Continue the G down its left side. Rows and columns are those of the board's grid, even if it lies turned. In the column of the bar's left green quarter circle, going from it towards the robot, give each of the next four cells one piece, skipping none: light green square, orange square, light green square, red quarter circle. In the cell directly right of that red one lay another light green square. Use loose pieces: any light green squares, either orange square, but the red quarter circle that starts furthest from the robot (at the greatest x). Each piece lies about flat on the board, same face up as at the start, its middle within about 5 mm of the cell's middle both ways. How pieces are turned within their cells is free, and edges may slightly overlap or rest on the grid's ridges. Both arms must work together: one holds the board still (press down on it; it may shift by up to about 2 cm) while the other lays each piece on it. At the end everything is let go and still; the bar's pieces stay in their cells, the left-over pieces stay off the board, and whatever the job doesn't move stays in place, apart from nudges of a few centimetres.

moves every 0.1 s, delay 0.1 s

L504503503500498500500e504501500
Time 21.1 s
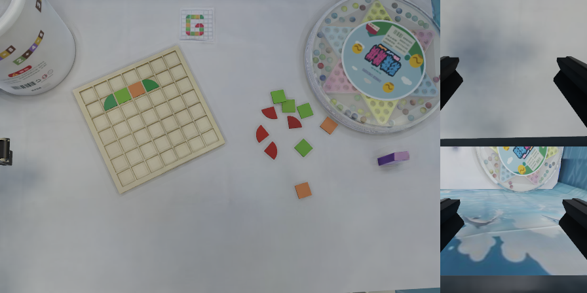C579 R614594289498595530494470595079e603485198 L413649265500600498600500507078e399615224

R502502499 L517513512502490502500e514505501
R502502499 L532522522504484503500e525509501
R502501499 L543528529507481504500e534511500
R502501499 L549529532510479505500e540512499
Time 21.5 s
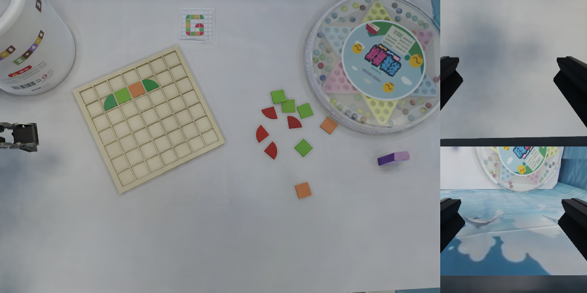C579 R614594289498595530494470595079e603485198 L422655272496600502597503524078e405617224

R501502499 L552524533513481505500e541511497
L550517531514483504500e539508497
L541510525513488502500e531506496
L525504515508493500500e519503497
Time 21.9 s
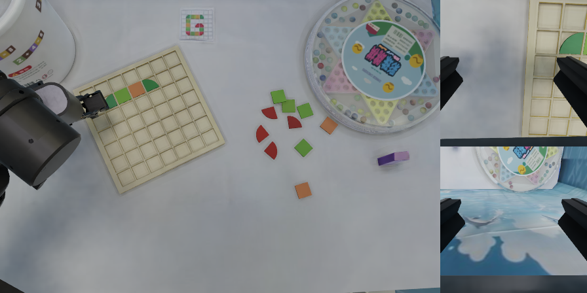C579 R614594289498595530494470595079e603485198 L443665286487598517587503549078e421621224

L511501506503498499500e508501499
L502500502
hold
hold
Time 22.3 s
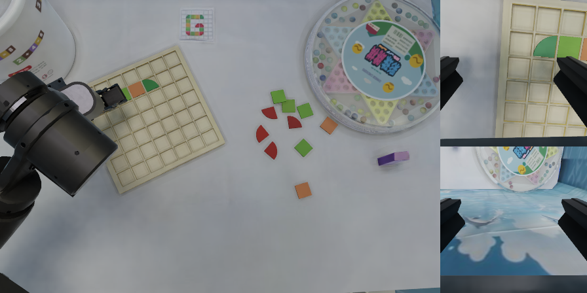C579 R614594289498595530494470595079e603485198 L448665288486597521585501552078e425622224

hold
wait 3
R496502502e500500502
R486508509502498503500e501502506
R471516517503496506500e502505513
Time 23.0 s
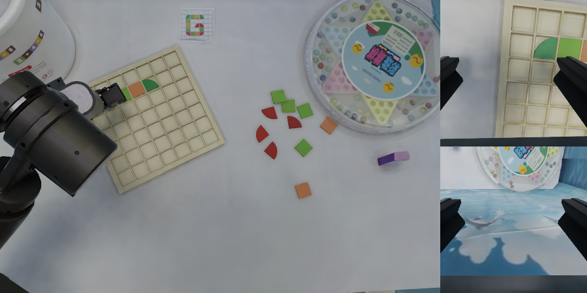C579 R612595289497595531494469595079e603486199 L447665288486597521585500552078e425622224

R457523523504495508500e503508519
R446529526505494510500e503510524
R437532527506495512500e504513527
R431533526506497514500e504516530
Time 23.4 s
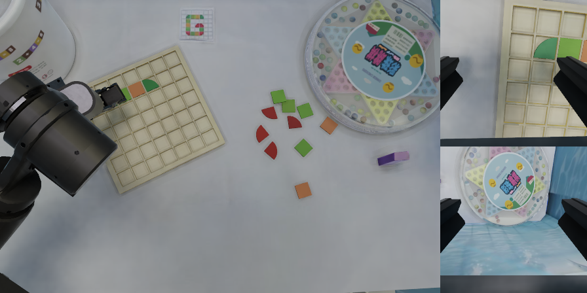C579 R592606299482592536491462592079e604489208 L447665288486597521585500553078e425622224

R427531523506499515500e504519531
R429529520506501515500e504521531
R432527517506503515500e504524532
R438525513505506515500e503526531
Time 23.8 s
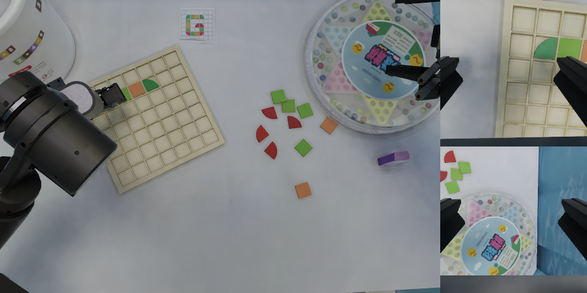C579 R560618308461581543499453588079e605498221 L447665288486597521585500553078e425622224

R447522509503508514500e503527529
R456522505502509512500e502527526
R466520504501509510500e503527524
R475518502499511508500e503525520
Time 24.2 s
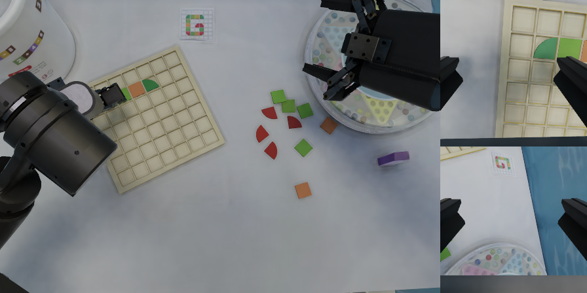C579 R538628310452571552519451585079e605509233 L447665288486597521585500553078e425622224

R482517499499510506500e502522516
R488515497498509505500e501518513
R492509498499506503500e501513509
R496506498499504502500e501508505
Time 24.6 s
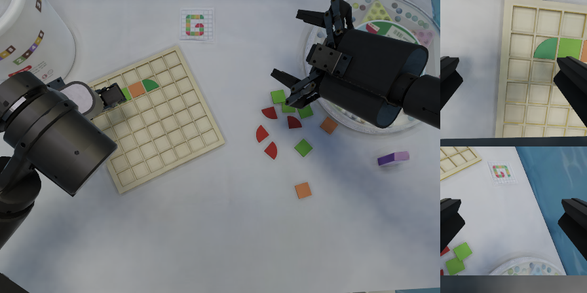C579 R531634310453567557535454582079e606517239 L447665288486597521585500553078e425622224

R499502500e500503502
hold
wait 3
R496500502500501501500e499503501
R487500507500505504500e499511506
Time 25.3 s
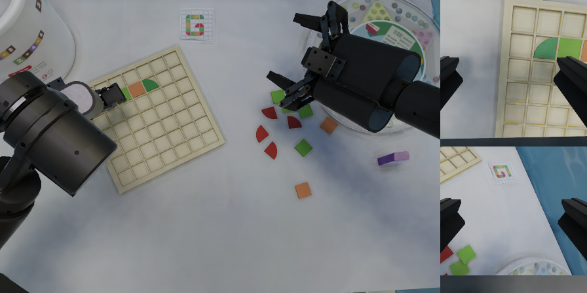C579 R530635310454567558537455581079e606520241 L447665288486597521585500553078e425622224

R479501512499511508500e501523513
R477504516497516511500e502534517
R482510517493521513500e502542518
R492519515489526512500e502549518
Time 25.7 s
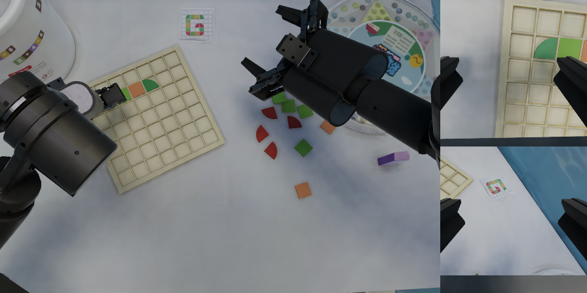C579 R521636315457563564558465574079e606531246 L447665288486597521585500553078e425622224

R506529508485529510500e502553515
R516539497481530508500e502554511
R523548484478529505500e501552507
R526550473476526503500e500547503
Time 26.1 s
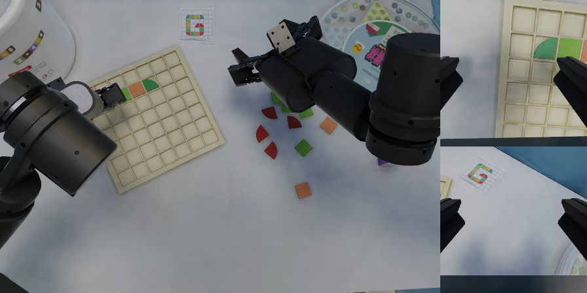C579 R524649318477575562588489546079e607552252 L447665288486597521585500553078e425622224

R523545468477521502500e501539501
R517534471482515501500e501529499
R510522480489508500500e500517499
R504508492496503500500e500506500
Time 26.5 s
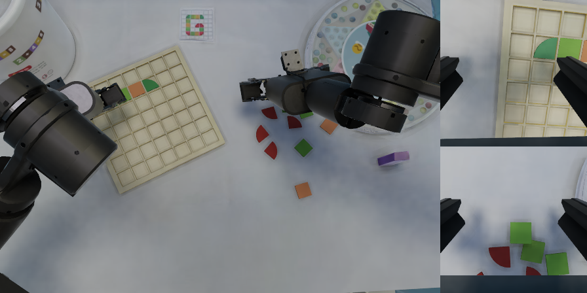C579 R533666307491590542598500522079e607567253 L447665288486597521585500553078e425622224

R501501498
hold
hold
hold
R501502500500500500460 L498502503500500500460
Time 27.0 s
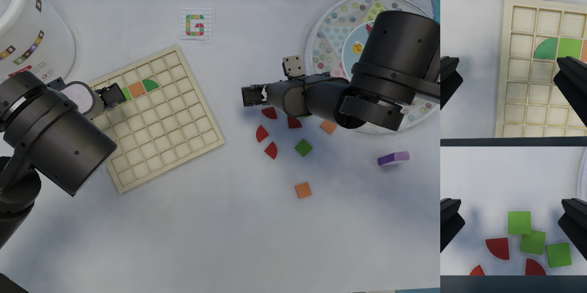C579 R534667305491591540598500520079e607569252 L447665288486597521585500553078e425622224

R502503500500500500460 L497504506500500500460
R502503499500500500466 L498504506500500500460
R501503499500500500486 L498504506500500500463
R501503499 L498504505500500500482
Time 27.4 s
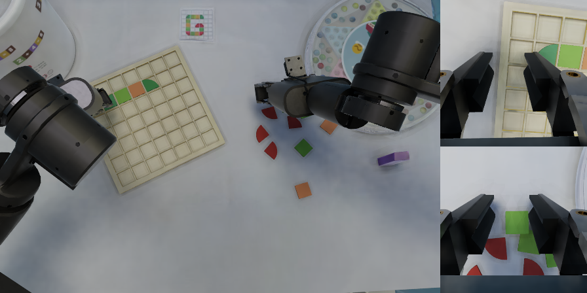C579 R535668305492591540598500520031e607569253 L446667290486597522585500553023e424621224

R501502499 L498503504500500500495e492496504
R501502499 L499502503e492496504
R501502500 L499502503
R501502500 L499502503
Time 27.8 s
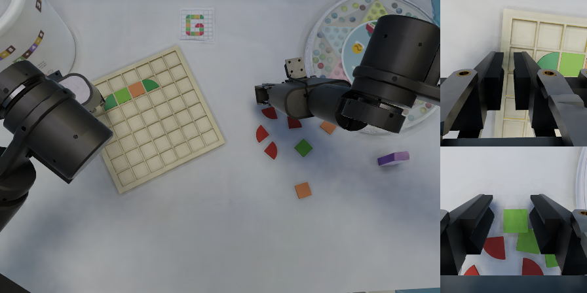C579 R536669305492591540598500520033e608570253 L445668292486597522585500553009e422620225

R501501499 L498502503
R501501499e504505500 L498502503
Re504506500 L499501503
R501502500500499500500 L500501502
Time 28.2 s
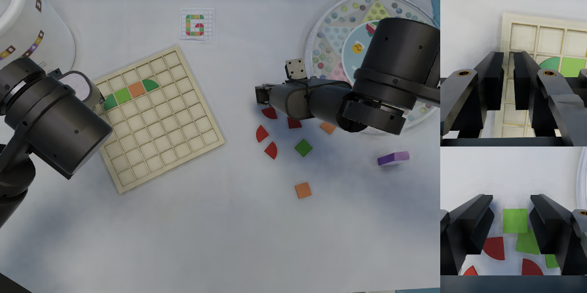C579 R536669305491591540598501520033e608571253 L445669293486597522585500553009e421620225

L499501502
R501501500 L499501502
L499502502
R500501499 L499502502e495497503
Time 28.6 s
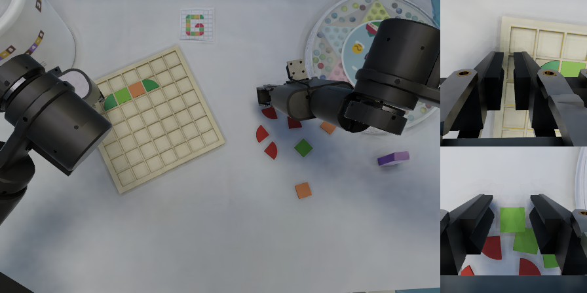C579 R536670305491591540598500520033e609571253 L444669294486597522585500553009e421620226

R500501499 L499501502e494497503
R501501500 L499501502
hold
R500501499 L500501501
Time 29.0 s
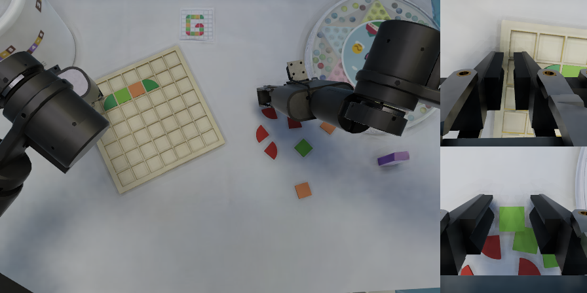C579 R537670305491591540598500521033e609572253 L444670295486597522585500553009e420619226

R500501499 L499501502
R501501500 L499502502
hold
hold
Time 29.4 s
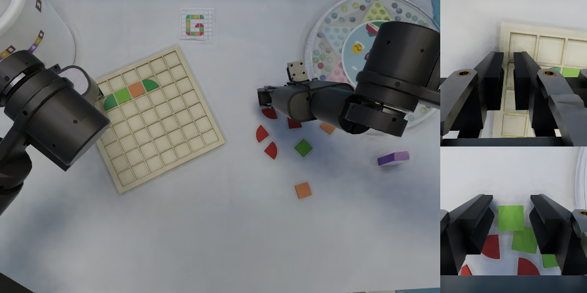C579 R537670305491591540598500521033e609572253 L444671296486597522585500553009e419619226

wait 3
R499503500 L500501500
R499505499 L500503500
R500504499 L500503500
R500502500
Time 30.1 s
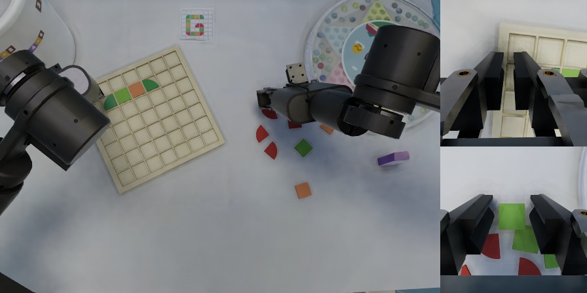C579 R537672304491591540598500521033e609573252 L444671296486597522585500553009e419619226

R500502500 L500501500
L500502500
R500501500 L500502499
R500501500 L500502500
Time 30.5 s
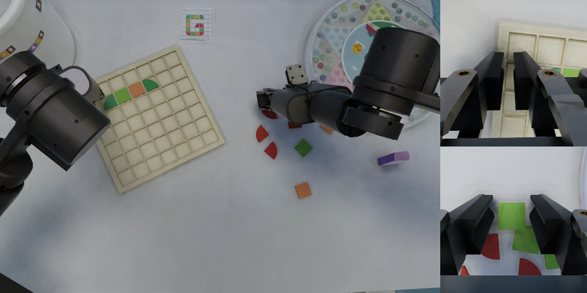C579 R537672304491591540598500521033e609573252 L444672296486597522585500553009e419619226

R500501500500500500489
R500501500500500500489
R500500500500500500492
hold
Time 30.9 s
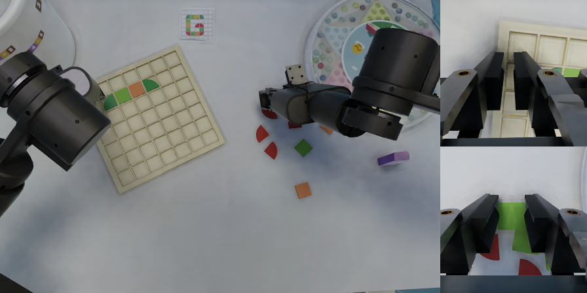C579 R537673304491591540598500521024e609573252 L444672296486597522585500553009e419619226

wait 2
R500496500
R500492500
R497489500
R495488499
R495487499
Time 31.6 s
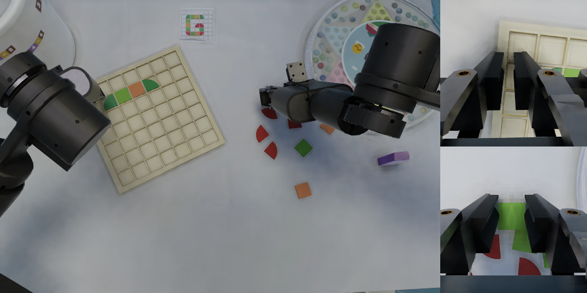C579 R536670304491591540598500521024e609572252 L444672296486597522585500553009e419619226

R495488499
R495489500
R495490500
R496492499e499502500
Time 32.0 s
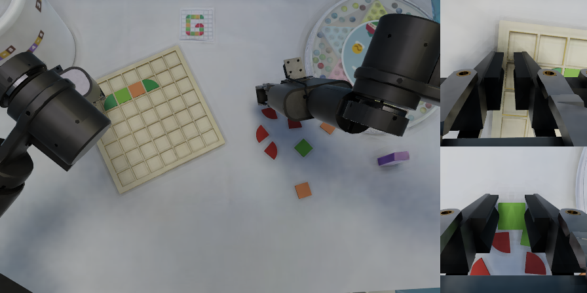C579 R534665304491591540598500521024e608569253 L444672296486597522585500553009e419619226

R497493499e500502500
R497492501
R497493500
R497494499
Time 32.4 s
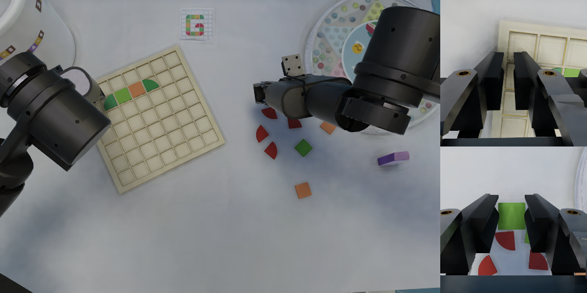C579 R533662303491591540598500521024e607569252 L444672296486597522585500553009e419619226

R497495499
R498496499
R498495500
R498496500
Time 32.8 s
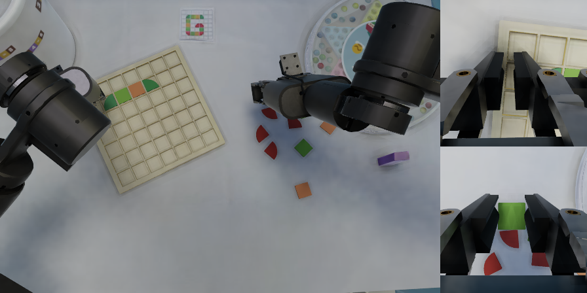C579 R531660303491591540598500521024e606568252 L444672296486597522585500553009e419619226

R498497500
R499497500
R499497500
R499497500
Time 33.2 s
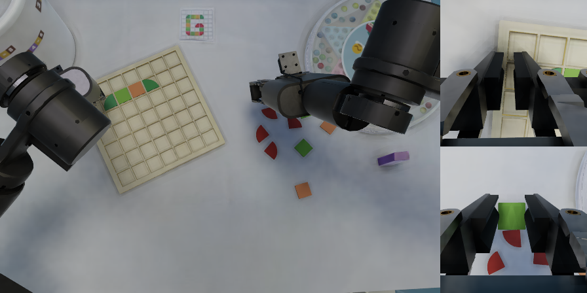C579 R531658303491591540598500521024e605567252 L444672296486597522585500553009e419619226

R499497499
R499498500e501505500
R499498500e501506500
R499498499
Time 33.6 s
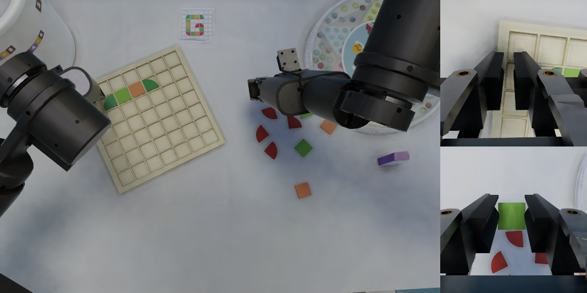C579 R530656303491591540598501521024e605567252 L444672296486597522585500553009e419619226

R500499500
R499498500
R499498500
R499498500
R499498500
R499498500
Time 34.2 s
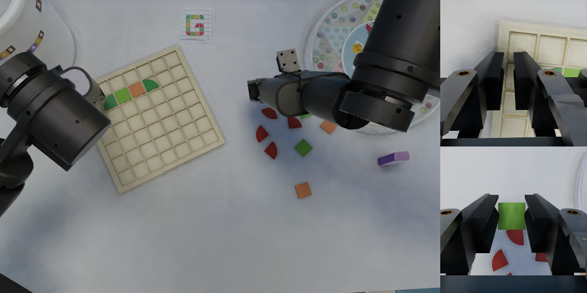C579 R529656303491591540598500521024e605567252 L444672296486597522585500553009e419619226

hold
hold
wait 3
R493502500501498501500e500504500
R476509502503492504500e496514498
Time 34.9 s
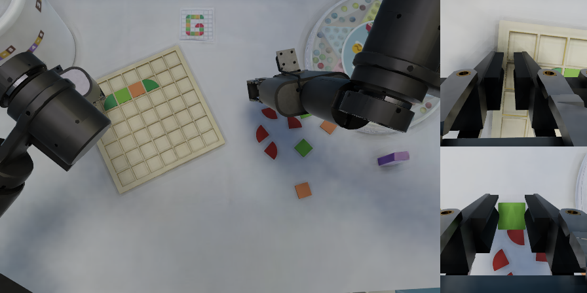C579 R529655303491591540598500521024e604568252 L444672296486597522585500553009e419619226

R453516504506486507500e491528495
R435520502509481509500e485539491
R424521497512478510500e482547486
R418517492514477511500e480550481
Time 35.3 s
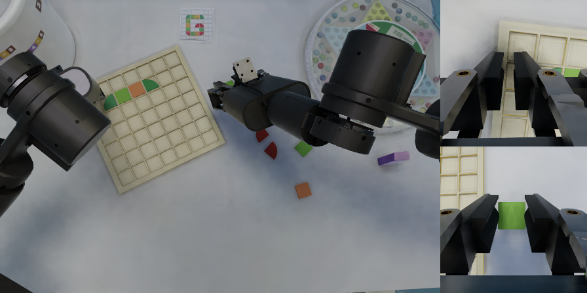C579 R506661303471584545589507545024e600580249 L444672296486597522585500553009e419619226

R419513485515478511500e479550476
R424506480516480511500e480547473
R436501478516482509500e483541472
R449499479514486508500e486534474
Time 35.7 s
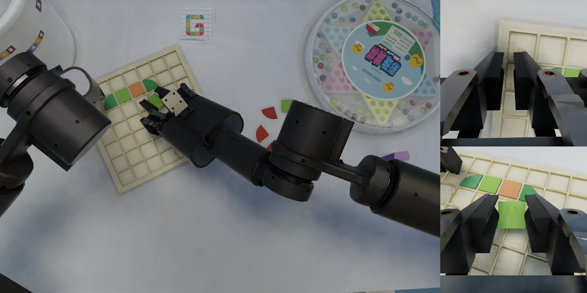C579 R473665296442565549568505573024e592600239 L444672296486597522585500553009e419619226

R464498482510490506500e489524479
R480499488506494503500e493514487
R493500495e497505495
hold
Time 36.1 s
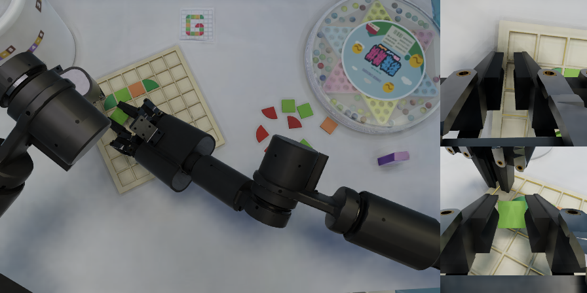C579 R460664289431554548558500582024e589609231 L444672296486597522585500553009e419619226

hold
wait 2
R499502501
R498503502
R497503502
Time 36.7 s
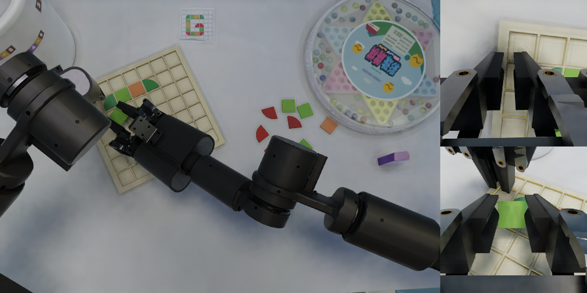C579 R460665289431554549558500582024e588609231 L444672296486597522585500553009e419619226

R497503501
R498503501
R498502501 L500501500
R498502501
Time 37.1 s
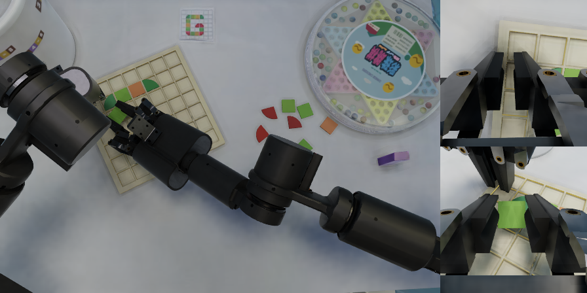C579 R459666290431554549558500582024e587609230 L444672296486597522585500553009e419619226

hold
R499501501
R499501501
R499501501e497504495
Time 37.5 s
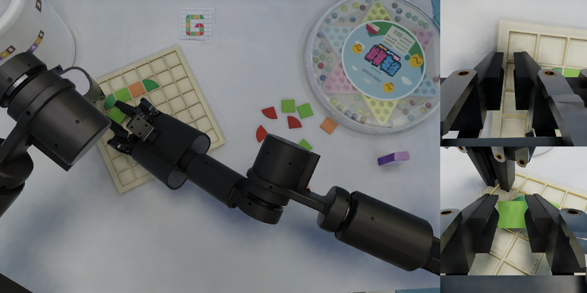C579 R459667290431554549558500582024e586609230 L444672296486597522585500553009e419619226

R499502501e497504495
R499502501
R499502501
R499501501
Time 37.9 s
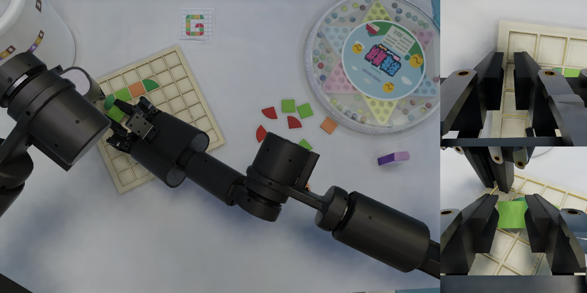C579 R458667291431554549558500582024e585609229 L444672296486597522585500553009e419619226

R498501501
R498501501
R499502500
R499502501
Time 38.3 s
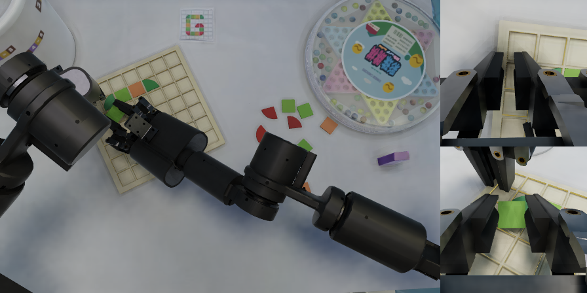C579 R458668291431554549558500582024e584609229 L444672296486597522585500553009e419619226

hold
hold
hold
hold
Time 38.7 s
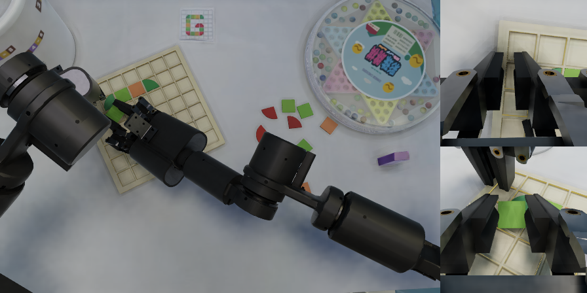C579 R457669291431554549558500582024e583609228 L444672296486597522585500553009e419619226

hold
R500500500500500500512
R500500500500500500512
R500500500500500500509
hold
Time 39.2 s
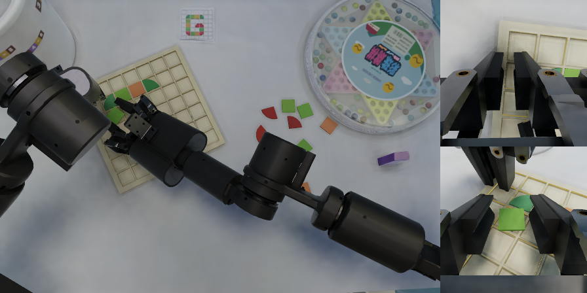C579 R457669291431554549558500582033e583609228 L444672296486597522585500553009e419619226

hold
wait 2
R501496499
R503492497
R505490495500502500500
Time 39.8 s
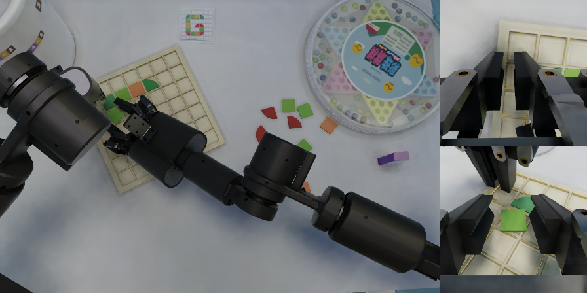C579 R457667291431554548557500582034e584609229 L444672296486597522585500553009e419619226

R507490495500504500500
R507491494500504499500
R507491494500504499500
R505493495500503500500
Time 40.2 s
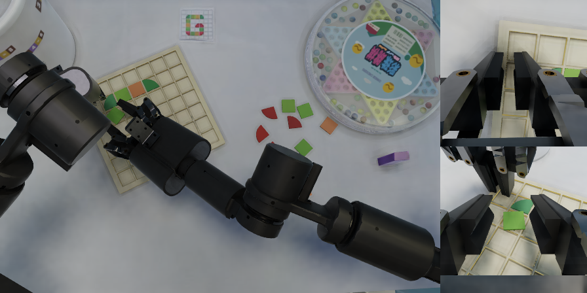C579 R460663289434554552562500579034e586612228 L444672296486597522585500553009e419619226

R506493495501503500500
R506491494501504500500
R507491494500504500500
R507490494500504500500
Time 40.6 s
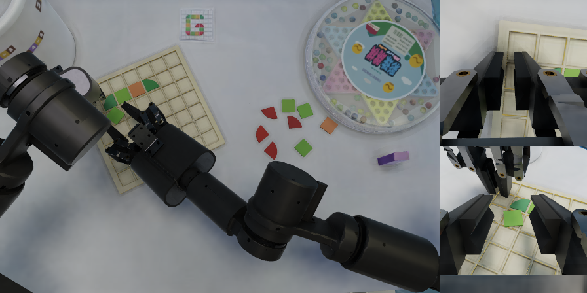C579 R463659286437554556566500575034e587614226 L444672296486597522585500553009e419619226

R505492495500503500500
R502497498
hold
hold
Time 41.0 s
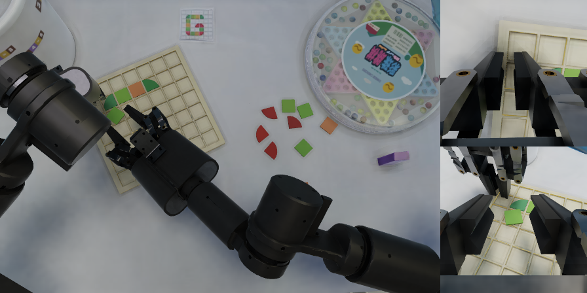C579 R464656285438554558568500573034e587615226 L444672296486597522585500553009e419619226

hold
R500498499e501498502
R498493494498500502500e503494507
R496489487496499504500e506489513
R496485482494498504500e509482519
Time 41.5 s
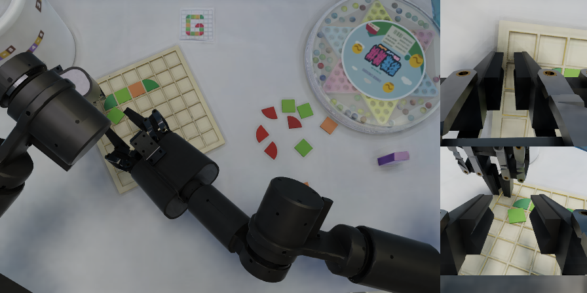C579 R464655282437554556568504573034e588613228 L444672296486597522585500553009e419619226

R500486476492498504500e511476524
R506490470491498503500e514469527
R517499467489499499500e515464528
R530508467488501496500e516458527
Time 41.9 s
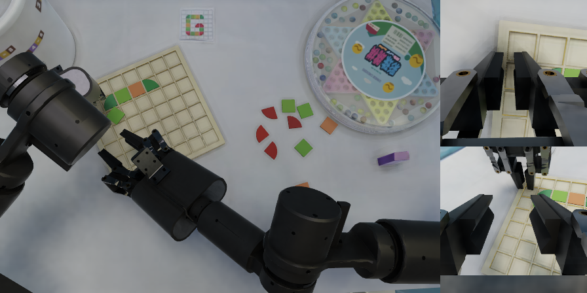C579 R465650271433558547566517573034e593602238 L444672296486597522585500553009e419619226

R544517469487503493500e517454526
R559524474487506490500e518450523
R573526481488510487500e517448518
R585526488490512485500e517448514
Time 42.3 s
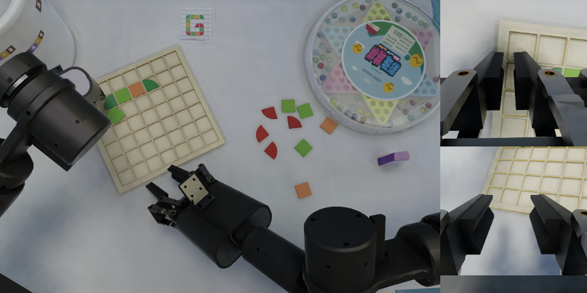C579 R487658258445574538574523563034e600582248 L444672296486597522585500553009e419619226

R591522495492514484500e517450510
R592516498493516485500e515454505
R586509501495516486500e513459502
R574503503497514488500e510466500
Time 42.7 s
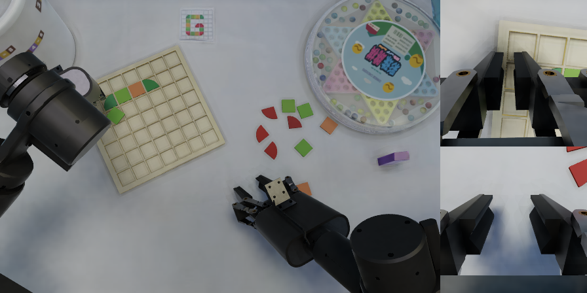C579 R526668257472588538590511542034e607562253 L444672296486597522585500553009e419619226

R556500503499512491500e507475499
R532499502500507495500e503486499
R512499501e502495500
R502500500
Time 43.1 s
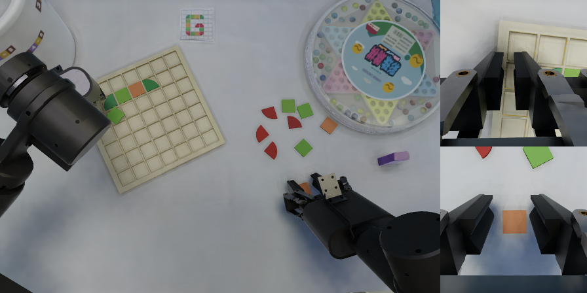C579 R546668259489591539596500528034e609553253 L444672296486597522585500553009e419619226

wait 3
R500501500
R500502500
R501503499
R500503499
R500502500
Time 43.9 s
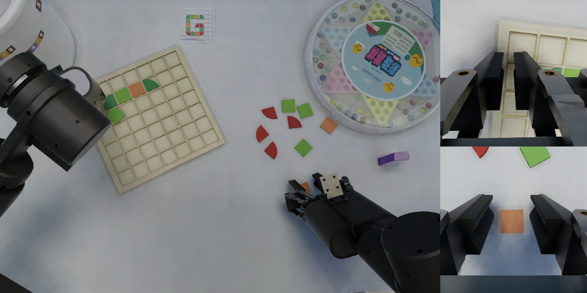C579 R547668259489591540596500527034e610553253 L444672296486597522585500553009e419619226

R500502499e504508501
R500503499e504509501
R500503500
R501502500
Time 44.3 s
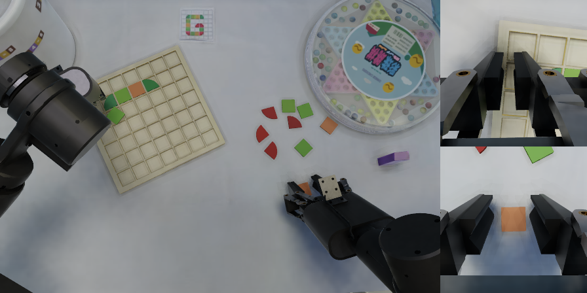C579 R547670258488591539596501527034e610555253 L444672296486597522585500553009e419619226

R501502499
R500502499
R500503500
R500503500
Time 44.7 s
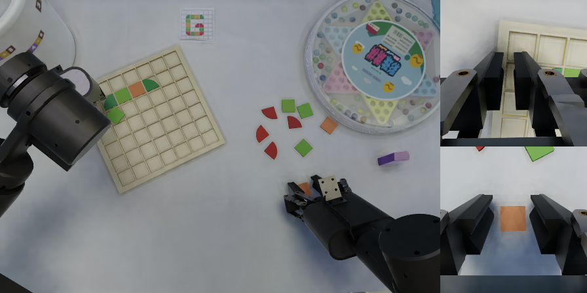C579 R547670258488591539596500528034e610556253 L444672296486597522585500553009e419619226

R500502499
Re503507501
Re504506501
hold
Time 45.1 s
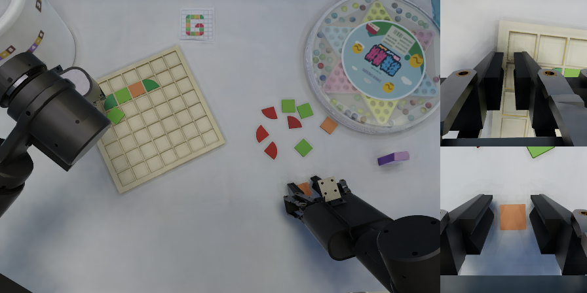C579 R547671258488591539596500527034e610558253 L444672296486597522585500553009e419619226

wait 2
R500501500
R501503500
R501503500
R500502500
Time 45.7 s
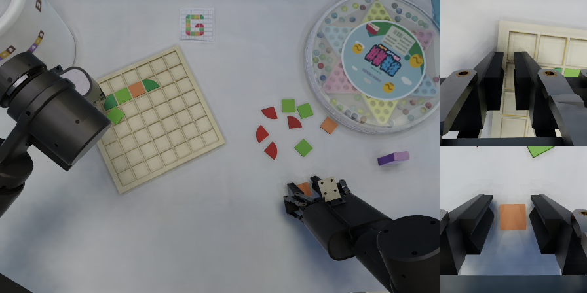C579 R547672258488591539596500527034e611558253 L444672296486597522585500553009e419619226

R500502501
hold
R500501500
R500502500
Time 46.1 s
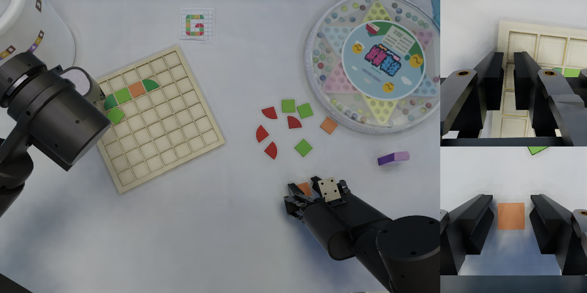C579 R548672258489591539596500527034e611559253 L444672296486597522585500553009e419619226

R500501500500500500489e503506500
R500500500500500500489e503506500
R500500500500500500492
hold
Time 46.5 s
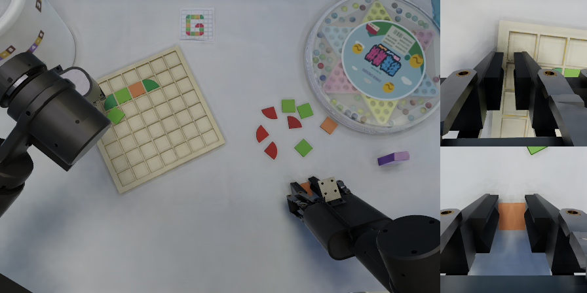C579 R548673258489591539596500528024e612560253 L444672296486597522585500553009e419619226

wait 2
R500496500
R500492500
R496491500
R493490503
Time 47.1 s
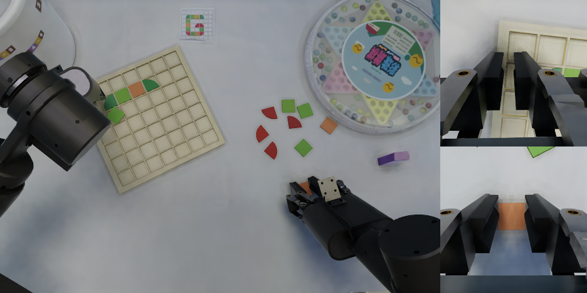C579 R547671258488591539596500528024e611559253 L444672296486597522585500553009e419619226

R492490503
R492490503
R491490503
R491489503
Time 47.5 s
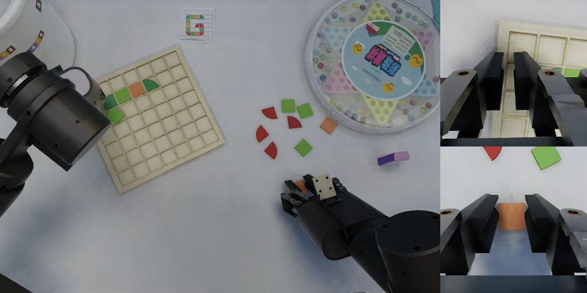C579 R543667259488591539596501528024e610557253 L444672296486597522585500553009e419619226

R492489503
R494492503e501503500
R498497501e502506501
hold
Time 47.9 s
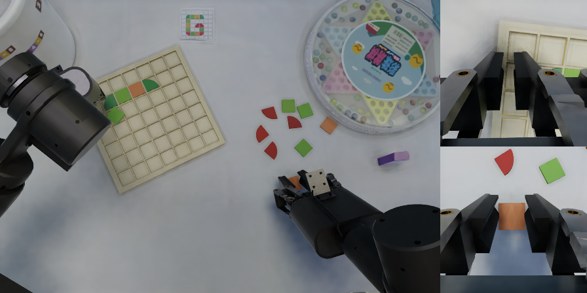C579 R540663260488591539596501528024e608555253 L444672296486597522585500553009e419619226

hold
hold
R495500501500499501500e500504500
R482501501500496503500e498509500
R465502501500493506500e495516500
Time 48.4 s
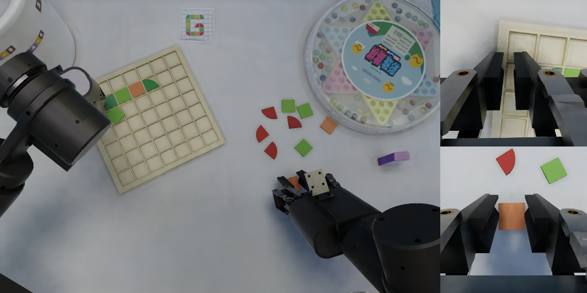C579 R538663260487591539596501529024e608557253 L444672296486597522585500553009e419619226

R449501502501490508500e493523500
R437499504502487510500e490529498
R431497506503486511500e490533497
R429494509505486512500e489537494
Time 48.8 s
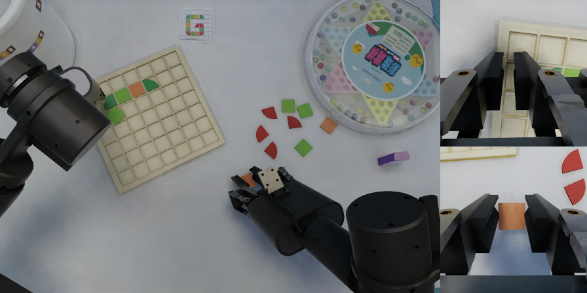C579 R515662261469587537588512546024e605568252 L444672296486597522585500553009e419619226

R429492512507486512500e488540492
R434491515509487511500e487541489
R441492518510488510500e487541486
R450494522511490508500e487540484
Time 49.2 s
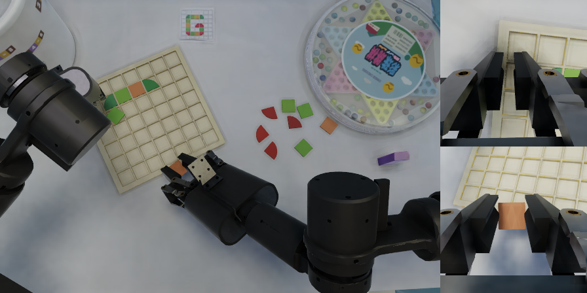C579 R485658266446575538573519566024e600584248 L444672296486597522585500553009e419619226

R460499524511492506500e487538482
R468504522511493504500e487536480
R478509521511495502500e488532480
R485512518510496500500e489527481
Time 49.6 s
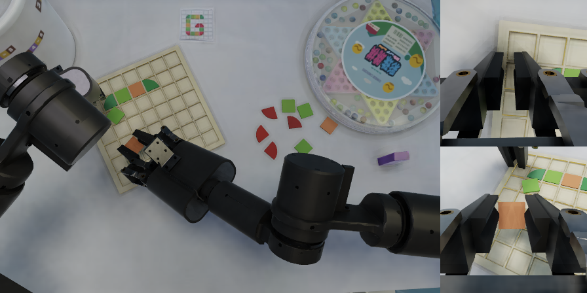C579 R468658276435563542562512578024e595600240 L444672296486597522585500553009e419619226

R490514514508497499500e490522482
R494514510506498498500e493518485
R497511507504499498500e495513488
R499507504502499499500e498507494
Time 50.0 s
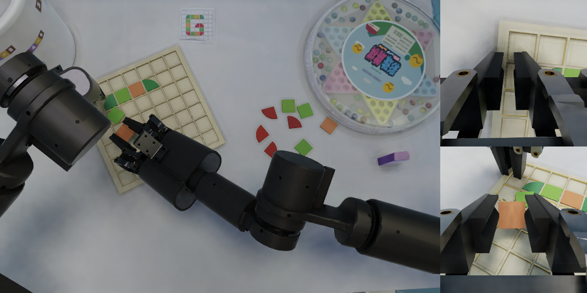C579 R464663282434559546558501581024e591608233 L444672296486597522585500553009e419619226

R501503501e501503498
hold
hold
hold
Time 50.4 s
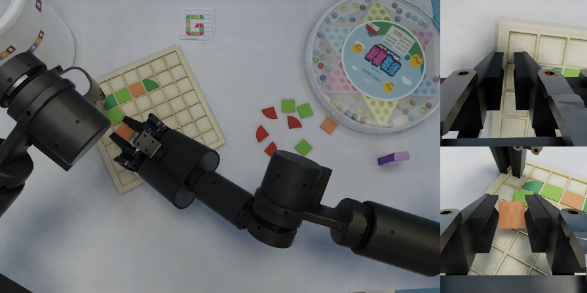C579 R463664282434559547558500582024e590610232 L444672296486597522585500553009e419619226

hold
R499503501
R498504502
R498504502
R498503501
R498503501
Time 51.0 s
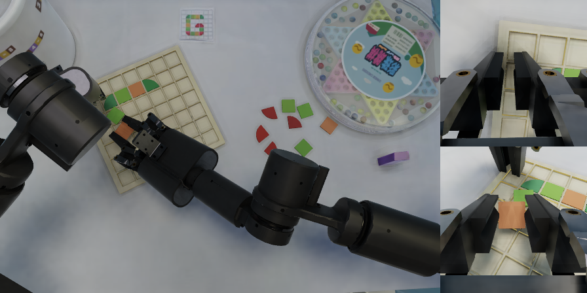C579 R463666283434559547558500582024e590610231 L444672296486597522585500553009e419619226

R498502501
R499502501
R499502501
R498502501
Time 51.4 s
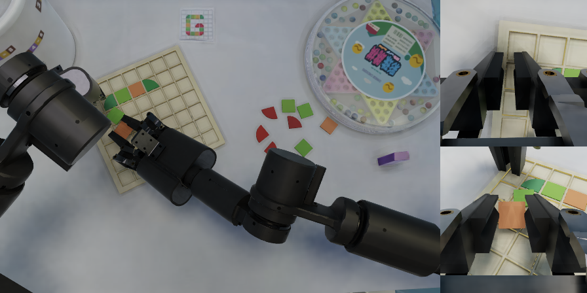C579 R462667283434559547558500582024e589610231 L444672296486597522585500553009e419619226

R498501501
R499501501e498504496
R499501501e498505495
R499502501
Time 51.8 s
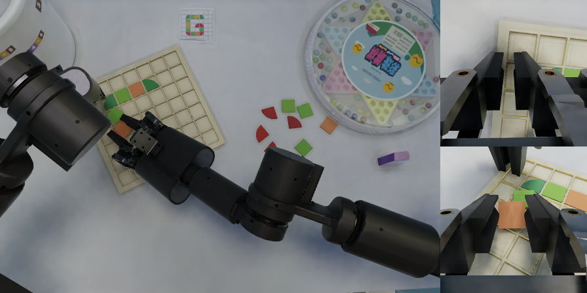C579 R461667284434559547558500582024e588610230 L444672296486597522585500553009e419619226

R499502501
R498501501
R499501501
R499502501
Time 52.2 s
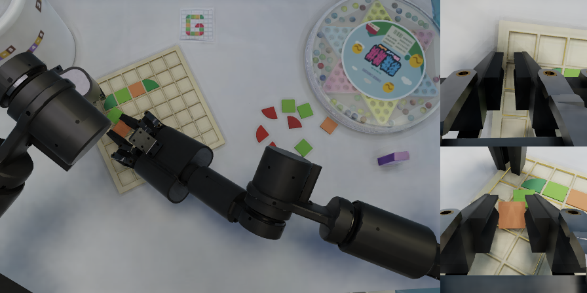C579 R461668284434559547558500582024e587611229 L444672296486597522585500553009e419619226

R499502501
hold
hold
hold
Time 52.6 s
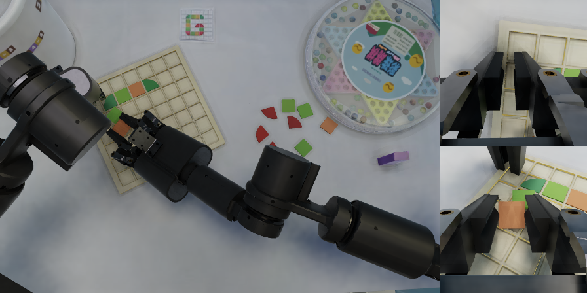C579 R461669285434559547558500582024e587611229 L444672296486597522585500553009e419619226

hold
hold
R499500500500500500511
R500500500500500500511
R500500500500500500509
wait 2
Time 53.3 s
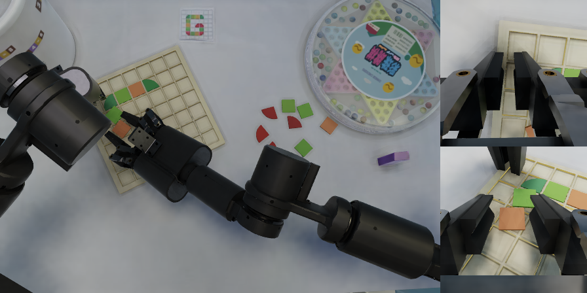C579 R461669285434559547558500582033e587611229 L444672296486597522585500553009e419619226

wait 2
R501496499
R503492498
R503488497
R503487498
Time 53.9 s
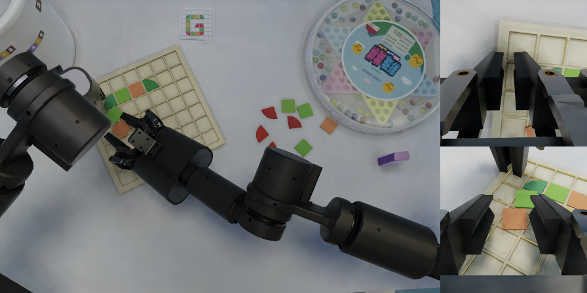C579 R461667284434559547558500582033e587611229 L444672296486597522585500553009e419619226

R503487499
R503487499
R503487499
R503487498
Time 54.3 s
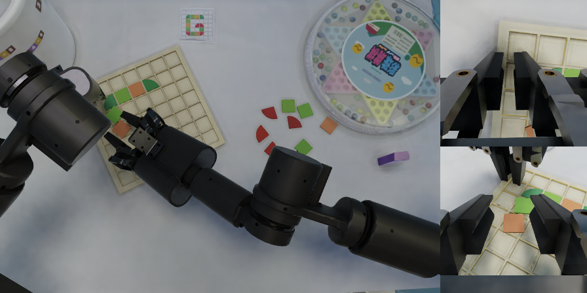C579 R462661283434559547558500582033e589610231 L444672296486597522585500553009e419619226

R503487498
R502490499
R502490499
R503488499
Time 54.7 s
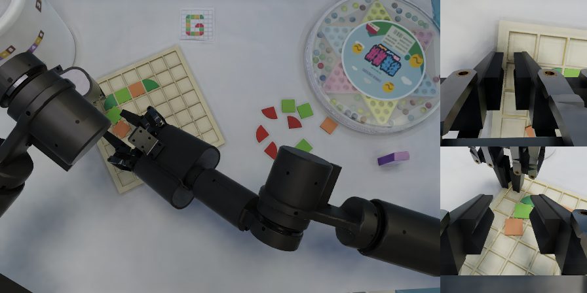C579 R463656282434559547558500582033e591609233 L444672296486597522585500553009e419619226

R503486499
R502486498
R502487498
R503487498
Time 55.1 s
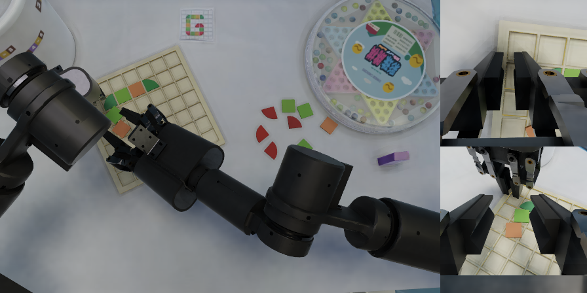C579 R464650281434559547558500582033e592607234 L444672296486597522585500553009e419619226

R503487499
R502489499
R501495500
hold
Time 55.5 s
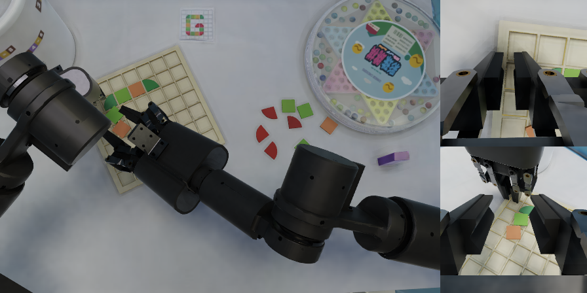C579 R465645281434559547558500582033e592605236 L444672296486597522585500553009e419619226

hold
hold
R503503499499501500500e502499501
R510512497495502498500e505492507
R521525497491505495500e508483513
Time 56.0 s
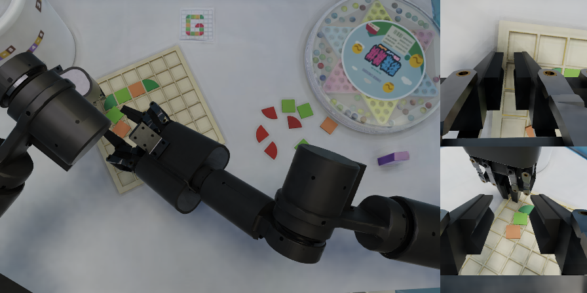C579 R466646280435560546559501581033e593604237 L444672296486597522585500553009e419619226

R534532499487508493500e511474518
R550537505485512491500e515467521
R565536513485518490500e516462521
R579530520486523488500e516456520
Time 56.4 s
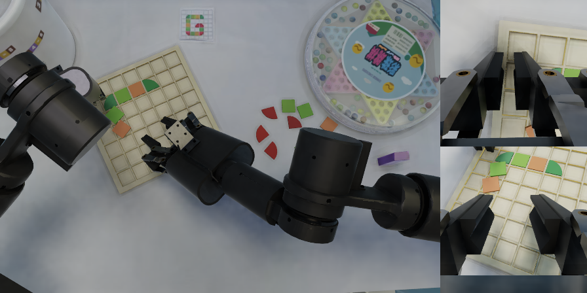C579 R484661281449576541571510569033e598592244 L444672296486597522585500553009e419619226

R588521527488527488500e516454517
R590510530490528490500e517454513
R585499529493528492500e516457510
R574492525496526493500e512463506
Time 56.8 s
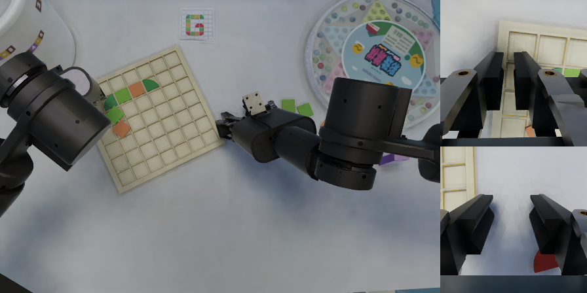C579 R520669294480589541594506533033e604574251 L444672296486597522585500553009e419619226

R557491519497520495500e509472503
R533493511499512498500e506483501
R512497504500504499500e502494500
hold
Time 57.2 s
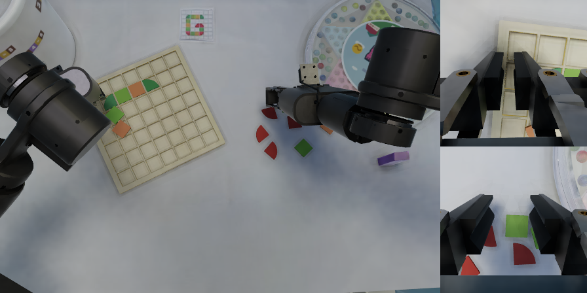C579 R541666302496591542600501507033e608563253 L444672296486597522585500553009e419619226

hold
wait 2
R500503499
R500505499
R500504499
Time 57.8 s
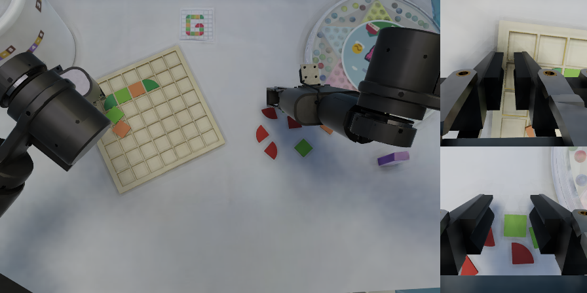C579 R541667302497591541600500507033e608563253 L444672296486597522585500553009e419619226

R501504499
R501504499
R501503499
R501503500
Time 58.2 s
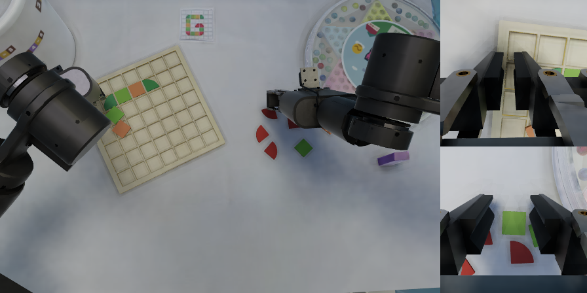C579 R541668301497591541600500507033e608564253 L444672296486597522585500553009e419619226

R500503500
R500503499
R500502500e502508500
R500502500e503508500
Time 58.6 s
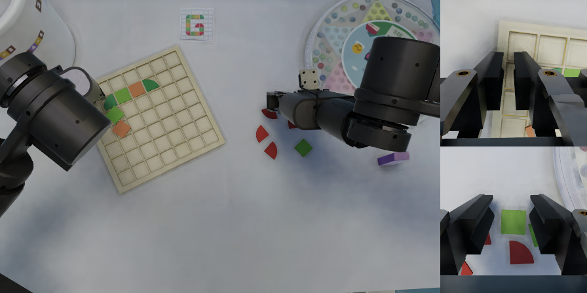C579 R541670301497591541600500507033e608565253 L444672296486597522585500553009e419619226

R501502499
R501502499
R500502500
R500502500
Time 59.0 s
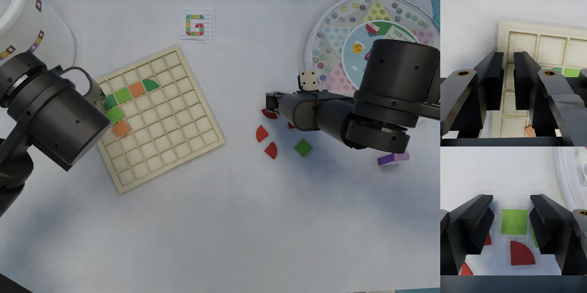C579 R541670301496591541600501507033e609567253 L444672296486597522585500553009e419619226

R500502500
R501503500
R501503499
hold
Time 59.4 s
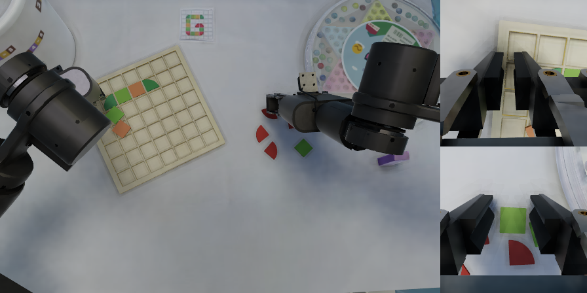C579 R542671301497591541600500508033e609568253 L444672296486597522585500553009e419619226

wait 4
R500501502
R501501503
R500501502
R500502501
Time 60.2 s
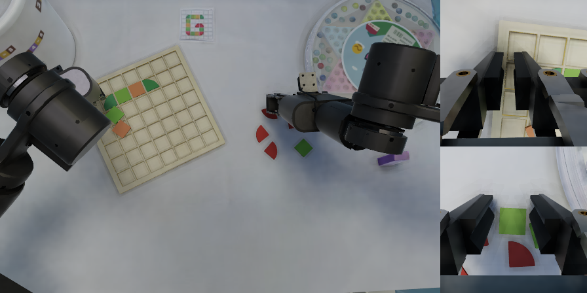C579 R542672301497591541600500507033e609568253 L444672296486597522585500553009e419619226

hold
R500501500
R500501500
R500502500
R500501500500500500490
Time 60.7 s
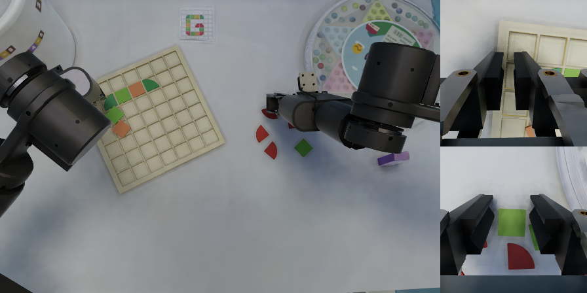C579 R542673301497591541600501507033e609568253 L444672296486597522585500553009e419619226

R500500500500500500490
R500500500500500500492
R500500500e502504500
hold
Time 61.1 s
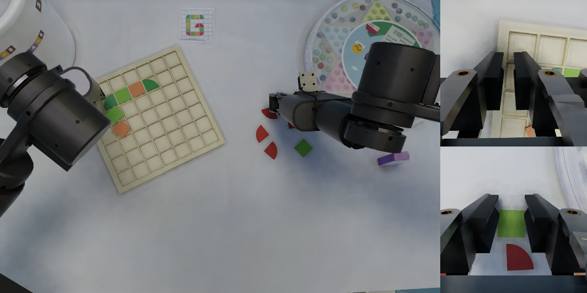C579 R542673301497591541600500507024e609569253 L444672296486597522585500553009e419619226

hold
R501496500
R500492500
R498489499
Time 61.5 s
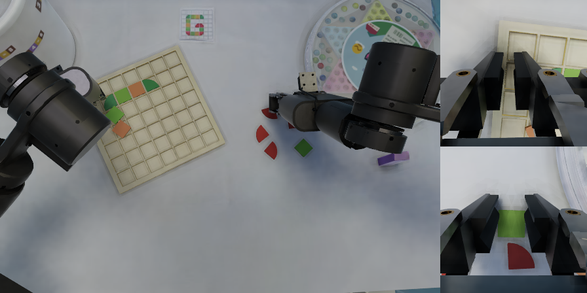C579 R542672301497591541600501507024e609569253 L444672296486597522585500553009e419619226

R496487499
R495487499
R495487499
R495487498
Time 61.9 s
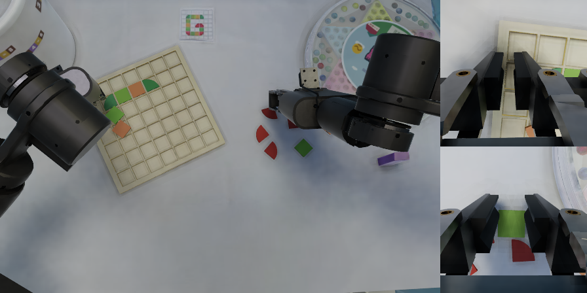C579 R541667301497591541600501507024e609566253 L444672296486597522585500553009e419619226

R495487499
R496490499
R496490499
R495488499
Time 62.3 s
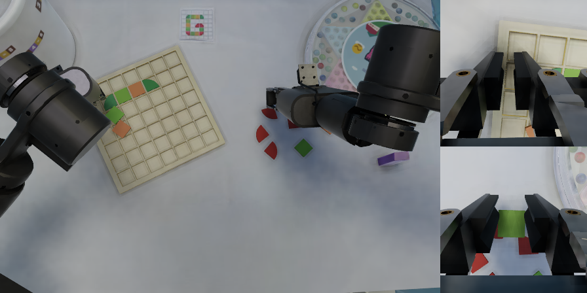C579 R539662300497591541600501507024e608563253 L444672296486597522585500553009e419619226

R494487498
R495487498e498499500
R495487499e498500500
R494487499
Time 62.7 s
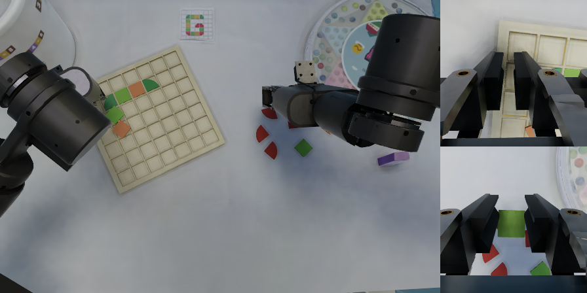C579 R536656299496591541600501507024e606561253 L444672296486597522585500553009e419619226

R496489499
R498495499
hold
hold
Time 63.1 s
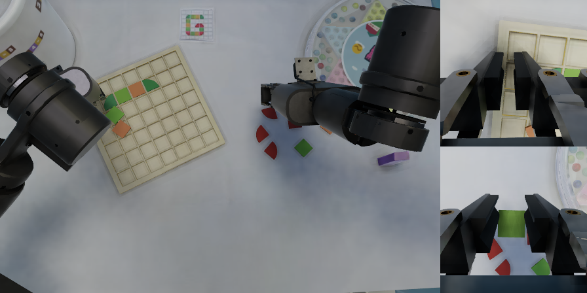C579 R535653299497591541600501507024e606561252 L444672296486597522585500553009e419619226

hold
R494502500500498500500e498503500
R479509498501492502500e495513499
R459517495503484504500e492526498
R443523491504479505500e487538495
R431524485506476506500e483546491
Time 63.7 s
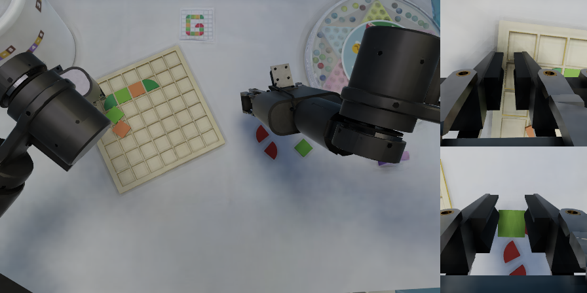C579 R523658297486590542597503525024e603568251 L444672296486597522585500553009e419619226

R424522480508474507500e482550487
R423517477510474508500e481551482
R425511476511475508500e482550478
R433507475511478508500e482546475
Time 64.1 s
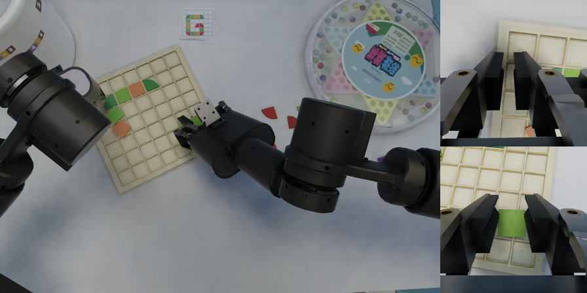C579 R490665287460581543579506562024e596589245 L444672296486597522585500553009e419619226

R443500478512483507500e484539475
R456498482511487505500e486532476
R468498485508491504500e490523481
R482498492504495503500e494513488
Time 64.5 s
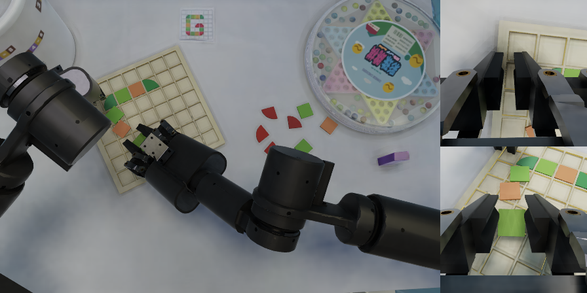C579 R468665278442569543560501580024e589604235 L444672296486597522585500553009e419619226

R494500497e498505496
R499500499
hold
hold
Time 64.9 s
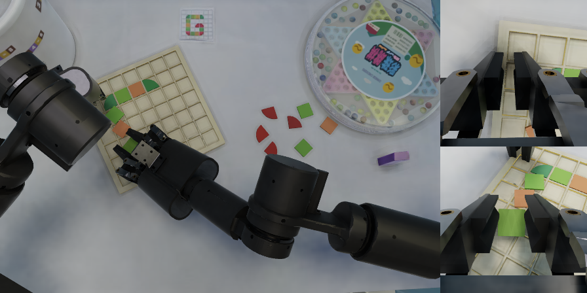C579 R465665277439567543558500582024e588607233 L444672296486597522585500553009e419619226

hold
R499502502
R498503503
R497502502
R497502502
R497502502
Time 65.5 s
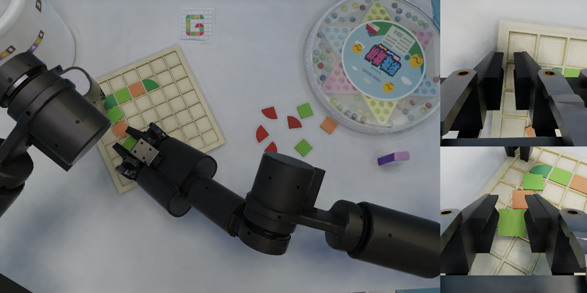C579 R465666278439567543558500581024e588607233 L444672296486597522585500553009e419619226

R498501501
R498501501
R498501501
R499501501
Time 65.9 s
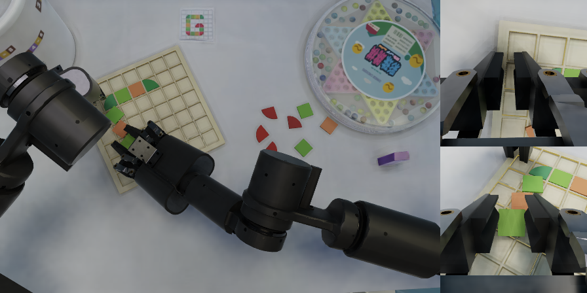C579 R464666279439566543558500581024e587607232 L444672296486597522585500553009e419619226

R499501501
R498501501
R498501501e497504495
R499502501e497504495
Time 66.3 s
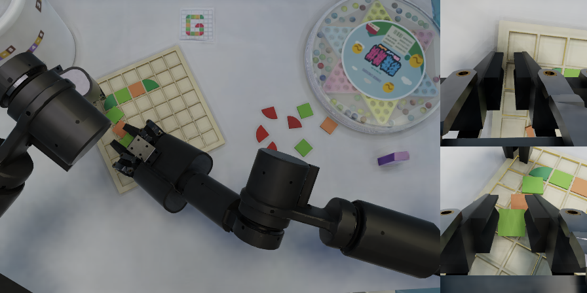C579 R463667279439566543558500582024e586606232 L444672296486597522585500553009e419619226

R499502501
R499501501
R499501501
R498501501
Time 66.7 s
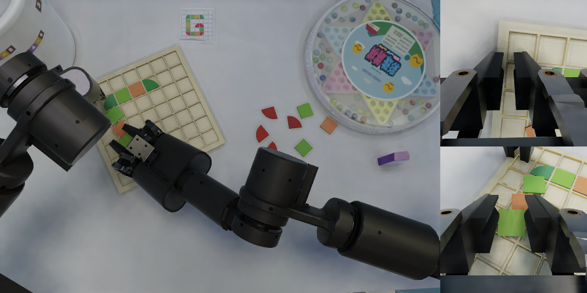C579 R463668279439567543558500581024e585607231 L444672296486597522585500553009e419619226

R498501501
hold
hold
hold
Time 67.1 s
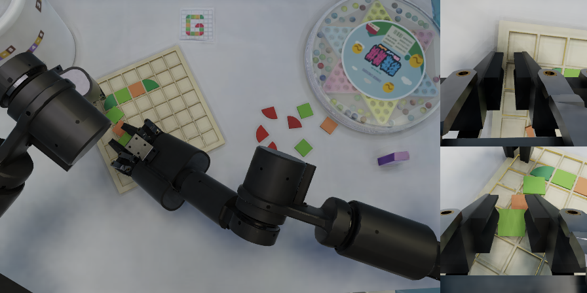C579 R462668280439567543558500581024e585607231 L444672296486597522585500553009e419619226

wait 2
R500500500500500500512
R500501500500500500512
R500500500500500500509
hold
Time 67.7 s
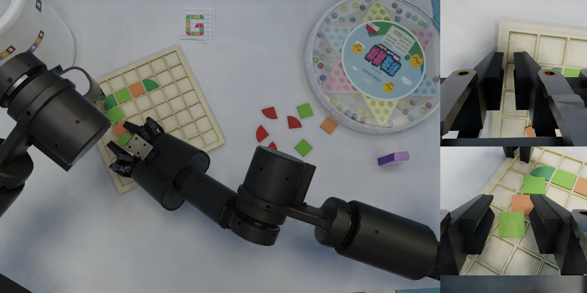C579 R462668280439566543558500582033e585607231 L444672296486597522585500553009e419619226

hold
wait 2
R501496499
R503492498
R504489498
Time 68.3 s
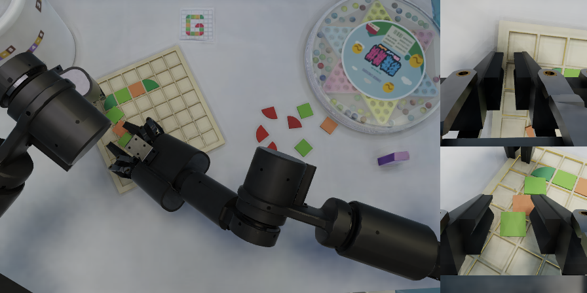C579 R462667279439566543558500582034e585607231 L444672296486597522585500553009e419619226

R504488498
R503487498
R503487498
R502487499
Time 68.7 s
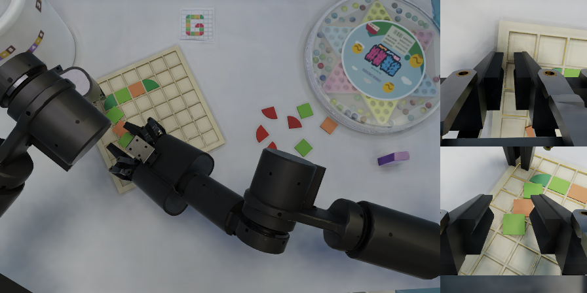C579 R464662278439566543558500582034e587606232 L444672296486597522585500553009e419619226

R503487499
R503486498
R502490499
R502490499
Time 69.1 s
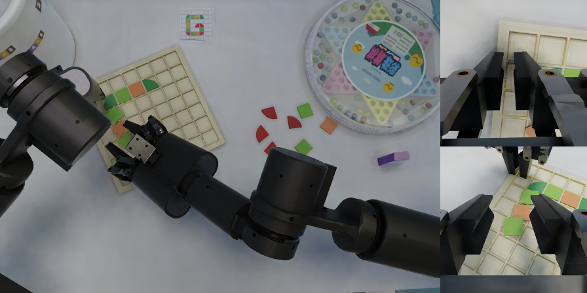C579 R465656277439566543558500582034e588605234 L444672296486597522585500553009e419619226

R502487498
R502486498
R503487498
R503487498
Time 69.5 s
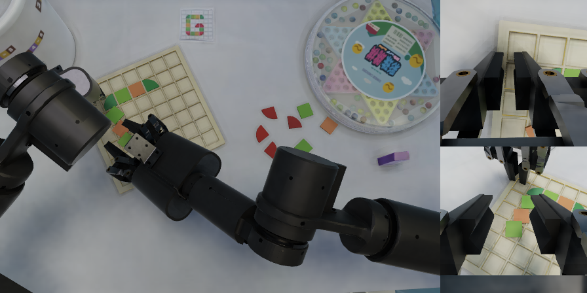C579 R466651277439566543558500582034e588603236 L444672296486597522585500553009e419619226

R503487499
R503487499
R502489499
R501495499
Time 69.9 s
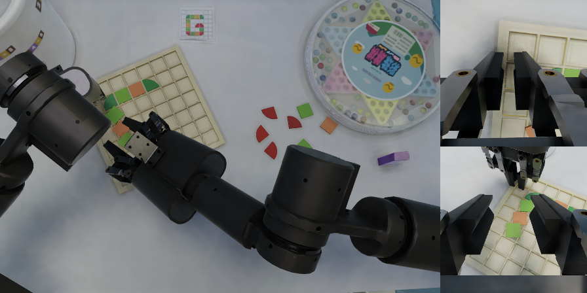C579 R467646276439566543558500582034e589601237 L444672296486597522585500553009e419619226

hold
hold
hold
R504505500499501499500e501497502
R516518500495504496500e507489508
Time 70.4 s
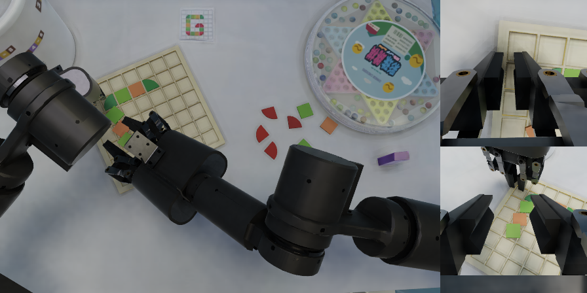C579 R467645276439567543558500582034e590600238 L444672296486597522585500553009e419619226

R535533503490508493500e514479516
R556542510487513491500e521471520
R575542520486519489500e525463522
R589535528487524488500e525458520
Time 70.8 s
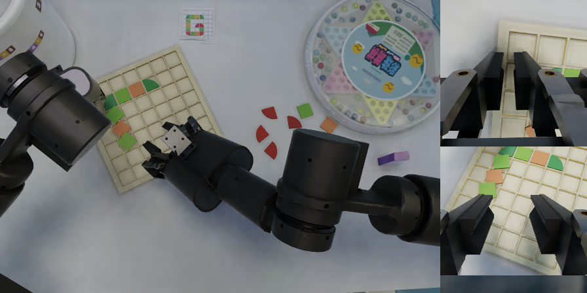C579 R485660279454579539571506570034e595590245 L444672296486597522585500553009e419619226

R594524532489527489500e525457517
R588512533492527491500e522460512
R571503528495522494500e518467508
R543499516498514497500e512480504
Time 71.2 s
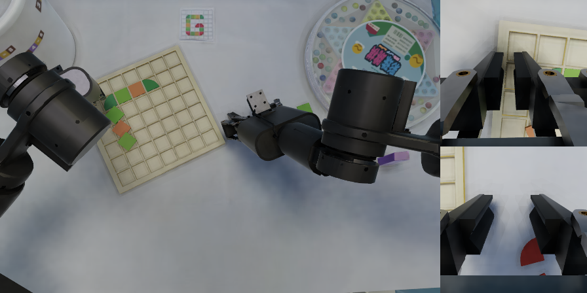C579 R522669293483590539593502537034e604574251 L444672296486597522585500553009e419619226

R516498506500505499500e504493501
R502499501
hold
hold
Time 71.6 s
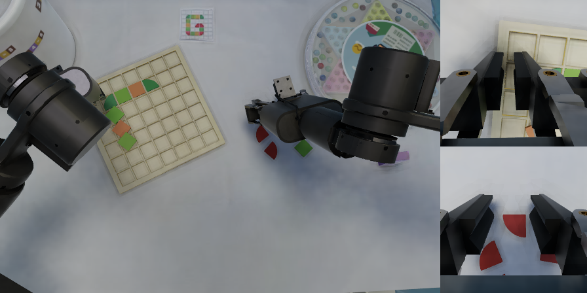C579 R531669297488591540596500528034e607569252 L444672296486597522585500553009e419619226

hold
R501501500
R501503500
R501503500
R501502499
R500502499
R500503500
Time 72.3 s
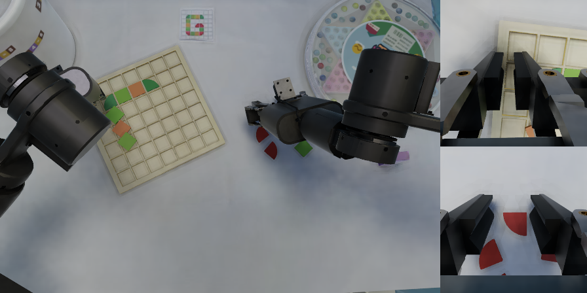C579 R531669297488591540596500528034e607570252 L444672296486597522585500553009e419619226

R501503500
R501502500
R501502500
R501502499
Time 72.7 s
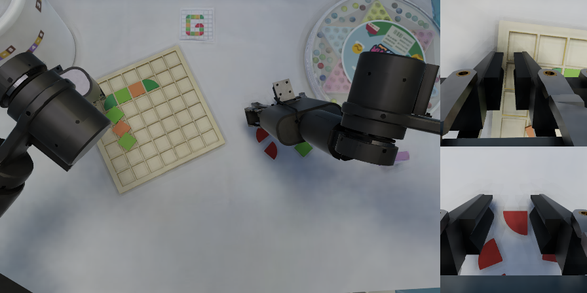C579 R531670297488591539596500529034e607571252 L444672296486597522585500553009e419619226

R501502499e502508499
R501502500e502508499
R501503500
hold
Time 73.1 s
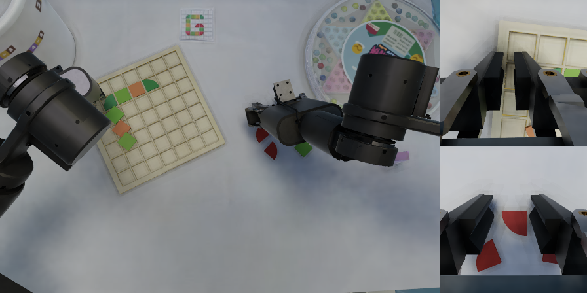C579 R531671297487591540596501528034e608573252 L444672296486597522585500553009e419619226

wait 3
R501502500
R503502501
R502502501
R501502501
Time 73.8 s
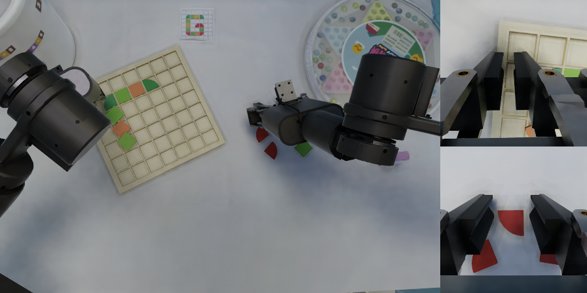C579 R532672297488591540596501528034e609573252 L444672296486597522585500553009e419619226

R500502500
hold
R500501500
R500502500
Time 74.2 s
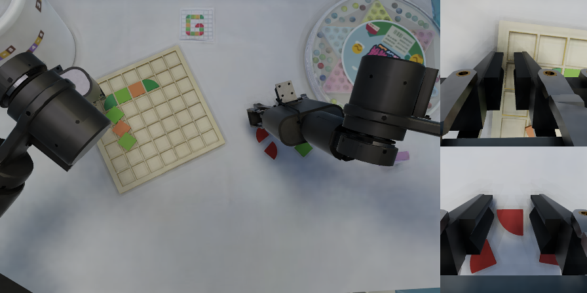C579 R532673297488591539596501528034e609573252 L444672296486597522585500553009e419619226

R500501500500499500488
R500500500500499500488
R500500500500500500491
hold
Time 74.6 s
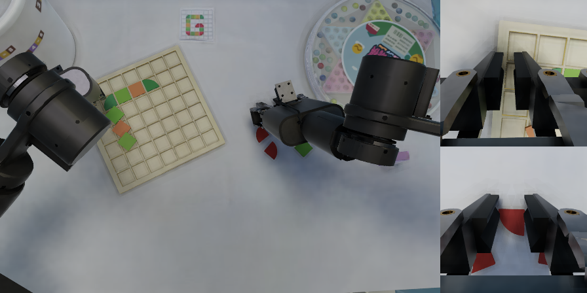C579 R532673297488591540596500530023e609573252 L444672296486597522585500553009e419619226

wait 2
R500496500
R500491500
R497489499
R494488498
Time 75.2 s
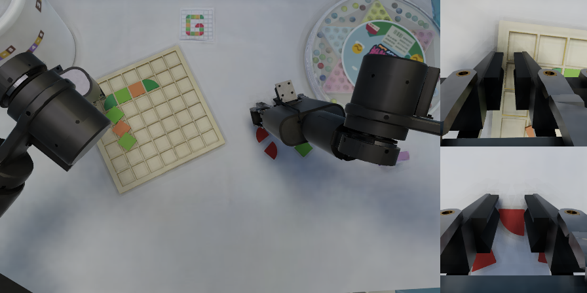C579 R532671297488591540596500529023e609573252 L444672296486597522585500553009e419619226

R494488498
R493489497e496500500
R494489498e496501499
R494490497
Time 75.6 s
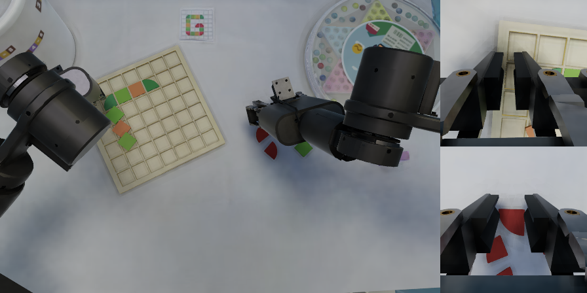C579 R529666296487591540596501529023e607571252 L444672296486597522585500553009e419619226

R493489497
R493488497
R493488498
R494489498
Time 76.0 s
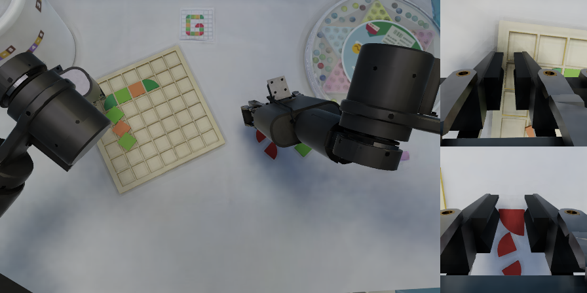C579 R526662294488591540596500529023e606569252 L444672296486597522585500553009e419619226

R497494499
hold
hold
hold
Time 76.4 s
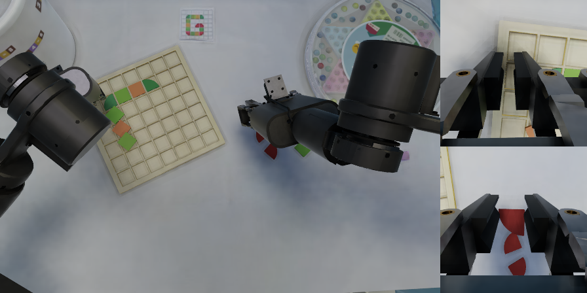C579 R525659294487591540596500530023e604568252 L444672296486597522585500553009e419619226

R495502498500498500500e498503499
R480507494501493501500e494512498
R462512489502486503500e490523496
R448516483503480505500e488533493
R439515478505478506500e485538489
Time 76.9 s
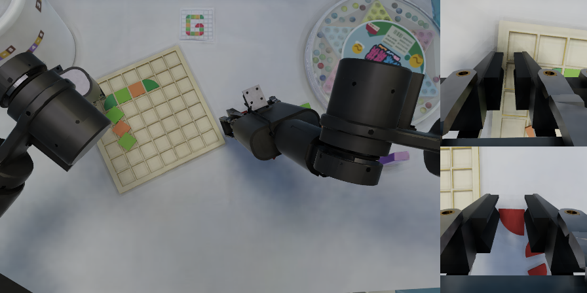C579 R514662290479590539590502544023e601575250 L444672296486597522585500553009e419619226

R434513475506477507500e482542485
R434510473507477507500e482542482
R438505473508479507500e482540479
R446501475508482507500e484535479
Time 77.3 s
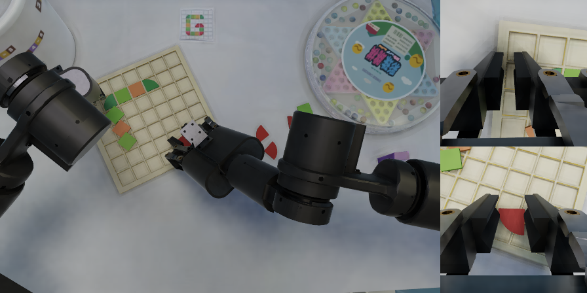C579 R486667278457583536568503573023e594591244 L444672296486597522585500553009e419619226

R455498480508487507500e486529480
R468498486506491505500e489521484
R482498491503494502500e493512490
R494499496e497504496
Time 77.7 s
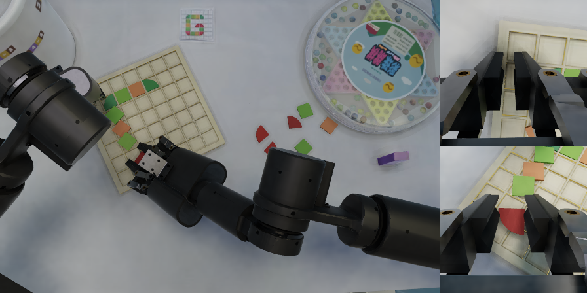C579 R470666270443575534553501585023e590603236 L444672296486597522585500553009e419619226

hold
hold
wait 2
R498501502
R497502503
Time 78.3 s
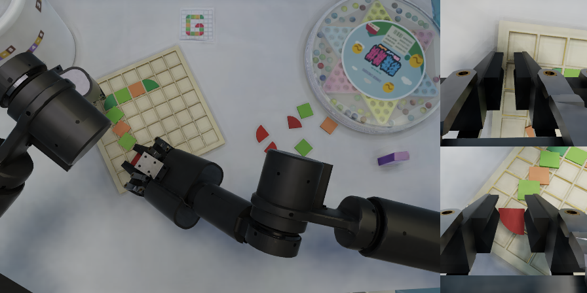C579 R469666270443574534552500586023e589604235 L444672296486597522585500553009e419619226

R497502502
R497502502
R497502502
R498502502
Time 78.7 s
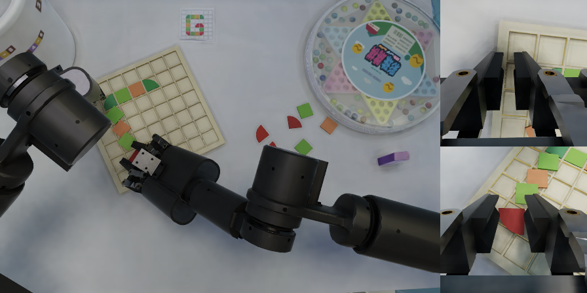C579 R468667271443574535552500585023e588603235 L444672296486597522585500553009e419619226

R498501501
R498501501
R499501501
R499501501
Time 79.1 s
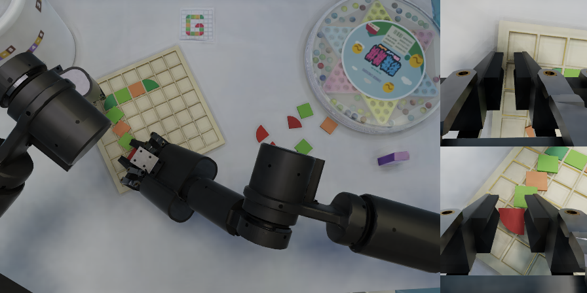C579 R467667272443574535552500585023e587603235 L444672296486597522585500553009e419619226

R498501501
R498502501e498505496
R499502501e498505496
R499501501
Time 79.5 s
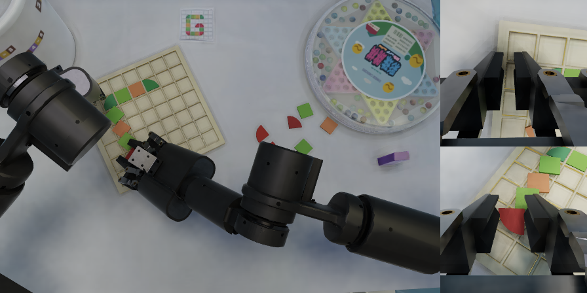C579 R466668272442574535552500586023e586604234 L444672296486597522585500553009e419619226

R499501501
R499502501
R499501501
R499501501
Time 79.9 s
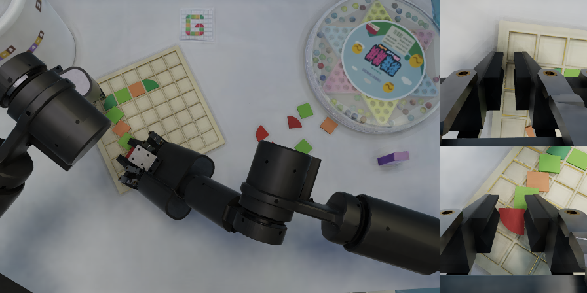C579 R466668273443574535552500585023e585604233 L444672296486597522585500553009e419619226

R499501501
hold
hold
hold
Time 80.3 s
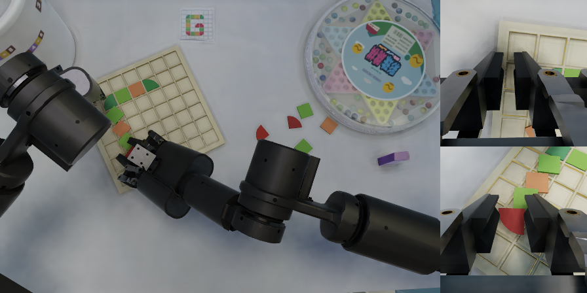C579 R465669273443574535552500585023e585604233 L444672296486597522585500553009e419619226

hold
R499501499
R499501498
R499501498
R499501498
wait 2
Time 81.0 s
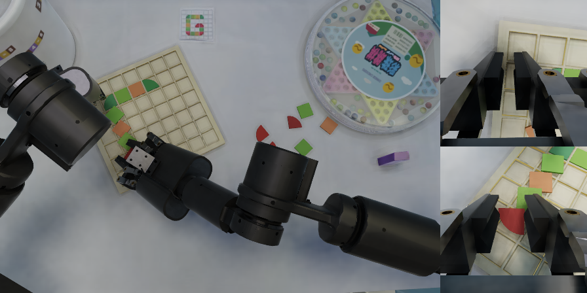C579 R465669272443574535552500586023e585604233 L444672296486597522585500553009e419619226

hold
hold
R501500500500500500512
R500500500500500500512
R500500500500500500509
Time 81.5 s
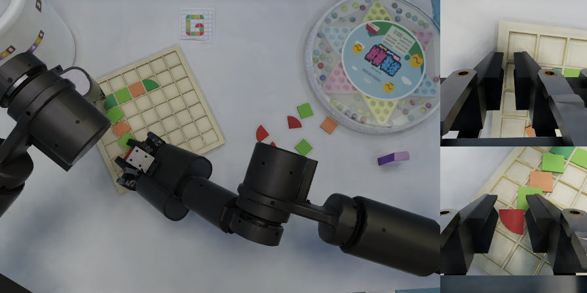C579 R465669272443574535552500586029e585604233 L444672296486597522585500553009e419619226

hold
hold
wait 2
R501496499
R503492498
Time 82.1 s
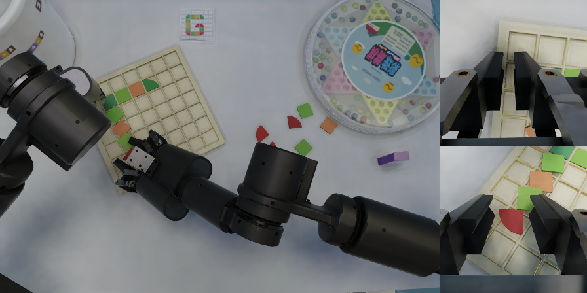C579 R465669272442574534552500586033e585604233 L444672296486597522585500553009e419619226

R504490497500501500500
R505488497500503500500
R504487497
R503487497501502500500
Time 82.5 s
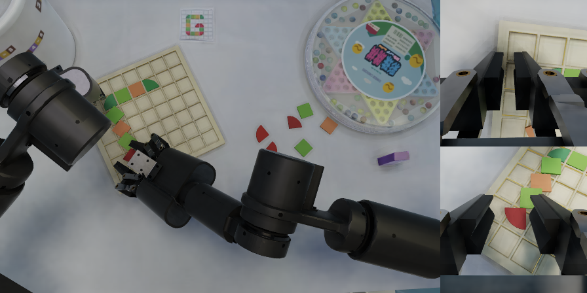C579 R466665270443574535554501584033e586604234 L444672296486597522585500553009e419619226

R505488498
R504487497500502500500
R504487497
R504488497500502500500
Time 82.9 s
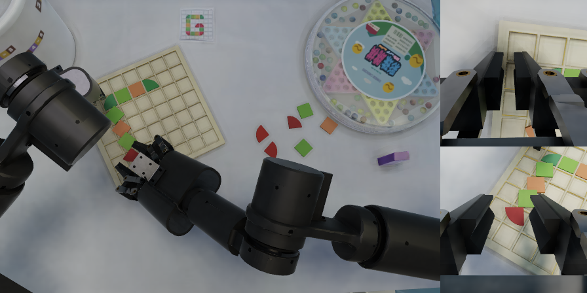C579 R468659269444574537556501583033e587603235 L444672296486597522585500553009e419619226

R504488497500503500500
R504487497
R504487497501502500500
R504487496
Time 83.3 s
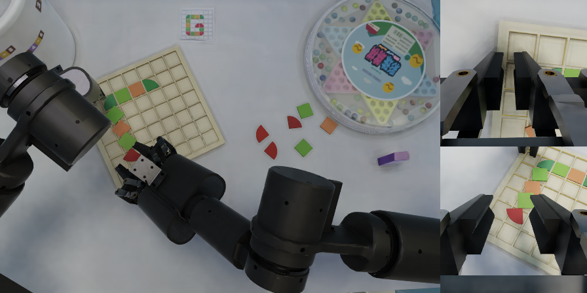C579 R470654267446574539559501581033e587601236 L444672296486597522585500553009e419619226

R504487497500502499500
R504487497500503500500
R503487496
R503487497500502500500
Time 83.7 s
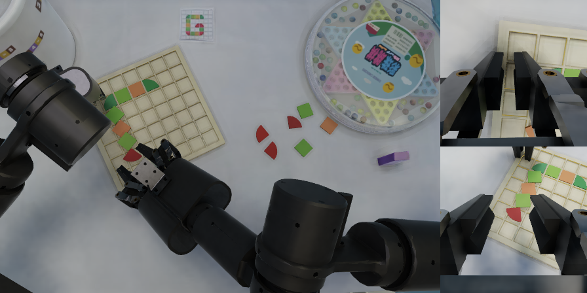C579 R472649266447574541562500578033e586600237 L444672296486597522585500553009e419619226

R502493499
hold
hold
hold
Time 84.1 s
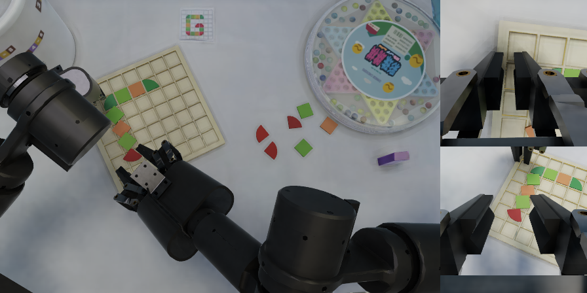C579 R473646265448574542563501578033e586598237 L444672296486597522585500553009e419619226

R502501500499501500500e500500500
R507506502497504499500e501499501
R514511505495508499500e502498502
R521515507493512499500e503498503
R528518509492516498500e503497503
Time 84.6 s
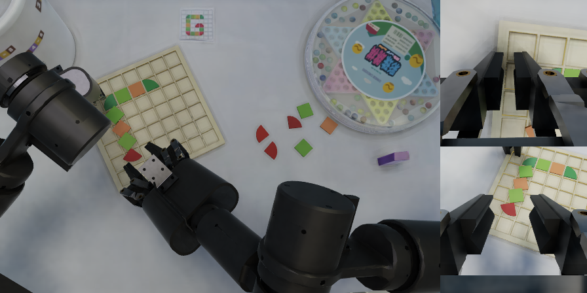C579 R477649267452577543570504571033e586598237 L444672296486597522585500553009e419619226

R534520510491520498500e503496504
R539522511490523498500e504495504
R543522511489525497500e505495505
R547520510490527497500e505494505
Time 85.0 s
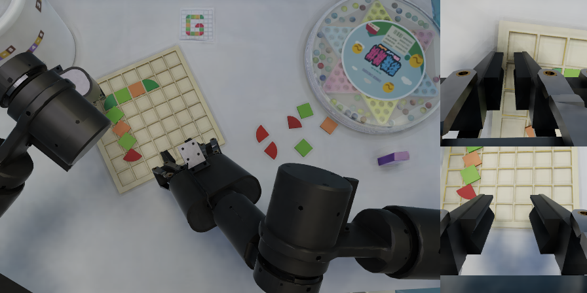C579 R492658272469585543590511543033e588596239 L444672296486597522585500553009e419619226

R549518508492529497500e506495505
R551516507493530497500e506495505
R552513506493530497500e507494505
R552511504495530497500e507494505
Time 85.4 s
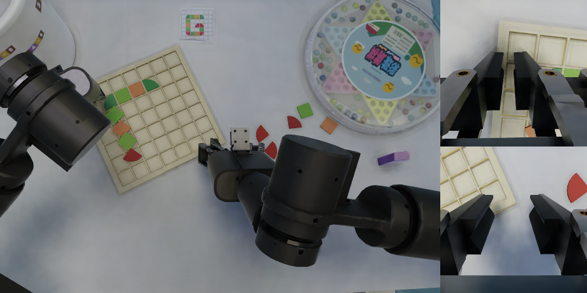C579 R513666277492591540599510497033e589594241 L444672296486597522585500553009e419619226

R550508502497529497500e506494505
R546505501498528496500e504494504
R543502500499526496500e503494503
R537500499500523497500e504495503
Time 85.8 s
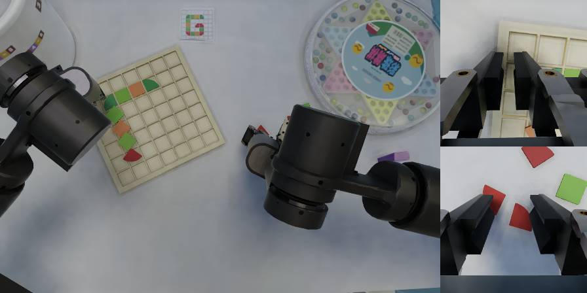C579 R535669278514593535588504453033e592591243 L444672296486597522585500553009e419619226

R532499499500520497500e503496503
R526499498500516497500e502497502
R518499498501511498500e502498501
R510499499501506499500e501499501
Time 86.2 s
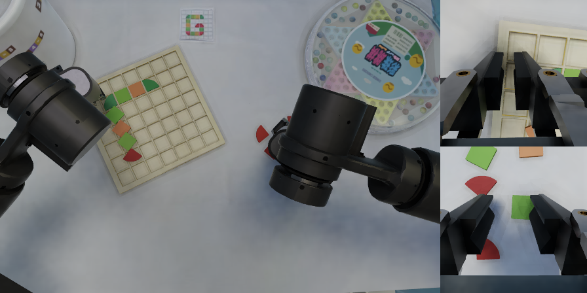C579 R547669278527592529572501430033e593590244 L444672296486597522585500553009e419619226

R504500500e500499500
hold
hold
hold
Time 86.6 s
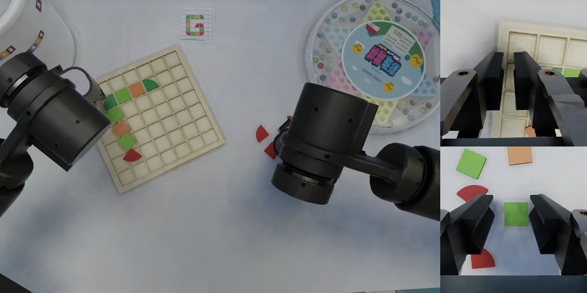C579 R549669278529591529569501428033e594589245 L444672296486597522585500553009e419619226

hold
R500501499
R501502499
R502502500
R501502500
R501502500
R501502500
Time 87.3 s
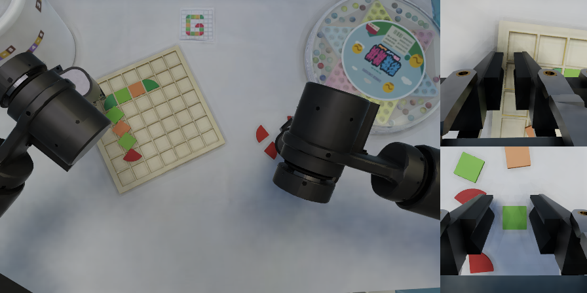C579 R550669279529591529569501428033e594590245 L444672296486597522585500553009e419619226

R501502500
R501502500
R501503500
R501503499
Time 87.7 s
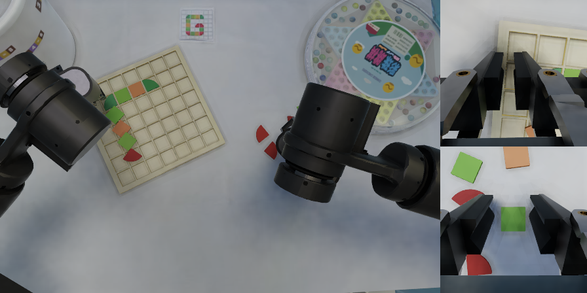C579 R551670278529591529569501428033e595590245 L444672296486597522585500553009e419619226

R501502499
R501502500
hold
hold
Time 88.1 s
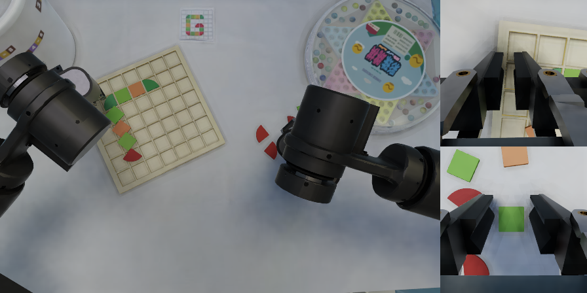C579 R551671278529591529569501428033e595591245 L444672296486597522585500553009e419619226

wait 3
R499503499
R499505499
R499504499
R499502500
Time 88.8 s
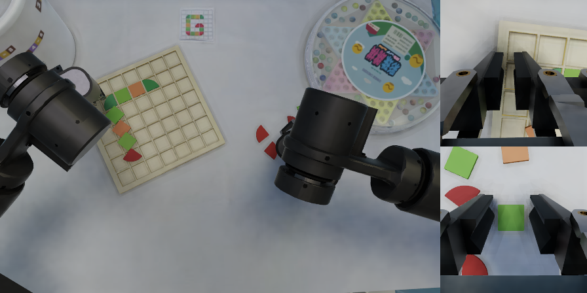C579 R551672278529591529569501428033e595591244 L444672296486597522585500553009e419619226

R500501500
R500502500
R500502500
R500501500
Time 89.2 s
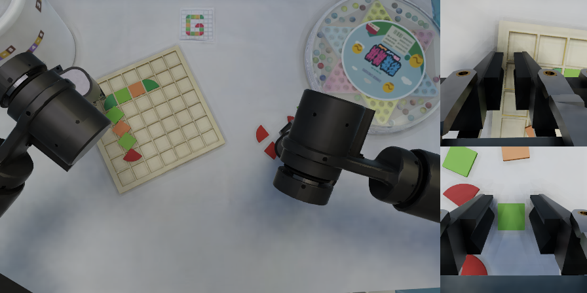C579 R551673278529591529569501428033e595591244 L444672296486597522585500553009e419619226

R500501500500501500490
R500500500500501500490
R500500500500500500492
R499500501
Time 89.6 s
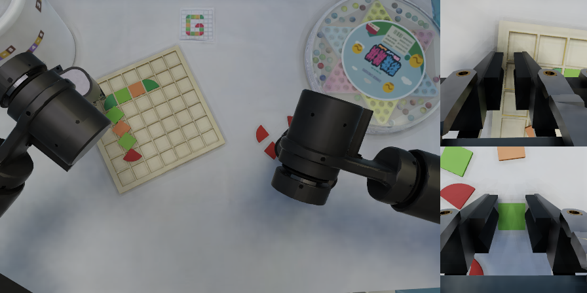C579 R551673277530591528569500427025e594592244 L444672296486597522585500553009e419619226

hold
hold
R499496501
R499492501
R498489500
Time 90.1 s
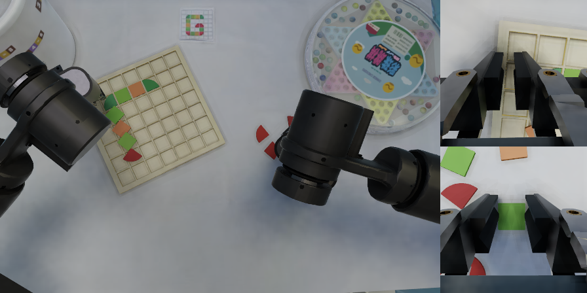C579 R551672278529591528569500427024e594591244 L444672296486597522585500553009e419619226

R495488500
R495488500
R494487499
R494487500
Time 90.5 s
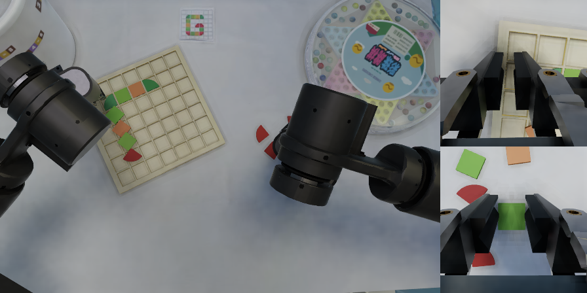C579 R549667278529591529569501427024e593589245 L444672296486597522585500553009e419619226

R494487500
R495488500
R494488500e494498498
R494487500e493498498
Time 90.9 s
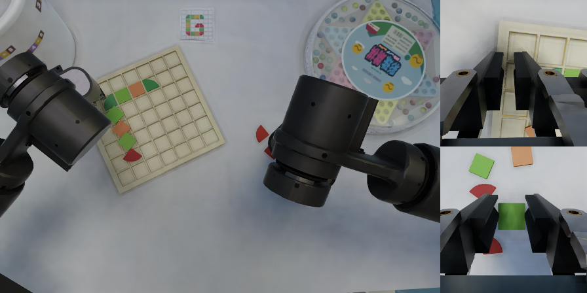C579 R546662277529591529569501427024e590586245 L444672296486597522585500553009e419619226

R494487499
R494487499
R495487500
R497493500
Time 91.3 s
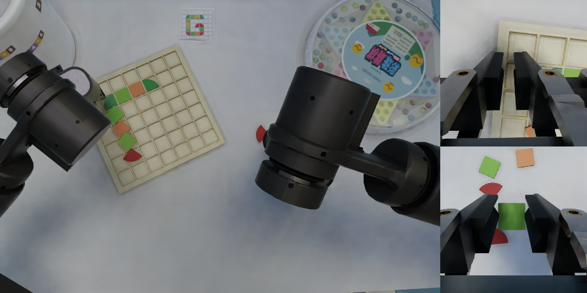C579 R544656277529591529568501427024e588584244 L444672296486597522585500553009e419619226

hold
hold
hold
R498501501500498500500e500501500
R493505503500494501500e500503499
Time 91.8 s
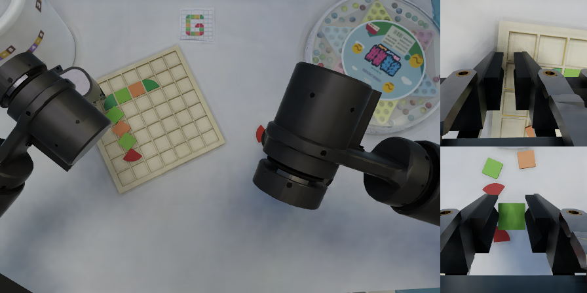C579 R543655277529591529569501427024e587583244 L444672296486597522585500553009e419619226

R486509505500490502500e500507498
R479512507501485502500e499510497
R472514509502480502500e499512496
R466515509502476502500e500515495
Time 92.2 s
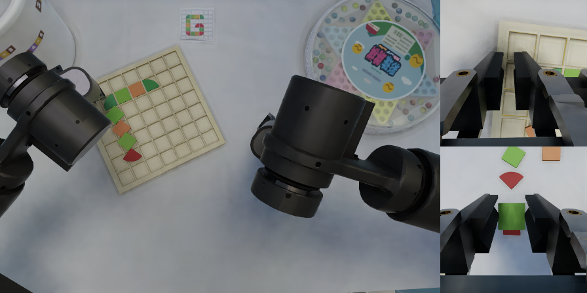C579 R536659280521592534581503442024e587586243 L444672296486597522585500553009e419619226

R460515508503473503500e500516494
R456514506505471503500e501518493
R453511503507470502500e500519492
R451508500507469502500e500519491
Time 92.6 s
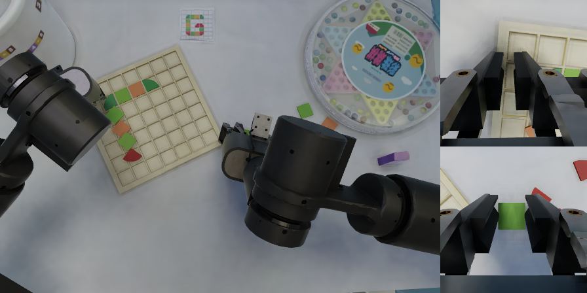C579 R518665282501590545598508482024e587593240 L444672296486597522585500553009e419619226

R450504498509469501500e500518491
R451501494510471501500e500518490
R453498491510472501500e500517490
R455495489511474502500e501515491
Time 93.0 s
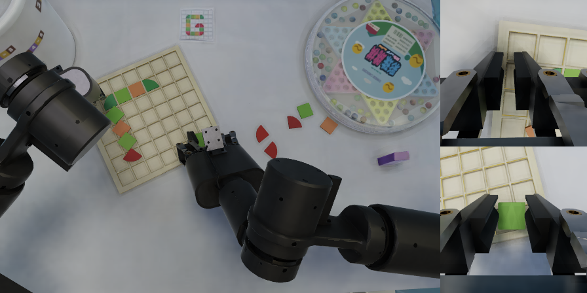C579 R496666280476582551595508531024e587601236 L444672296486597522585500553009e419619226

R460493489511477501500e501514491
R466492488510481501500e499512491
R473492489508485501500e500510493
R481493492507489500500e500507495
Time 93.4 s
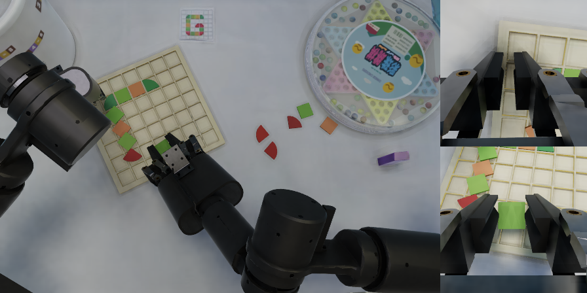C579 R480663274457574552579503561024e587606233 L444672296486597522585500553009e419619226

R489496495504494501500e500504497
R496499498e501501499
hold
hold
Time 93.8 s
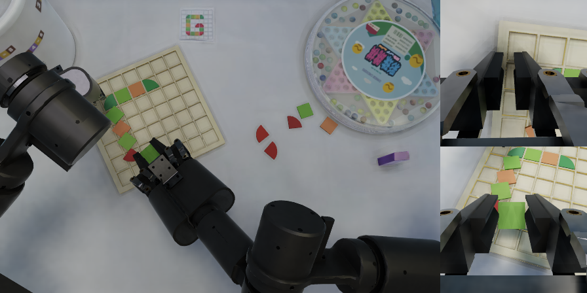C579 R476661272452570552574500568024e587608231 L444672296486597522585500553009e419619226

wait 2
R499504501
R499507502
R499507502
R499506502
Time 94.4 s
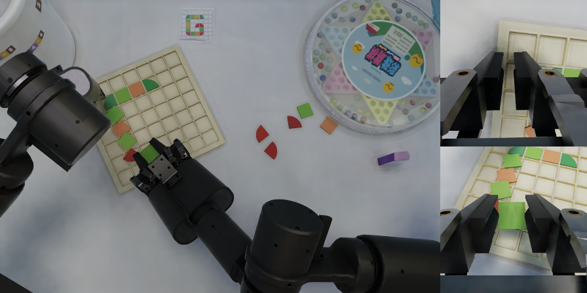C579 R475663272451570552574501568024e587609231 L444672296486597522585500553010e419619226

R498506502
R498505502
R499505501
R499504501
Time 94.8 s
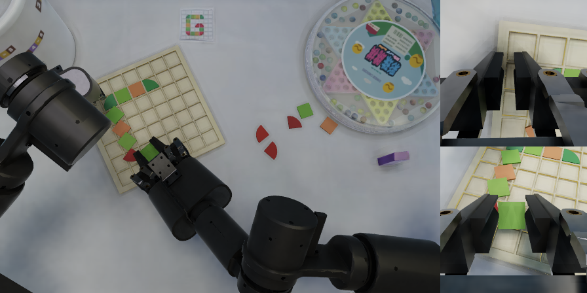C579 R475665273452570552574501568024e587609230 L444672296486597522585500553010e419619226

R499503501
R499503501
R499503501
R499503501
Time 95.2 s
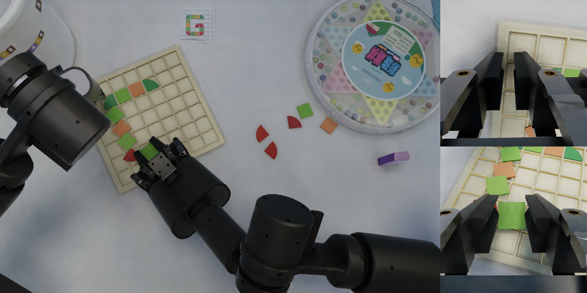C579 R474667274452570552574501568024e587610230 L444672296486597522585500553010e419619226

R500502501e498505495
R499501501e498505495
R499502501
R500502502
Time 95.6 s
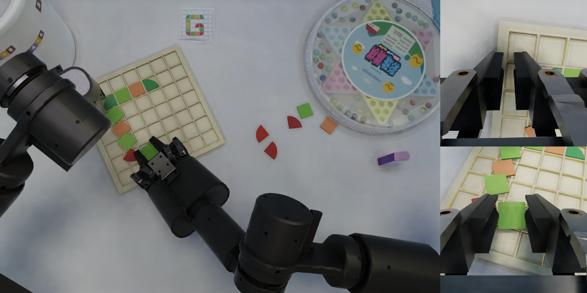C579 R474668274452570552574500568024e586611229 L444672296486597522585500553010e419619226

R499502502
R499501502
R499501501
R499501501
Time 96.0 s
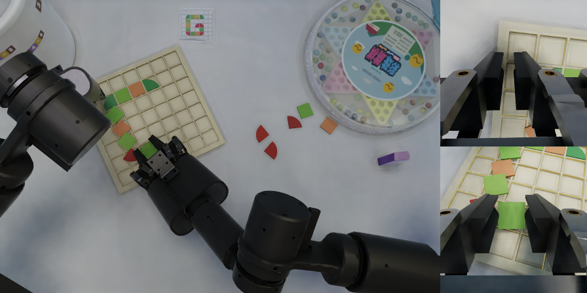C579 R474669275452570552574500568024e586611228 L444672296486597522585500553010e419619226

R499501501
R499502501
R499502502
hold
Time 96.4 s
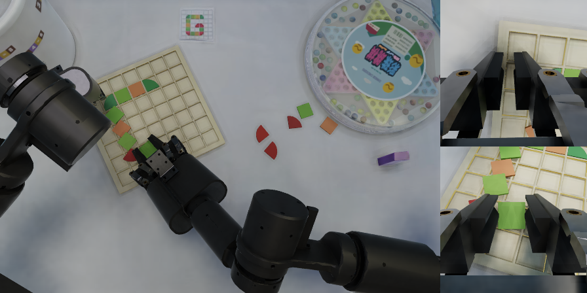C579 R473669275452570552574500568024e586611228 L444672296486597522585500553010e419619226

hold
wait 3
R500500500500500500511
R500500500500500500511
R500500500500500500509
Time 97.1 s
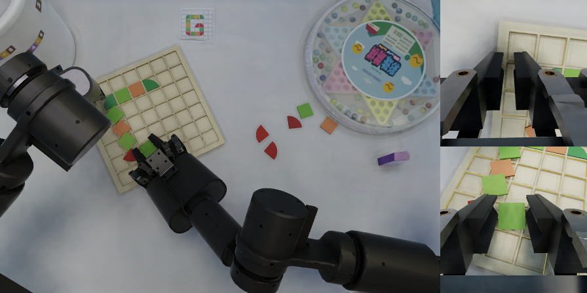C579 R473669275452570552574500568029e586611228 L444672296486597522585500553010e419619226

hold
hold
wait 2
R501496498
R502492497
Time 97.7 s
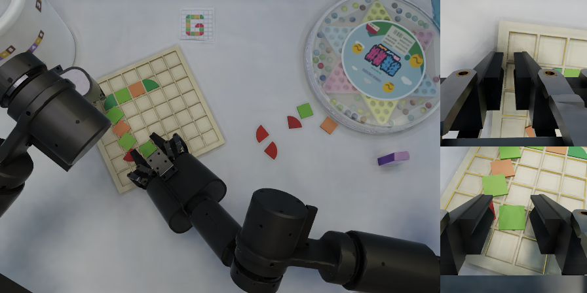C579 R473669275452570552574500568034e586611228 L444672296486597522585500553010e419619226

R504490495
R506490493
R506490493
R507491494
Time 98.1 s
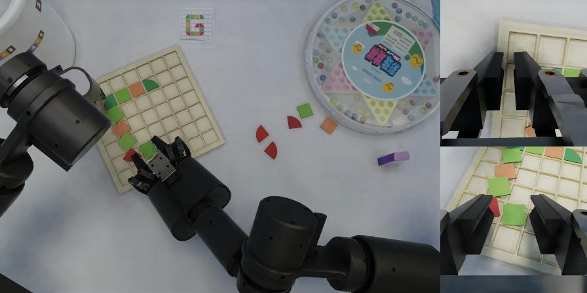C579 R475665273451570552573500568034e587611229 L444672296486597522585500553010e419619226

R506493495
R505493495
R506491494
R506490493
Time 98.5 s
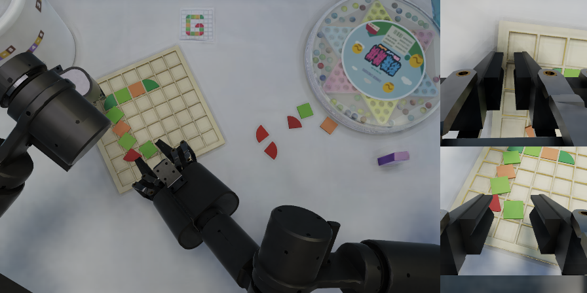C579 R477661270451570552573500568034e589611230 L444672296486597522585500553010e419619226

R506490493
R505492495
R502497498
hold
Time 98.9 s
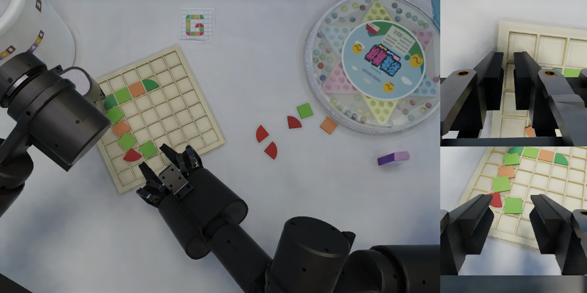C579 R480658268451570552573500568034e590610231 L444672296486597522585500553010e419619226

hold
hold
L500495500
L500490500
L501488498
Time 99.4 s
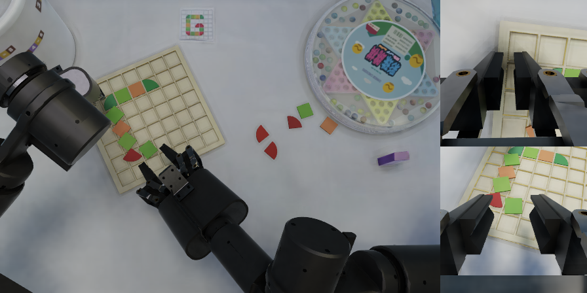C579 R480658268451570552573500568034e590610231 L444672296486597522585500553010e419619226

L502487497
L502486496
L503486496
L503487496
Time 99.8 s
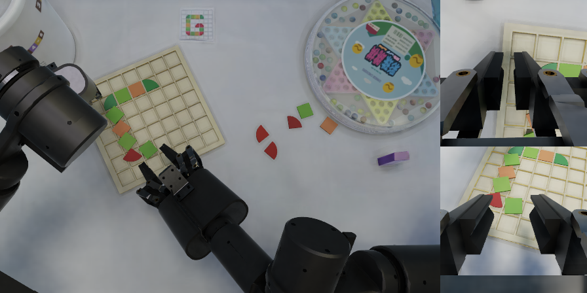C579 R480658268451570552573500568034e590610231 L444666295485597521585501553010e420617228

L502487496
L502487497
L502487497
L501493498
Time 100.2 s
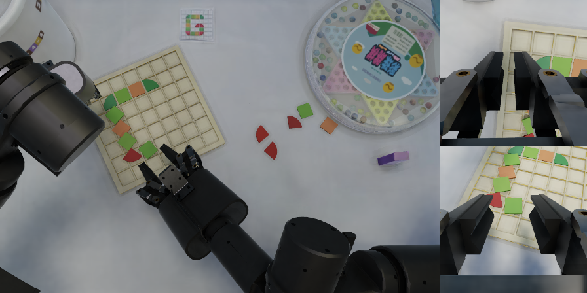C579 R480658268451570552573500568034e590610231 L445660293485597521585501553010e421616229

hold
hold
hold
hold
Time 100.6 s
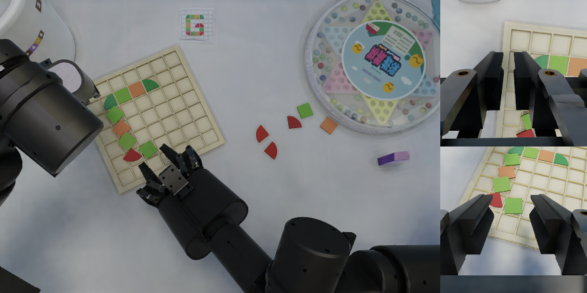C579 R480658268451570552573500568034e590610231 L445659293486597522585501553010e422615229

hold
hold
hold
hold
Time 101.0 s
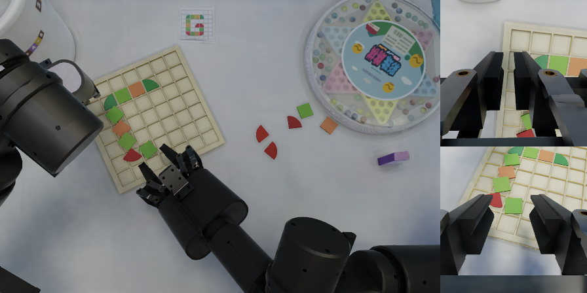C579 R480658268451570552573500568034e590610231 L445659293486597522585501553010e422615229

hold
hold
hold
hold
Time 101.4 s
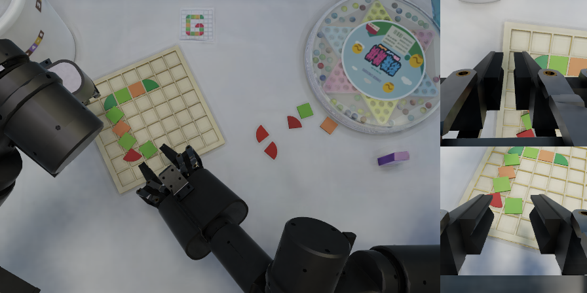C579 R480658268451570552573500568034e590610231 L445659293486597522585501553010e422615229

hold
hold
hold
hold
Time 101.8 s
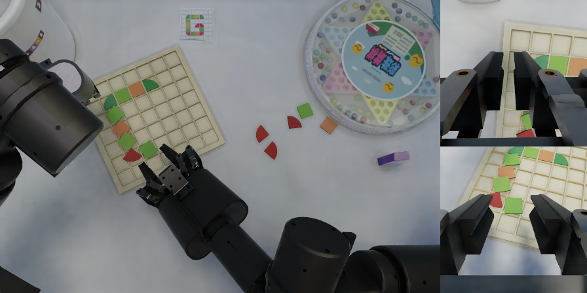C579 R480658268451570552573500568034e590610231 L445659293486597522585501553010e422615229

done
